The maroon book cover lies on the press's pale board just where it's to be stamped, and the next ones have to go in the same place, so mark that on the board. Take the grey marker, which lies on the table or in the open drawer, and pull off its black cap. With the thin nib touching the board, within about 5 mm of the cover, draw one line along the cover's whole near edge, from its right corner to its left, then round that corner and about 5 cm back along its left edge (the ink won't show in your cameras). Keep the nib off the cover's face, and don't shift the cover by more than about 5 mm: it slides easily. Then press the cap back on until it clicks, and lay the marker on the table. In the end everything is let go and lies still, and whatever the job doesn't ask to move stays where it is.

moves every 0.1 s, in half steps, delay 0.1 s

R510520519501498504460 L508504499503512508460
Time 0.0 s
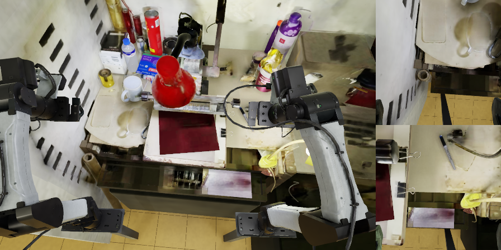C560 R563649344501588547600502496098 L409652349500589545600500499098

R519542539503494508460 L517506495505524515460
R517544540503494508460 L517504495505524517477
R511544549505490507475 L527500491510526519500
R507538560510488508485 L533502490512526520500
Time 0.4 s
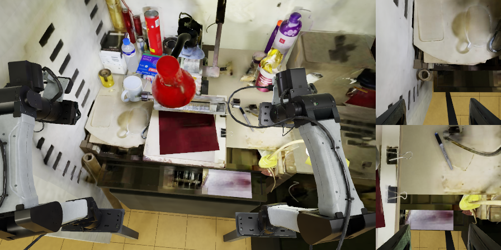C560 R567657348499589546600504495038 L412654348500589545599506488056

R511550569508488509500 L542508486512528522500
R508540553505490507500 L527500493511520516500
R502540557507490505500 L529502493511518516500
R501542561507490507500 L537508489511518518500
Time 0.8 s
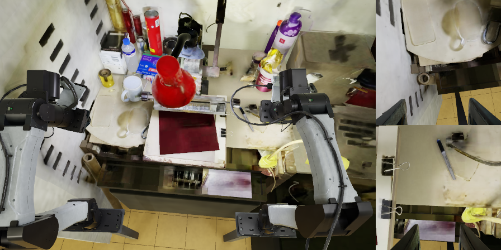C560 R569664356495588548600507498035 L419656346499588548596514476056

R507554570507492507500 L554518482510524521500
R506544554505494505500 L536508487511516514500
R502542557503490504500 L533506490513510514500
R501540561502488502500 L538512487513510514500
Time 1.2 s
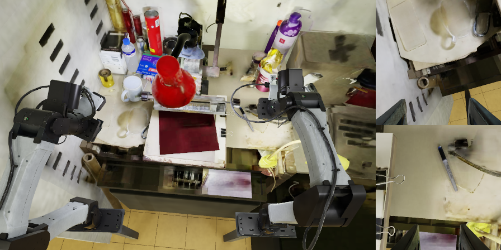C560 R571672364492587548600509500035 L427660343499587550590523462056

R505552570498488500500 L559522479511518518500
R504538554498490500500 L536512487510508512500
R502532557498488498500 L529508491512506512500
R499526563497484496500 L527508491514506512500
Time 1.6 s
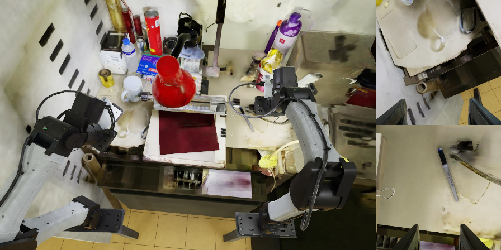C560 R571682372491590543600508504035 L436664339498585552582531452056

R502538575493482495500 L543516482515516514500
R501534553493486495500 L528508489512510510500
R498540545489484496500 L523506492514508510500
R496538547489482494500 L525506491514510512500
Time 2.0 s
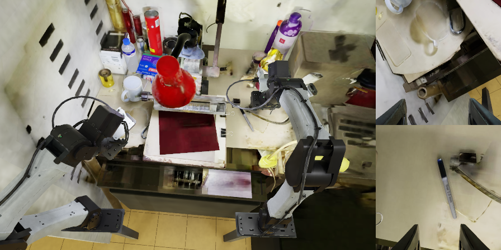C560 R572688381491592538599506510035 L444668336499583555573538444056

R495548564484480493500 L538514483515516514500
R497544539485484495500 L524508489512510510500
R495554529480482491500 L521508492514510510500
R493554526476480490500 L525510491514512512500
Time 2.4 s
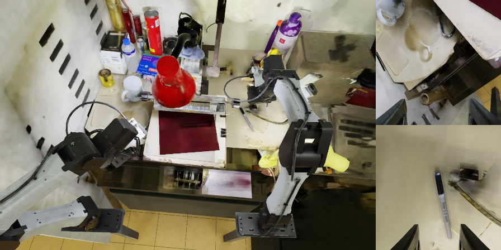C560 R572695391490594533598504517035 L450671332500581559563546437056

R491556540477478488500 L534514486515518514500
R489566526471476487500 L538516485515522516500
R491564504469476487500 L536516487515522518500
R494548491474480489500 L529514491513518516500
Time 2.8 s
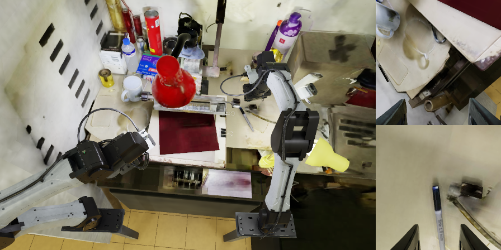C560 R571703400492597524597502526035 L457675328503578562549553431056

R497528482480486491500 L523512494513518516500
R498514480485490495500 L518508497513518516500
R497508482489494496500 L516508497513518516500
R496510487491494498500 L514506499511516514500
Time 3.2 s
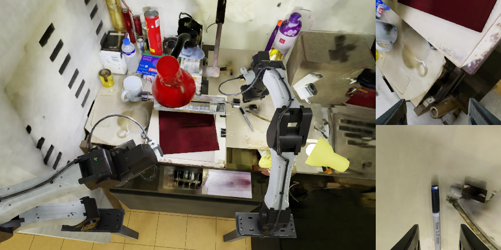C560 R571705400494598520595500530035 L461678326505576565538559428056

R496514487491496498500 L509502502510510510500
R496514487491496498500 L507502503510512510500
R496512489492498499500 L508502501510516512500
R497510492494498499500 L508504501511520514500
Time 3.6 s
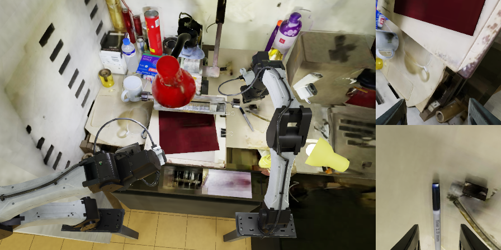C560 R570706399494598517595500532035 L463679325506574567530562428056

R499504496 L510504500511520516500
L506500501510514512500
R500496502 L503496504507508507500
R500496502 L499494506505504505500
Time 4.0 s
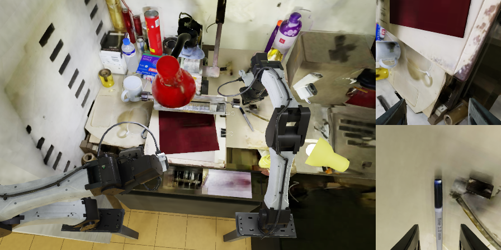C560 R570707398494599515595501532035 L465680324508573568520565427056

R500496502 L497496505505502503500
L497496505
L496496503
L494496503
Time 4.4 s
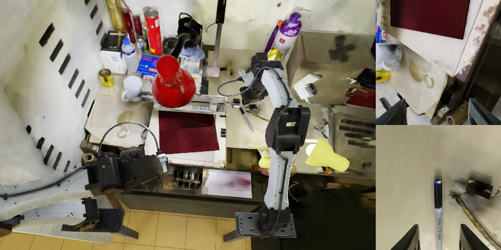C560 R570707398494599515595500532035 L465680325508573568518566427056

L496496503
L496498503
hold
hold
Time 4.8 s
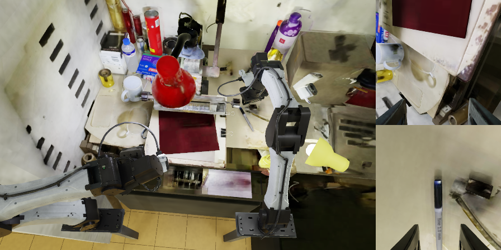C560 R570707398494599515595500532035 L465680325508572569517567428056

hold
hold
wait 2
R498528502500500500495
R498556502500500500495
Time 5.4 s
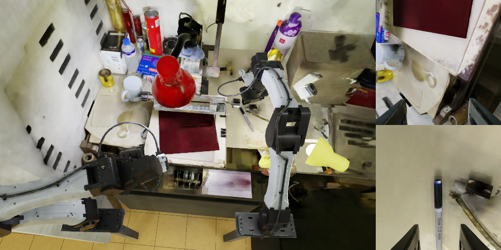C560 R570707398494599515595500532033 L465680325508572569518567428056

R498568500
R498570502
R497562507
R498562509
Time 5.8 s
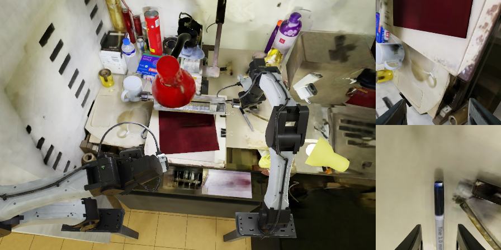C560 R570715398494599515595501532031 L465680325508572569518567428056

R497562505
R496550501
R498544498
R497540496
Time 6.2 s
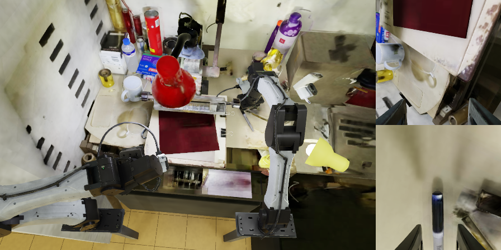C560 R570720399494599516595500532031 L465680325508572569518567428056

R497542494
R499544492
R499542492
R499542492
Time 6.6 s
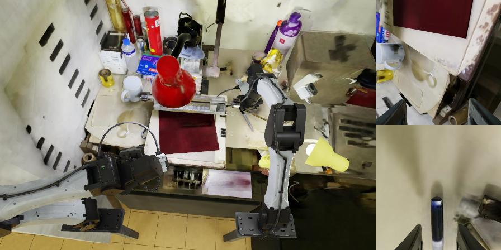C560 R570723399494598517595500532031 L464680325508572569518567428056

R499542492
R498538490
R498534488
R498528488
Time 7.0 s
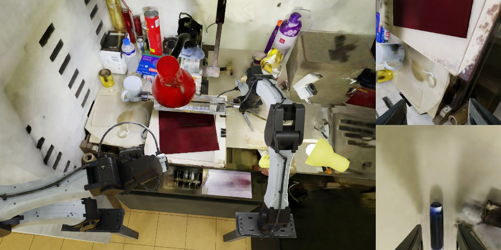C560 R570725399494598517595500532031 L464680325508572569518567428056

R498526488
R498526488
R498524488
R498522490
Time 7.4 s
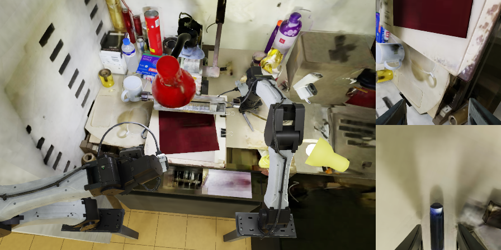C560 R570726399494599516595500532031 L464680325508572569518567428056

R499516494
R500506498
hold
hold
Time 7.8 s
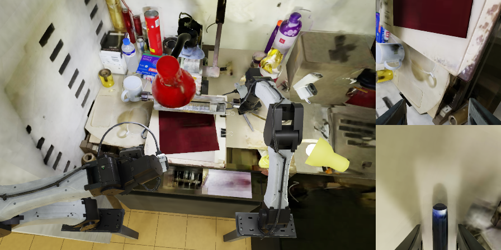C560 R570728398494599515595500533031 L464680325508572569518567428056

R502500498500500500489
R502498498500500500489
R500498498500500502475
R498498498498500502480
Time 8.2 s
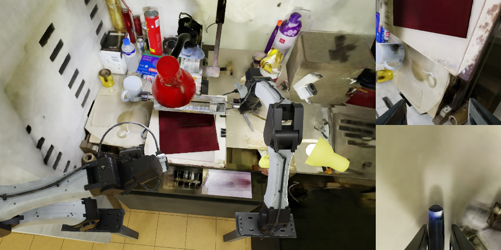C560 R571728399496599516595499532013 L464680325508572569518567428056

R497498496498500502489
R497498496498500502489
R497498496498500502489
R497476492 L530496495508500499500
R497456486 L557492492516500497500
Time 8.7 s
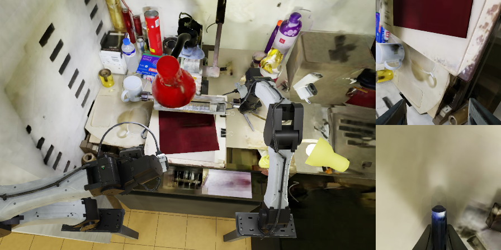C560 R571728399496599516595499532013 L465680325508572569518568428056

R497436474496504511490 L584488491519500494500
R499418464495510517490 L597478495521498490500
R502404465498514521490 L593466499519494484500
R503396461498518525490 L593464497519494484500
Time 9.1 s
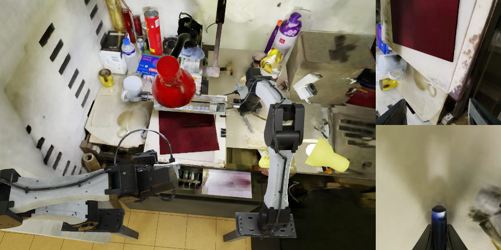C560 R569724394490599510595506531013 L478681323509567574514572432056

R504402453497522527490 L593468495518494487500
R502412447495522527490 L590470494516494489500
R495420438493522528490 L590472494517494491500
R490420437493522530490 L590474494515496491500
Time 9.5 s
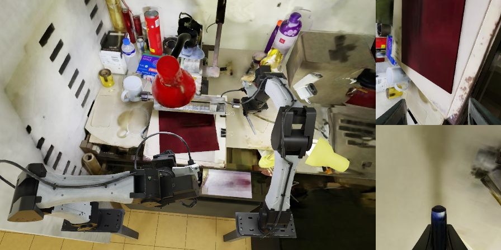C560 R569714386479598507596519521013 L492679321512562578517576437056

R488422437495522529490 L584476493515496493500
R487422437496524531490 L582478491515496495500
R484424436496524531490 L583478489516496497500
R481428438495522529490 L581480489514498497500
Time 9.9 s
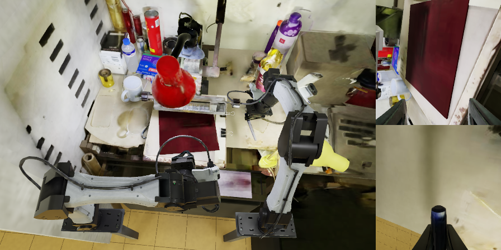C560 R568707375466594504594533509013 L507676320514557581520578441056

R477430439495522529490 L579482490514498499500
R473432440496524531490 L579484490516498499500
R473436440496524531490 L577484490516498501500
R466434439494524532490 L577486488516498501500
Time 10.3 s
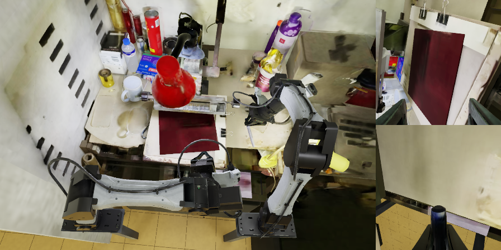C560 R564701365454589503589546497013 L522675318515553583522580445056

R460432436494524532490 L573486489516498501500
R456434439493522530490 L567486488516498501500
R450436440489522530490 L553490490519498503500
R450440448489522530490 L539494491521498502500
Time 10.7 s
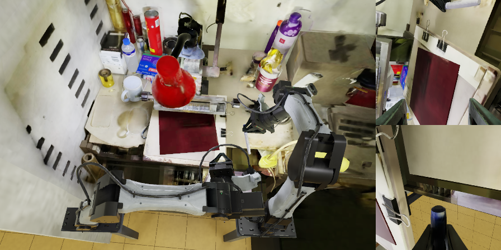C560 R558694355443582504581557484013 L534673317517548586524583449056

R451446454489520528490 L529496493521498504500
R462456468494516521490 L519496494517498503500
R463458476494514521490 L511494496513498504500
R464462482496514521490 L506496497509500504500
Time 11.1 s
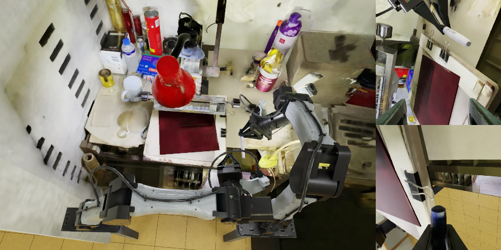C560 R553690349435576504573563473013 L537673316516543589524585454056

R466464482496512521490 L504496497507500503500
R469464485497512519490 L503500495507500503500
R472464491501510516490 L503500495507500503500
R479466496503508514490 L503502495505500503500
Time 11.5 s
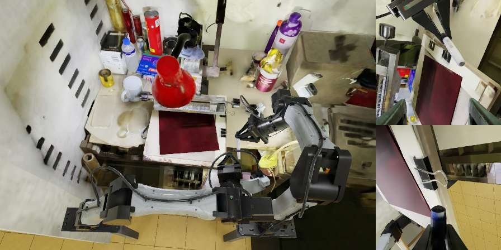C560 R549689346429571503566567465013 L537672316516542590525586456056

R479468498501510516490 L504502497
R479468498500512520490
R477470496496516523490
R479468498498514521490
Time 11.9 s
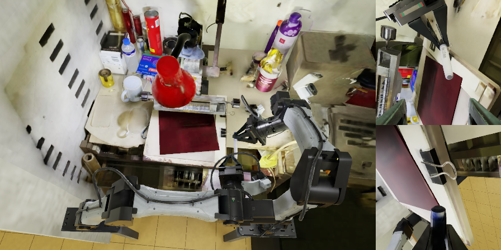C560 R546688345425566504559569458013 L538672316516540590523587457056

R486468503503510516490
R491470504508506511490
R494474503509502506490
R496474503509502504490
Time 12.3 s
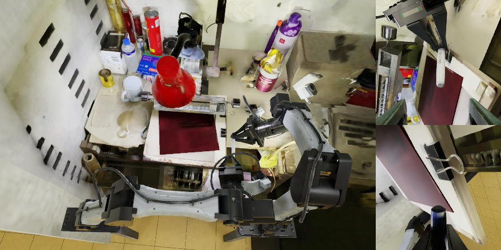C560 R545687344422562505553571454013 L538672316516540590523587457056

R496476503509502504490
R496476503509502504490
R498478502509500502490
R498486502
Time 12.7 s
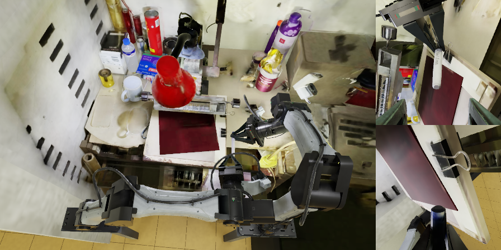C560 R544685345421561507552573456013 L538672316516540590523587457056

R500494502
hold
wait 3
L510504519
L519508539
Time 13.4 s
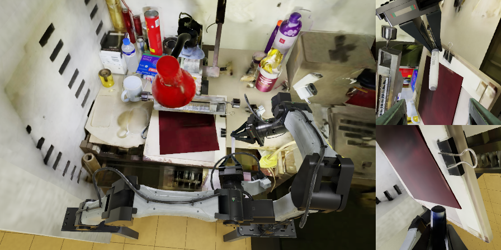C560 R544684345421561508552574456013 L538672316516540590523587457056

L523518557
L521526569
L518532564
L515528538
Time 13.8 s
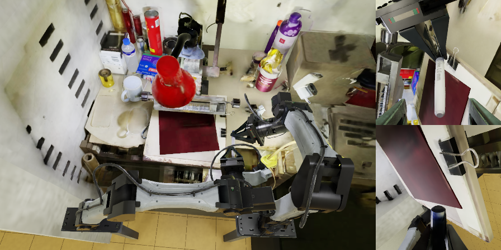C560 R544684345421561508552574457013 L540675326514540591524588458056

L519520525498506500494
L516518521498506500494
L513522524
L509526527
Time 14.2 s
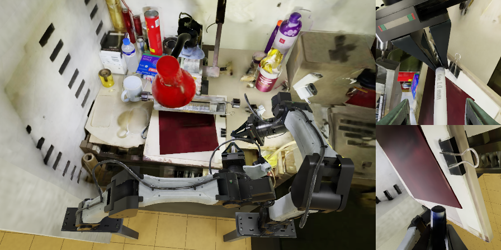C560 R544684345421561508552574457013 L542676329515539591524588458051

L507524525
L508524519
L507526517496504503486
L507526517496504501486
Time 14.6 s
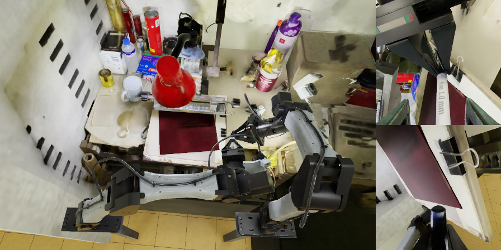C560 R544684345421561508552574457013 L542677332515539591524588458044

L508526519496504501492
L506524513
L506520509
L505518505
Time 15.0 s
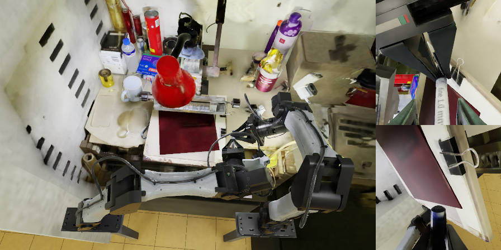C560 R544684345421561508552574457013 L542677334515539591524587458036

L503518504
L503520504
L503520504
L501514504
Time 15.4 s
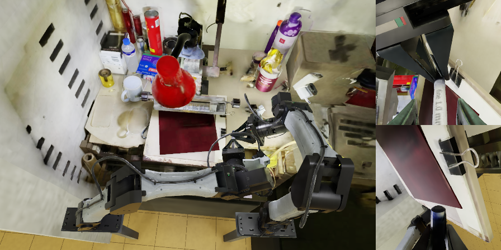C560 R544684345421561508552574457013 L543679334516540590523587457036

L501508504
L502504502
hold
hold
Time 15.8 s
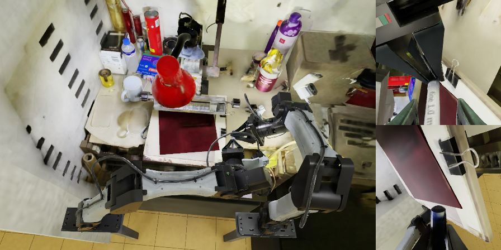C560 R544684345421561508552574457013 L543680335516541590523587456036

hold
hold
L498496500500500500464
L498494500500500500464
R504504509504502499490 L497492492500500500487
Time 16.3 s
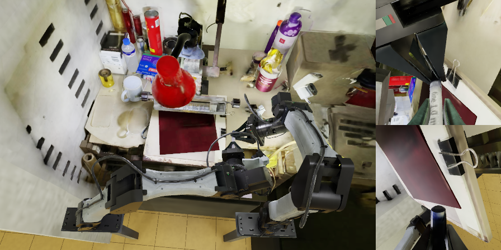C560 R544684345421561507553573457013 L543680335516540590523587457012

R507506517506502497490 L497490482500500502489
R510508523509502496490 L494488477500500502489
R511510528513502494490 L491484475500500502489
R511510528511502494490 L491484475
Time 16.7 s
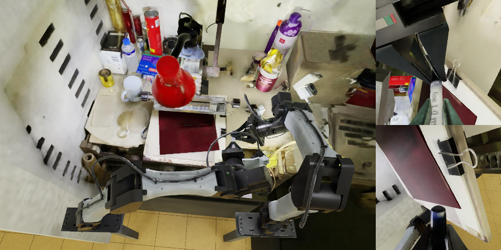C560 R544684345421561507553573457013 L543680335516540590524587457012

R511510528511502494490 L492484477
R511510528511502494490 L494484477
R512510530511502494490 L493484475
R514510530511502494490 L493482475
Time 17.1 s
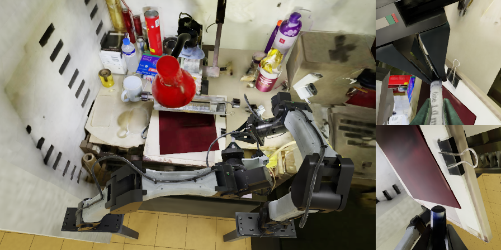C560 R544684345421561507553573457013 L543680335516541590525587456012

R514510530511502494490 L493482475
R514510530513504494490 L495482474
R514510532513504494490 L495482474
R516510532513504492490 L495482474
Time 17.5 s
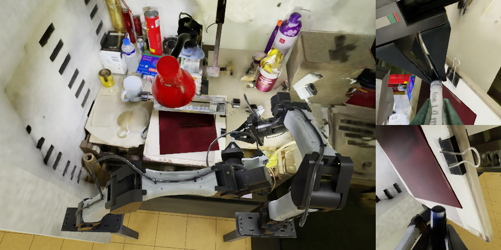C560 R544684345420560506552574457013 L542680335516541590525586456012

R516510532513504492490 L495482474
R517512536513504492490 L495480470
R517514540513504492490 L494480467
R518514541513504492490 L495476460
R518514541513504492490 L494474456
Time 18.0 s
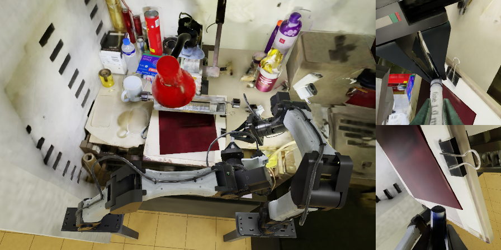C560 R545686348422562508554573458013 L542679332516540590523587457012

R510504521509502496490 L491478473
R501496504 L488480488
R499500494 L489476494499494496490
R498500490 L491474498501496494490
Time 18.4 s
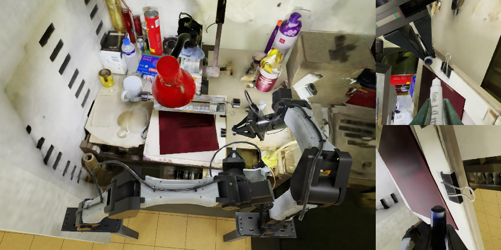C560 R547686352423563513555575463013 L542679326516541590519588456012

R498500488494500501490 L494476501501496494490
R498500488494500501490 L492486503
R498500488494500501490 L494486503
R498500490 L494486503
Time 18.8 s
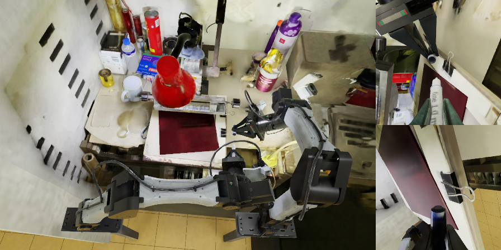C560 R546686351423563513555574462013 L541677326516542590521587456012

R499500492 L494484503
R499500494 L496484503
L496486503
L496484503
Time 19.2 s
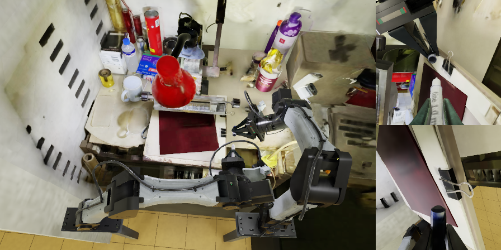C560 R546687351423563512555574461013 L541677326516542590521587456012

L498486502
L498486502
L500488500
L498492500
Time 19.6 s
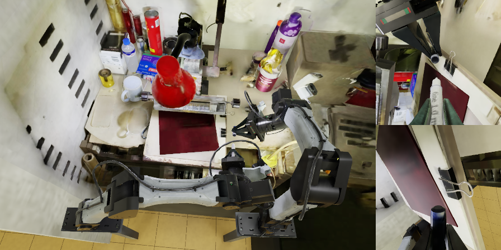C560 R546687351423563511555574461013 L541677327515541590522587457012

L498494500
L498494500
L500494500
L500496500
hold
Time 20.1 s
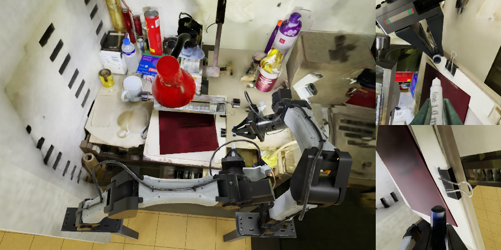C560 R546687351423563511555574460013 L541676327516541590522587457012

hold
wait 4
L477500496488500502490
L454498494475498507490
R497498494498500502490 L429504501467498508490
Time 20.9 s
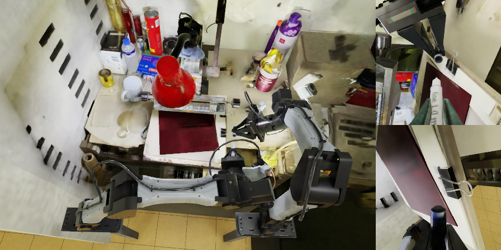C560 R546687350423563511555574460013 L539675326515543589522586455012

R494496489 L416514509465498510490
R494494487496500503490 L417528515470498512490
R491490485495500505490 L430542515472498513490
R492492487495498505490 L449552509474500513490
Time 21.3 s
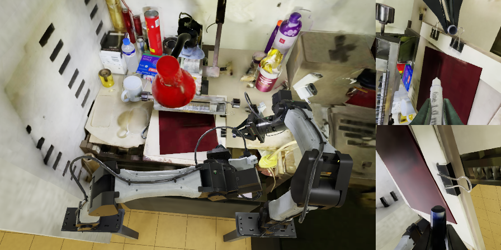C560 R546686349423563511555574460013 L527671329513554583523580445012

R489492486493498505490 L460552505476502513490
R489494486495498505490 L466546504477502510490
R490492488495498505490 L470538501479502510490
R492494489 L478532500483502509490
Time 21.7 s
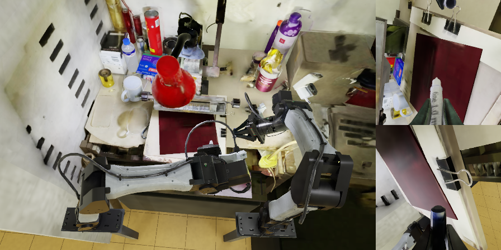C560 R546686348423563510554573459013 L521674330511561579522576438012

R492492489495500505490 L483538497484502511490
R492492487495500505490 L487544496480502512490
R489490484495498505490 L487550496478502514490
R489492482493498505490 L487552498476502515490
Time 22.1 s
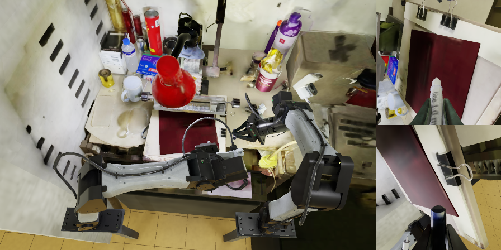C560 R546685347422562510553573458013 L520676330511565575521572434012

R489494486495498505490 L491544498480502512490
R490496490495498505490 L497538496486502511490
R491496494 L499534496489502508490
R491496494 L501530496491502508490
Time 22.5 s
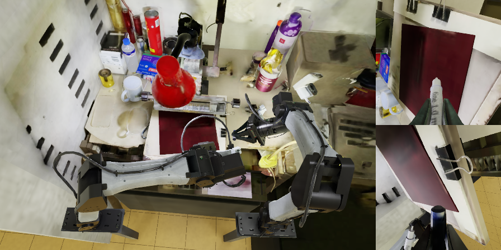C560 R545685346422562509553573457013 L519677330510569572520569431012

R493496495 L501530496491502508490
R493496495 L502528498491502508490
R493496495 L502526498493500507490
R493498497 L502524500495500507490
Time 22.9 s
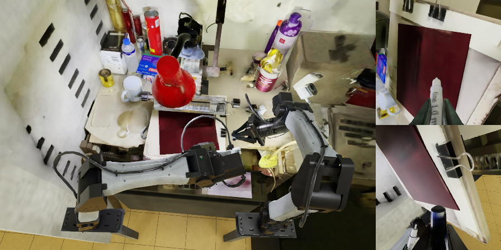C560 R545684345421561508552573456013 L519679330509571570519568429012

R496498499 L502520500497500507490
L500510500
hold
L500496502
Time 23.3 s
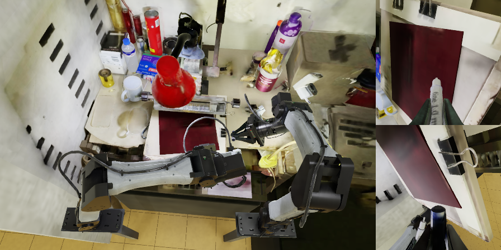C560 R544684345421560507552574456013 L519681329507572569517567428012

L500496502
hold
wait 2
L511508496
L519514492
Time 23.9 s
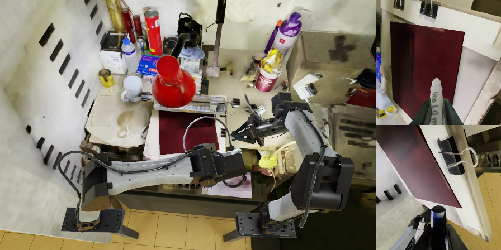C560 R544684345421560507552574456013 L519681330507572569517567428012

L523516492
L522518488
L520512488
L518510487
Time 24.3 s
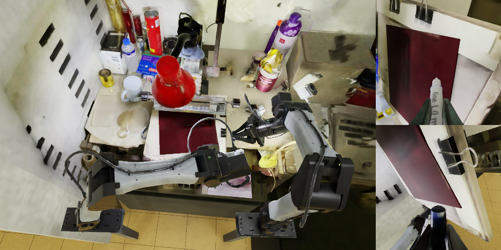C560 R544684345421560507552574456013 L522684330506572569517567428012

L516510487
L510508490
L513508492
L515508491
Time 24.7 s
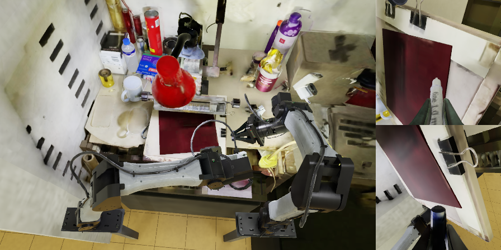C560 R544684345421560507552574457013 L524685329507573568517567428012

L513506492
L506504491
L503502493
L503500493
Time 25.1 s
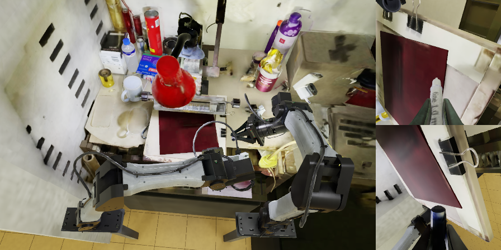C560 R544684345421560507552574457013 L525686328507573568517567428012

L501500496
L503500495
L501500496
hold
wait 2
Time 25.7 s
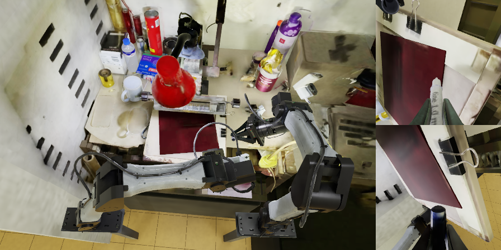C560 R544684345421560507552574457013 L525686327507572569518567428012

hold
hold
hold
L516508501
L533516502
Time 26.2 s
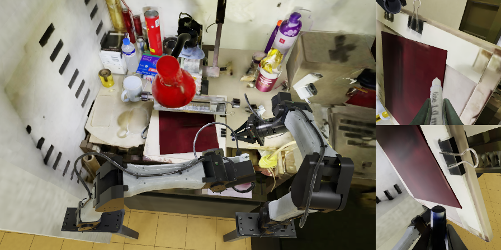C560 R544684345421560507552574457013 L526686328507572569518568428012

L540520505
L534522506
L520518507
L514512508
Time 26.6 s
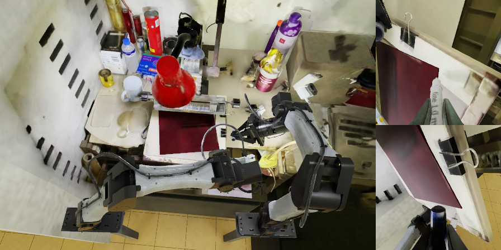C560 R544684345421560507552574457013 L531690328506572569517568428012

L509510506
L509508504
L507510503
L500510502
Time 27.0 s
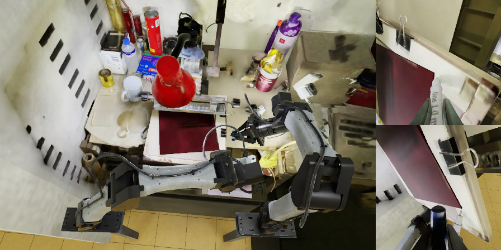C560 R544684345421560507552574457013 L532691329506572569517568428012

L494514503
L488514502
L484512499
L479512496494504501490
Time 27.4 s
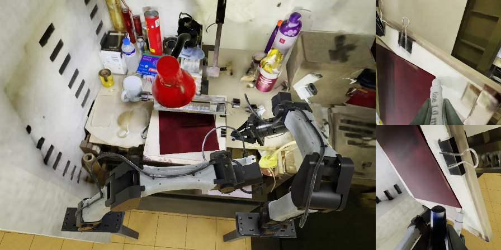C560 R544684345421560507552574457013 L532692329507569572519570431012

L473510495492504501490
L466510494492504503490
L456510494491504506490
L450510493491504506490
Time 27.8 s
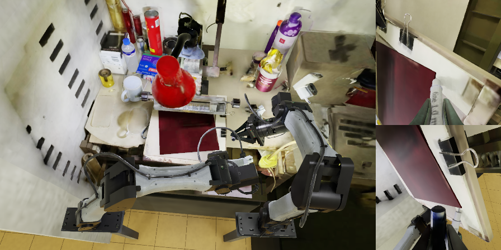C560 R544684345421560507552574457013 L530692329509568573520570432012

L446510492489504504490
L446510492489504504490
L448510491489504504490
L450510491488504502490
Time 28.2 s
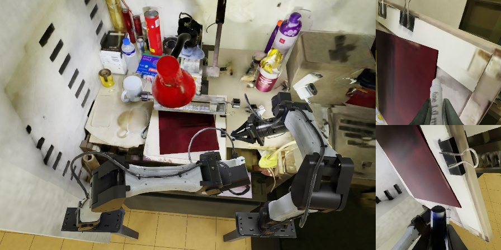C560 R544684345421560507552574457013 L523692329508569572520570431012

L450510491488504502490
L448510491488504502490
L450510491488504502490
L450510491488504502490
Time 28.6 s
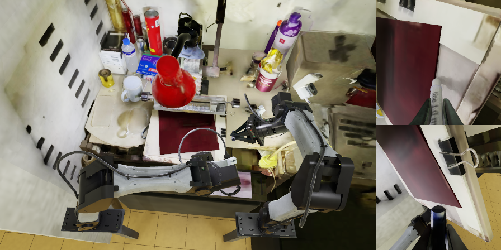C560 R544684345421560507552574457013 L516692328508569572520569431012

L450510491488504502490
L450510491489504504490
L450510491489504504490
L450510491491504504490
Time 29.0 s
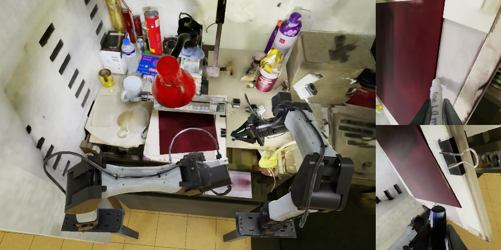C560 R544684345421560507552574457013 L510692328508570571520569430012

L448510491490504502490
L448510491488504502490
L448510491488504502490
L450510491488504502490
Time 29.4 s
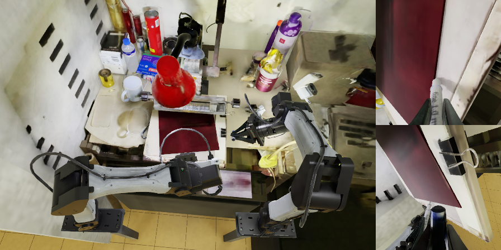C560 R544684345421560507552574457013 L503692327507571570520568430012

L449510489490504502490
L449510489490504502490
L449510489490504502490
L450510491490504502490
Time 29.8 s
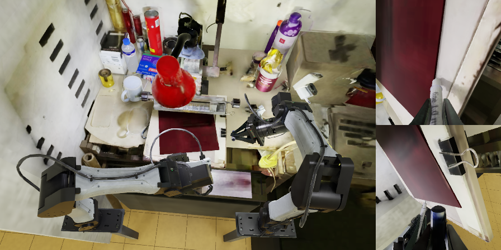C560 R544684345421560507552574457013 L496692327507571570520568429012

L452510491490504502490
L452510491490504502490
L452510491490504502490
L449510489490504502490
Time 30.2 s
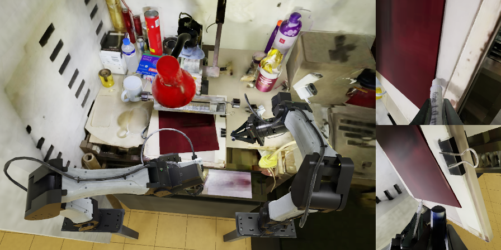C560 R544684345421560507552574457013 L490692326507572569520567428012

L449510489490506502490
L449510489490506502490
L450510491490506502490
L452510491490504502490
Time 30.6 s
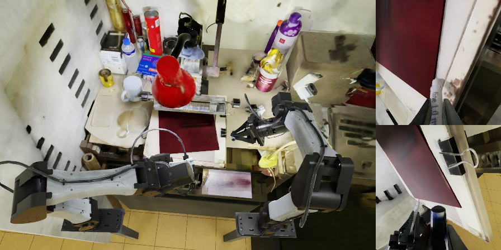C560 R544684345421560507552574457013 L483692326507573568520566427012

L453510490490504502490
L457510488490504502490
L461510489490506502490
L466510490490506502490
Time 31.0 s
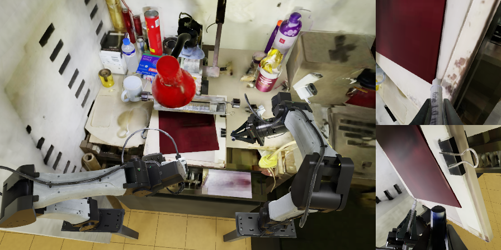C560 R544684345421560507552574457013 L478692325507574567520565426012

L472510491492506503490
L476510490492506503490
L480512491492504501490
L482510491492504501490
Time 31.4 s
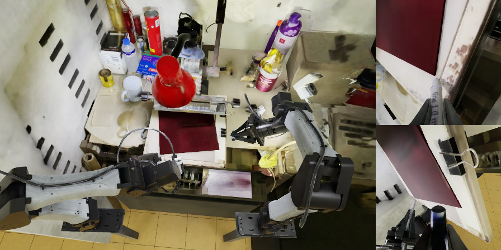C560 R544684345421560507552574457013 L475692325508574566520564426012

L485510497492504501490
L487512498492504501490
L489512504492504501490
L493510507492506501490
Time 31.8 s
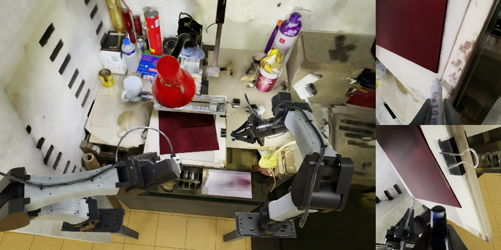C560 R544684345421560507552574457013 L474692326507575566520564426012

L499510514492506501490
L504510520494506499490
L508510523494506499490
L511510524494508499490
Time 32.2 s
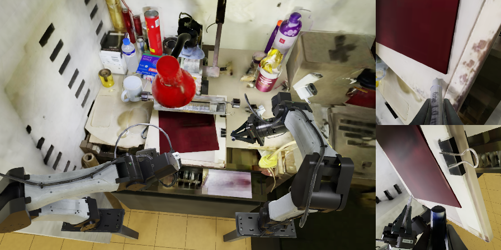C560 R544684345421560507552574457013 L474692330506575566521564426012

L511510524492508499490
L506510523491508498490
L506510523491508498490
L506510521491510498490
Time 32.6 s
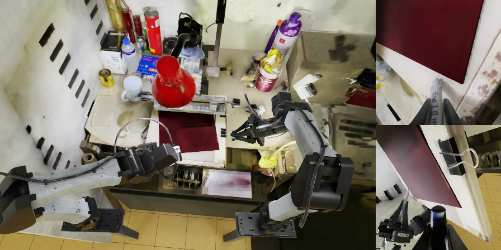C560 R544684345421560507552574457013 L473692335505575566521564426012

L506510519492510499490
L507510515492510499490
L506510511492510499490
L505512507491508498490
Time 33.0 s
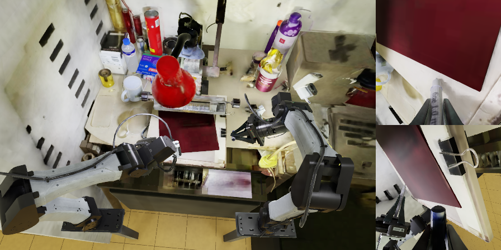C560 R544684345421560507552574457013 L473692339505575565520563425012

L505506503493508497490
L506500499493508497490
L504496497493508497490
L503490495493508497490
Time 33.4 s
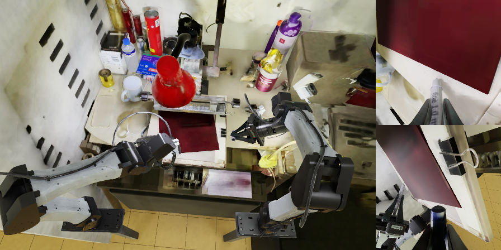C560 R544684345421560507552574457013 L473692340506576565520563425012

L499482492493506497490
L496472491495506497490
L496460487497506496490
L495448483499506494490
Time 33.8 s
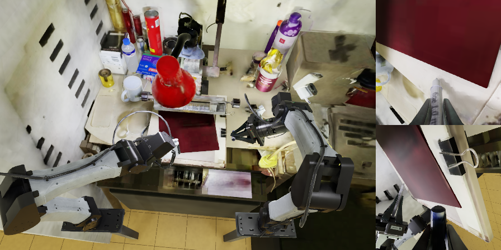C560 R544684345421560507552574457013 L472691340504577563518561423012

L497454484499506492490
L500468488499504492490
L500482490499504494490
L502488491499504494490
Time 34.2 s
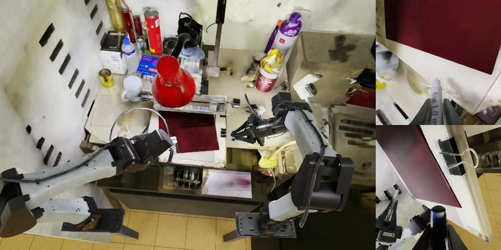C560 R544684345421560507552574457013 L470687339504578563518561423012

L507488493499504492490
L507486495499504492490
L508486497501504492490
L506488497501504494490
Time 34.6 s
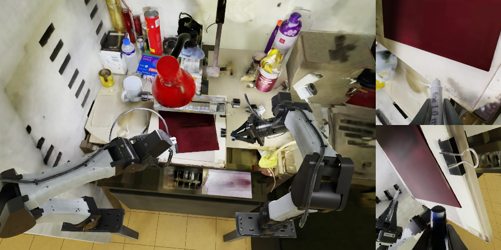C560 R544684345421560507552574457013 L471686338506578563518561423012

L506494499
L504498501
L504500501
L504500501
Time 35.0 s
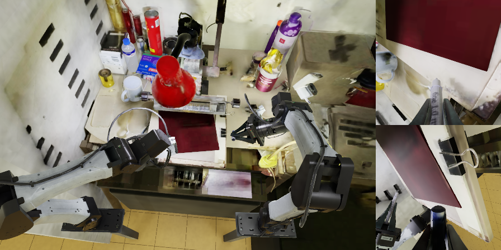C560 R544684345421560507552574457013 L471685338508578562519560422012

L503500504
L503500504
hold
hold
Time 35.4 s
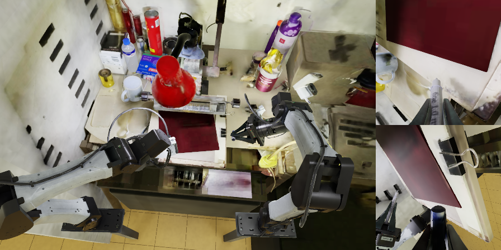C560 R544684345421560507552574457013 L471685338508577563518561423012

hold
hold
hold
L519488484508500499490
L541474468518500497490
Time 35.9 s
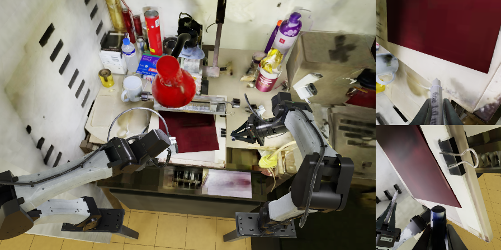C560 R544684345421560507552574457013 L472684338509577563518561423012

L562466460522498496490
L565468468522492496490
L553474480518486499490
L549480481518486499490
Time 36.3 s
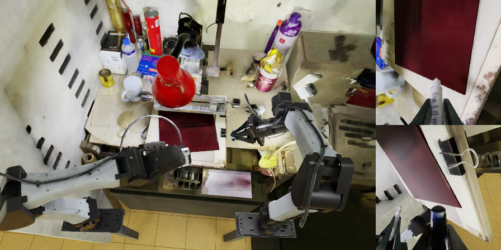C560 R544684345421560507552574457013 L487679330516570569515568428012

L549480481516486499490
L547480481516488499490
L553482480516488501490
L553484480516488501490
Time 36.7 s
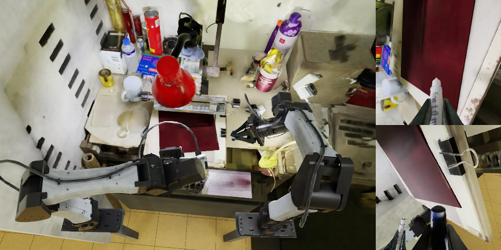C560 R544684345421560507552574457013 L498676325516565574518572433012

L552486482516490501490
L552486482517490503490
L554486482517490503490
L554486484517490503490
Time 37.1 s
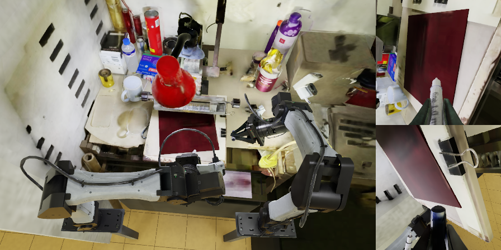C560 R544684345421560507552574457013 L511674321517561578520575437012

L554490484517492503490
L554490486519492505490
L553488488519492505490
L557490488521492504490
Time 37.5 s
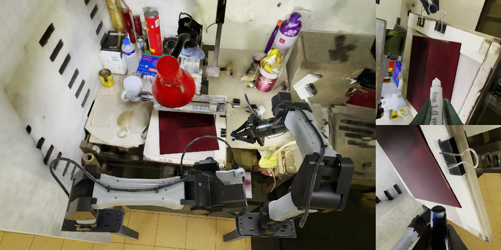C560 R544684345421560507552574457013 L525672317519556581522578441012

L555494490523492506490
L550496495523494506490
L542502505525494506490
L529504515527494505490
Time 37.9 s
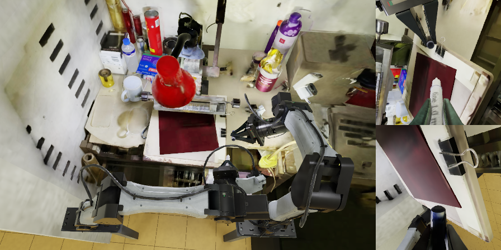C560 R544684345421560507552574457013 L536671314519549585524582448012

L519502517525494506490
L513504524521496504490
L507504527515496503490
L503508528511498504490
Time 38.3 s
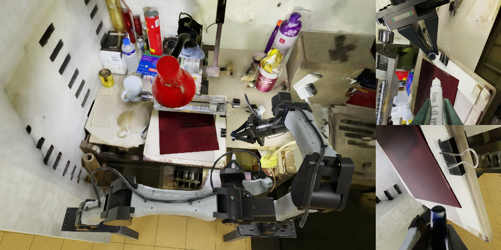C560 R544684345421560507552574457013 L540671315520543588525585453012

L495514527510496508490
L491516528508496509490
L493512526507496507490
L491514526507496507490
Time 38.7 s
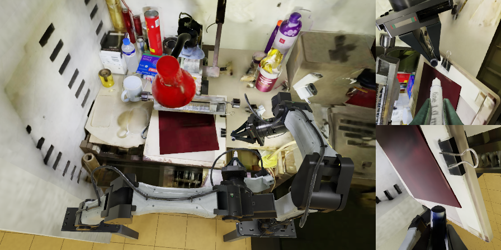C560 R544684345421560507552574457013 L541672318520542589525585454012

L491512526507496507490
L490510524507496507490
L489506520507496505490
L489504516505496505490
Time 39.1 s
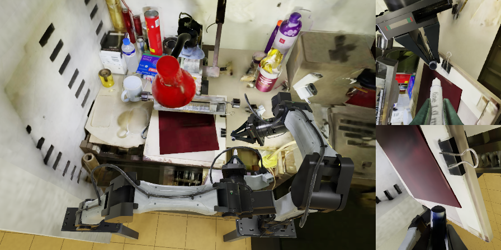C560 R544684345421560507552574457013 L542674320519541589524586455012

L486504513505496505490
L486502511505496505490
L486502511505496505490
L486502511505496505490
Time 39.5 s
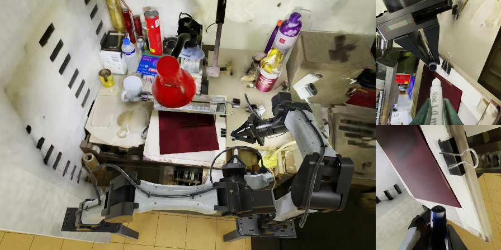C560 R544684345421560507552574457013 L542674320519541589524586455012

L488500510505496505490
L489496508505496503490
L493494505
L494496501
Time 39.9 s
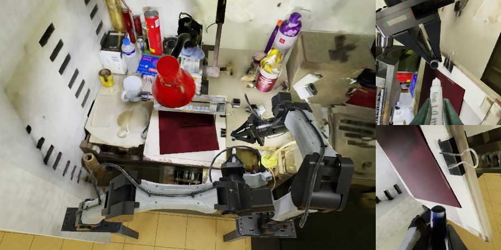C560 R544684345421560507552574457013 L541674322517540590523587457012

L496498501
hold
hold
hold
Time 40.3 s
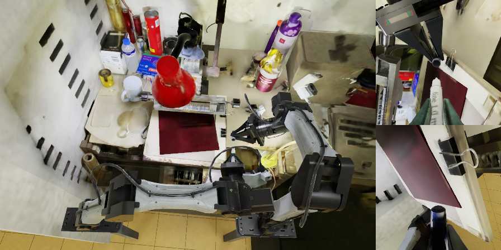C560 R544684345421560507552574457013 L540674322516539591522588458012

hold
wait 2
L503500506
L504502511
L505504515
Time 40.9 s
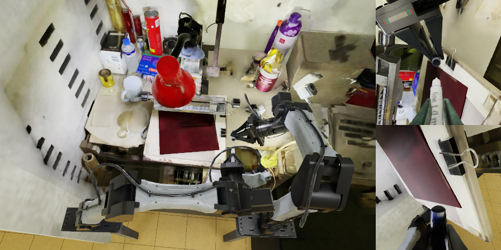C560 R544684345421560507552574457012 L540674322516539591522588458012

L507506515
L506508513
L508510509
L508510509
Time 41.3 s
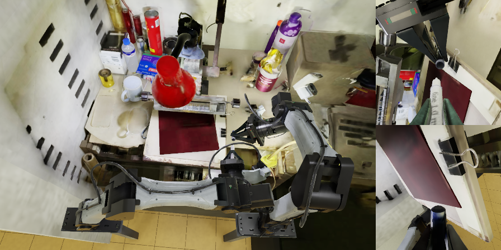C560 R544684345421560507552574457012 L540674325515539591523588459012

L508510509
L508512511
L508512513
L506510511
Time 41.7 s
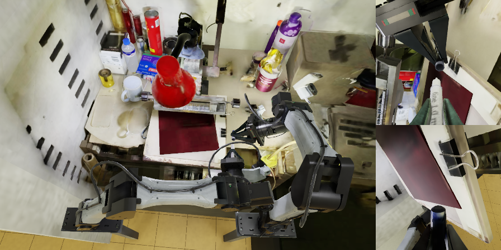C560 R544684345421560508552574457012 L541675326516538591523588459012

L504510509
L504506509
L501504508
L501504506
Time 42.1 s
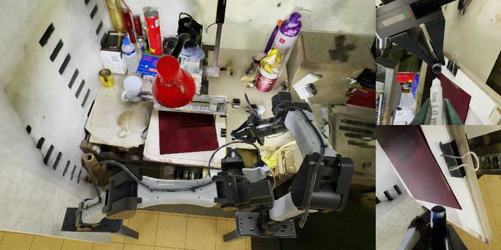C560 R544684345421560508552574457012 L541676326516539591523588458012

L501504506
L501502506
hold
hold
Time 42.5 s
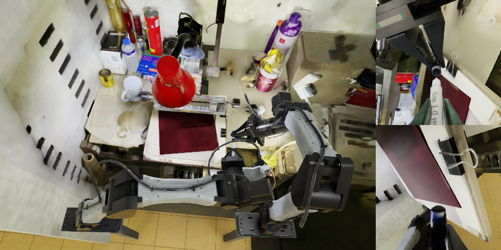C560 R544684345421560507552574457012 L541676327516539590523588458012

hold
hold
L500504510
L502508522
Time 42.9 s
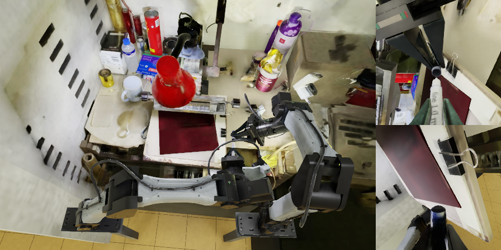C560 R544684345421560507552574457012 L541677328516539590523588458012

R497498496498500502490 L505512530
R495496493 L506514535
R491494483493500505490 L506514533
R487490474487500506490 L506516531
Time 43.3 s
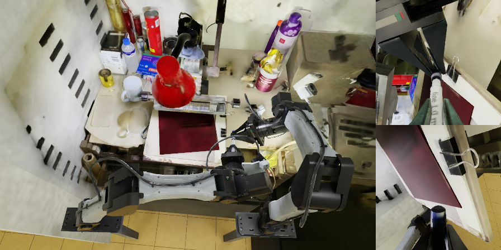C560 R544684345421560508552574457012 L542678332517540590523587457012

R486488466487498506490 L506516533
R487486462487500506490 L508516533
R489486461487500506490 L508516533
R486484458487500506490 L509518539
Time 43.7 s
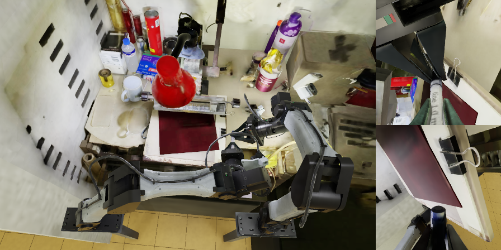C560 R544684345421560507552574457012 L542679334517540590520588457012

R484484458487500508490 L510520541
R484484456485498509490 L508520543499498494490
R482484457485498509490 L508520541499496492490
R482484455483498509490 L505520540497496492490
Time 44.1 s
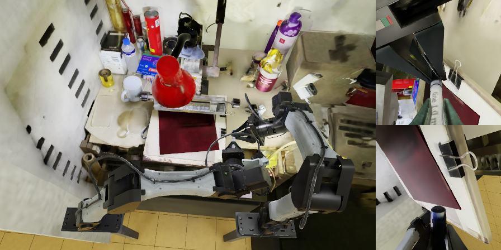C560 R545684345422562509553573457012 L543680335518539590519589458012

R481486461486496511490 L503514528497496494490
R484488466486496511490 L501510518497496494490
R485490472486496511490 L500508512497496494490
R485492472485496509490 L498506511497496494490
R488494478489498508490 L498506509497494494490
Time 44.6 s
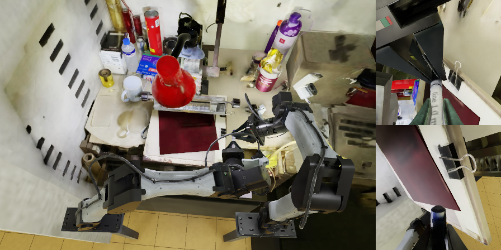C560 R545684346422562509553573457012 L543680335518539590519589458012

R491494483491498508490 L497504505497496494490
R492496487495498505490 L496500501497496494490
R495498493497498505490 L495500497497496496490
R497498494 L495498495
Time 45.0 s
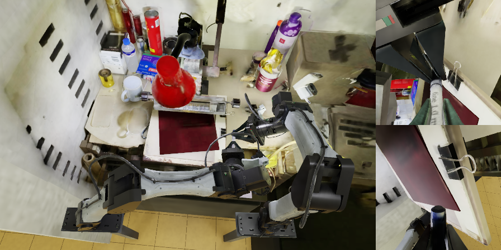C560 R545684346422562509553573457012 L543680335518539590522588458012

R495498495 L495498497
R497498494 L495498497
R497496494 L495498497
R497496494 L497498496
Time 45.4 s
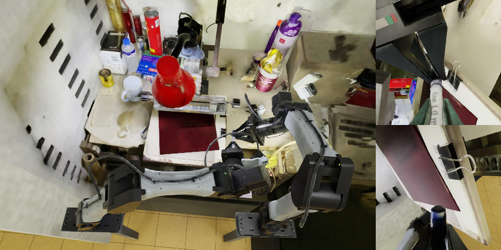C560 R545685346421561509553573457012 L543680335518539590523588457012

R497496494 L497498496
R497496494 L497498496
R497498496
hold
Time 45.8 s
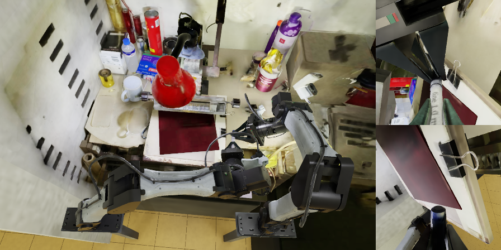C560 R544684345420560508552574457012 L543679335518540590523587457012

hold
hold
hold
hold
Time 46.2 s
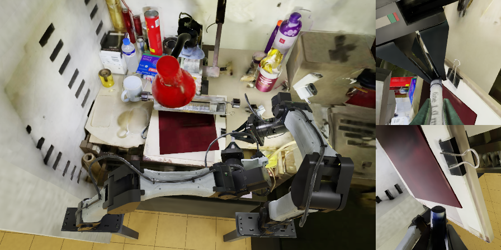C560 R544684345420560507551574457012 L542679334518540590523587457012

R493494485494500501490 L501504506
R486488468487498506490 L501504508
R485484460487498506490 L504510520
R483482454487498506490 L506514531
R483480452487500506490 L508518541
R483480450487500506490 L509522549
R483482450487498506490 L512526553
R483486450485498507490 L510530553
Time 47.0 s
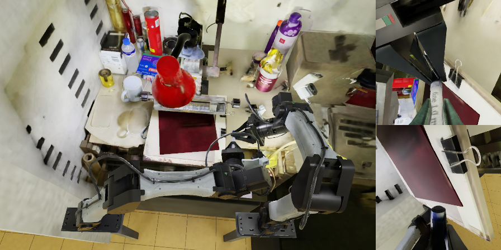C560 R544683345421560509552574458012 L543679335518539590520588458012

R481488451483498507490 L510532553497498494490
R480488449483496507490 L509532551497496492490
R480488449483496507490 L507532552497496492490
R480488447483496507490 L509532549497496492490
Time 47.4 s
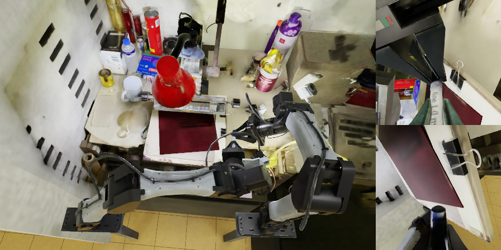C560 R545683345421560510552575458012 L543679335518539590519589458012

R480488447483496507490 L509532549497496492490
R480488447483496507490 L509532549497496492490
R480488447483496507490 L507532550497496492490
R480488447483496507490 L507530550497496492490
R480488447481496508490 L507532550497496492490
R480488447481496508490 L507532550497496492490
R482492457483496507490 L505526536497496492490
R483496464483496507490 L503522526497496492490
R484498470483496507490 L501518518497496492490
R485500472483496507490 L501518516497496492490
R488502478485496507490 L500516512497496492490
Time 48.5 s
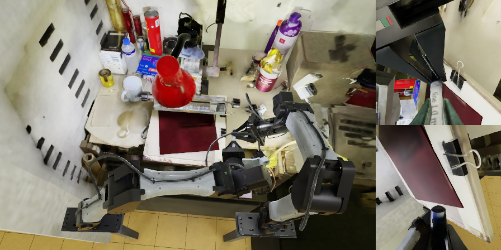C560 R545683345421560509552574457012 L543679335518539590520588458012

R491502483489498504490 L499512508497496494490
R494504489492498503490 L499510504497496494490
R497504494496500501490 L498508500
R500506500498500500490 L497504496
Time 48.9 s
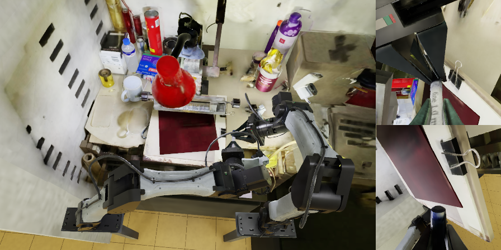C560 R544684345420560508552574457012 L543679335518540590522588457012

R500506500 L497504496
R500504500 L500504498
R500504500 L500504498
hold
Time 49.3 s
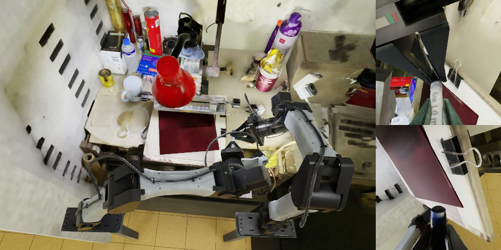C560 R544684345420560507551574457012 L542679335517540590523587457012

R502504500
R502504500 L502504498
R502504500
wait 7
L500502500500500502539
L500502500500500502539
L502502500500500500528
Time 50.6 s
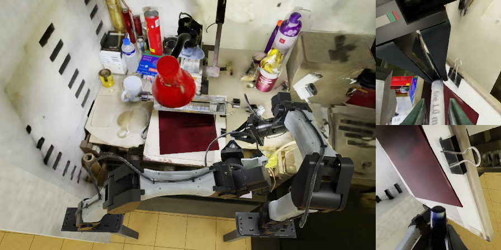C560 R544684344420560507552574457012 L541679335516539591522588458049

L508502499
L508502499
L508502497
L506502497
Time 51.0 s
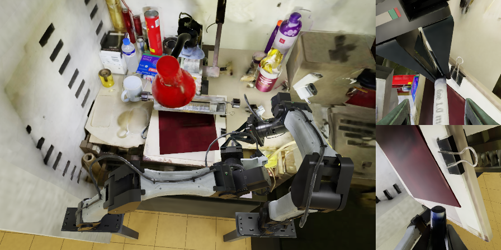C560 R544684344421560507552573456012 L541679335516539591522588458050

L503496485
L501492473
L495480450
L489470429
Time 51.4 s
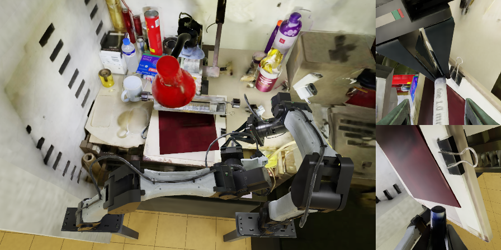C560 R544684345421560507552573457012 L542678333517540590524587457050

L486474444
L477474443
L469472443503496506500
L470474459503494506500
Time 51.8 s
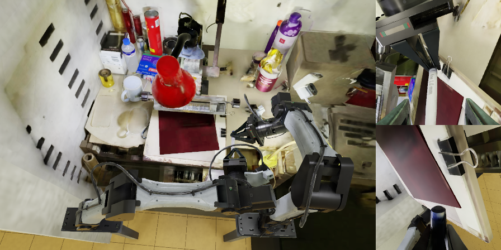C560 R544684345421560507552574457012 L542674321519540589524586456050

L472478460503496506500
L472488460503496508500
R509502502508492488490 L476494468504496509500
R519504503516484479490 L478494478503496508500
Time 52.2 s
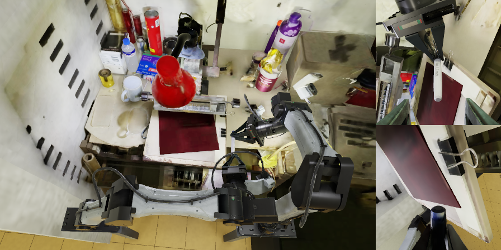C560 R544684345421561507552574457012 L541670314519540590526586456050

R540512509522478467490 L480496489503496508500
R558514518528474462490 L482498499503498508500
R572524529529472458490 L486498503503498508500
R582532538527472458490 L489500504503498506500
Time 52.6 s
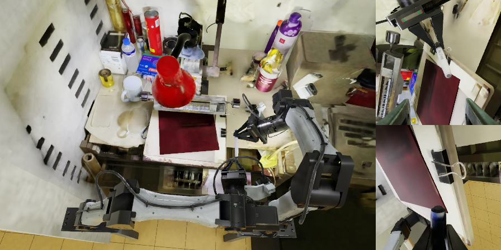C560 R550687347429570507566569470012 L540669312519540590525586456050

R564526527520476466490 L489498504505498505500
R559528534519476468490 L491498504505498505500
R557528543521476468490 L492498503503500506500
R556526549519480470490 L494500501
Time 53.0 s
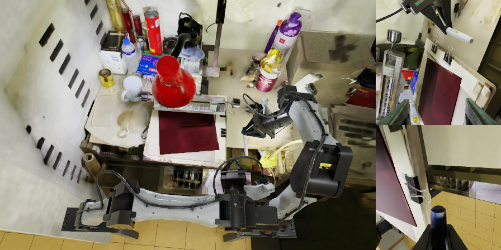C560 R558692353439579506577562484012 L539669312518540590524587457050

R554530559520478466490 L496502501
R551532568519476462490
R542526561518478466490
R538530564516478467490
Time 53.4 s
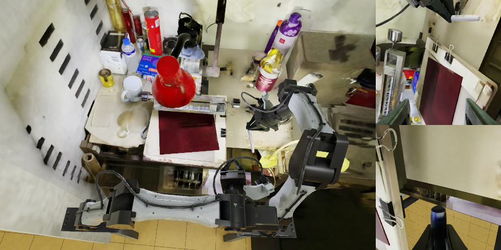C560 R565697362449586507586551494012 L539669312517539590524587457050

R531532568516476465490
R524528567514478467490
R521534571516478465490 L500496500
R522536575516478463490 L500496500
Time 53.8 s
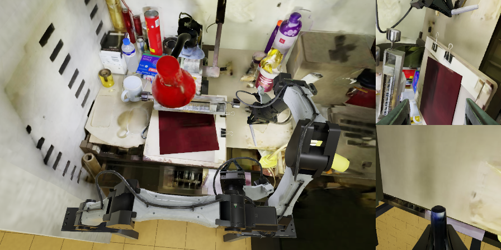C560 R568703371460591507592540505012 L538670312517540590522588457050

R520532574514478465490 L500494500
R516536578516478465490 L500494500
R516540576516478463490 L500496500
R515534570514480465490 L500496500
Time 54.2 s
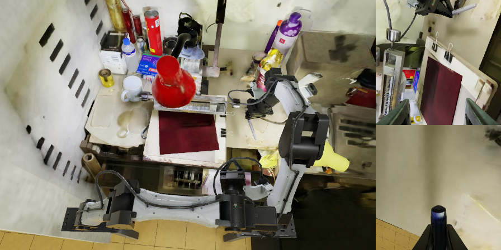C560 R569709381472596508595526516012 L538670312517540590522588457050

R511540573516478463490 L500496500
R509542570516478463490 L500496500
R510538563516480467490 L500496500
R508536555513484473490 L500496500
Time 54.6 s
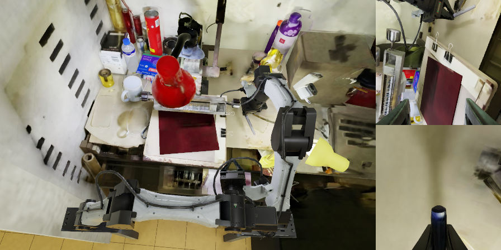C560 R568717390485598510596512527012 L538670312517540590522588457050

R511528547512490477490 L500496500
R510522545511492482490
R507518537510494486490
R506516531508494488490
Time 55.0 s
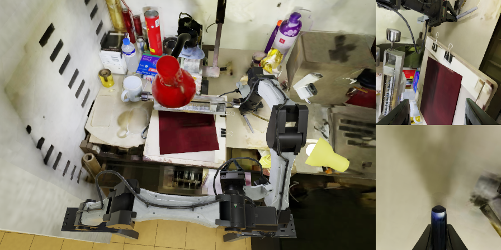C560 R568723394491599512595505531012 L538670312517540590522588457050

R505514526508496490490
R504512524506496491490
R504510522507498493490
R503514518505498493490
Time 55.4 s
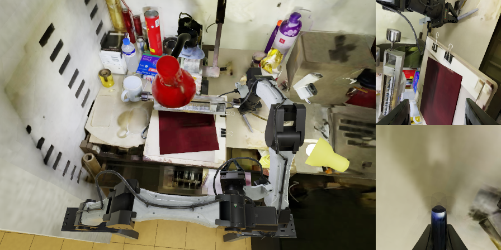C560 R568725396491599513595504531012 L538670312517539590522588457050

R503516516505498493490
R503512514505498493490
R502510510503498493490
R503508508501498492490
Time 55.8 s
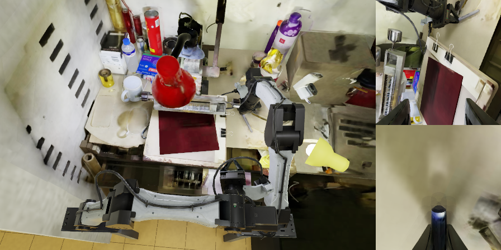C560 R568726397491599515595504531012 L538669312517539590523588457050

R503508506501498492490
R503508506501498492490
R503504508503498493490
R503502508501498494490
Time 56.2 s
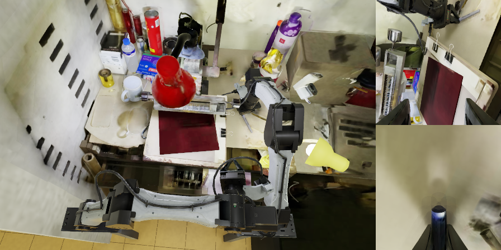C560 R568727397493599514595503532012 L538669312517539590523588457050

R503500506
R503500506
R501496504
R501496504
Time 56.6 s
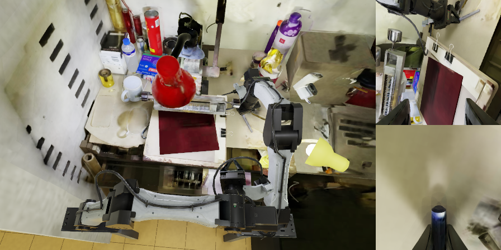C560 R569728398495599514595500532012 L538669312517539590523588457050

R500496502
hold
hold
hold
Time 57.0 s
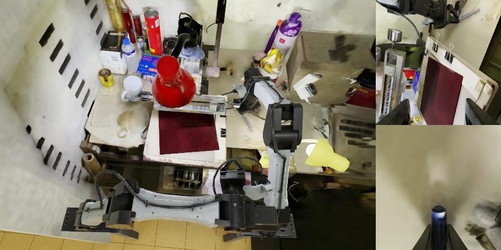C560 R569727398495599515595500533012 L538669312517539590523588457050

R500500498500500502521
R500500498500500502521
R500500498500500502517
hold
hold
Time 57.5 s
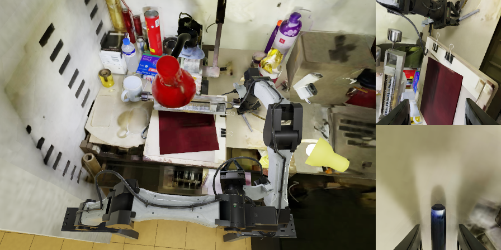C560 R569727398495599515595500533032 L538669312517539590523588457050

hold
R502492498
R501482496
R500462498
R500442498
R500410498
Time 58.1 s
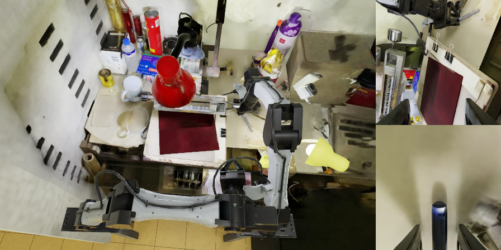C560 R569727397495599513594501533032 L538669312517539590523588457050

R502384498
R501374494
R501376492
R500410488
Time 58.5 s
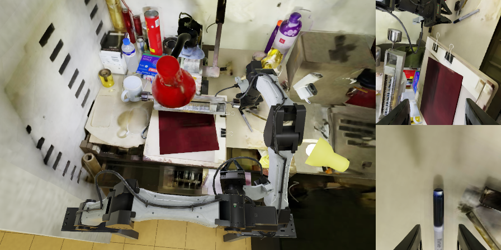C560 R569713398495599515594500533032 L538669312517539590523588457050

R499444486
R499468486
R501472492
R500472498
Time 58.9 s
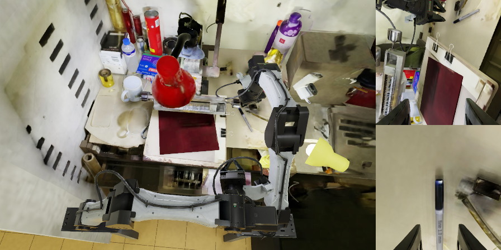C560 R569710396495599513594501533032 L538669312517539590523588457050

R500472500
R500472502
R499474504506500501500
R499480504
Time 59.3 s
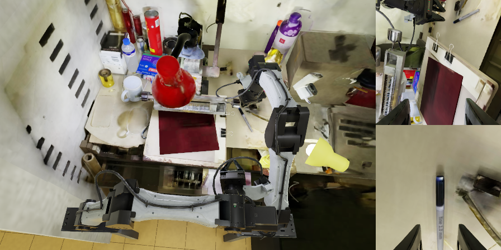C560 R569708396495599514594500533032 L538669312517539590523588457050

R500490502
hold
R500506500
R500506500
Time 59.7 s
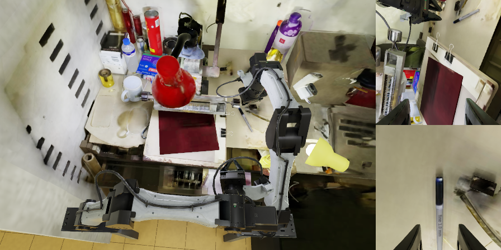C560 R569706397494599516594500533032 L538669312517539590523588457050

R500506500
R500506500
R500506500
R500506500
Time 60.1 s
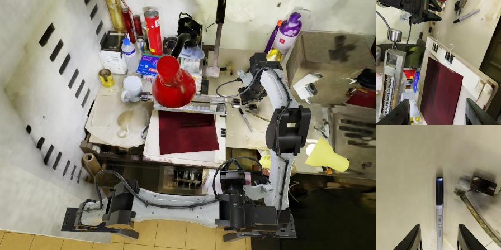C560 R569706397494599516594500533032 L538669312517539590523588457050

R500506500
R500506500
R500506500
R500506500
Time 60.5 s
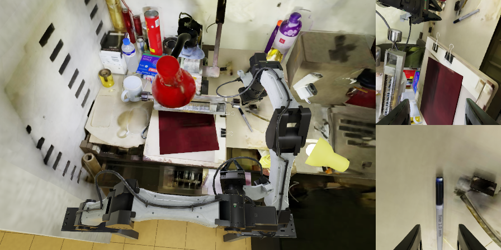C560 R569706397494599516594500533032 L538669312517539590523588457050

R500506500
R500504500
R500504500
R500504500
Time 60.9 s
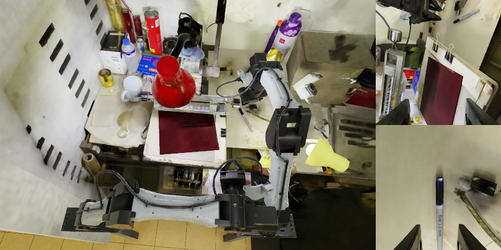C560 R569706397494599516594500533032 L538669312517539590523588457050

R500504500
R500504500
R500504500
R500504500
R500504500
done
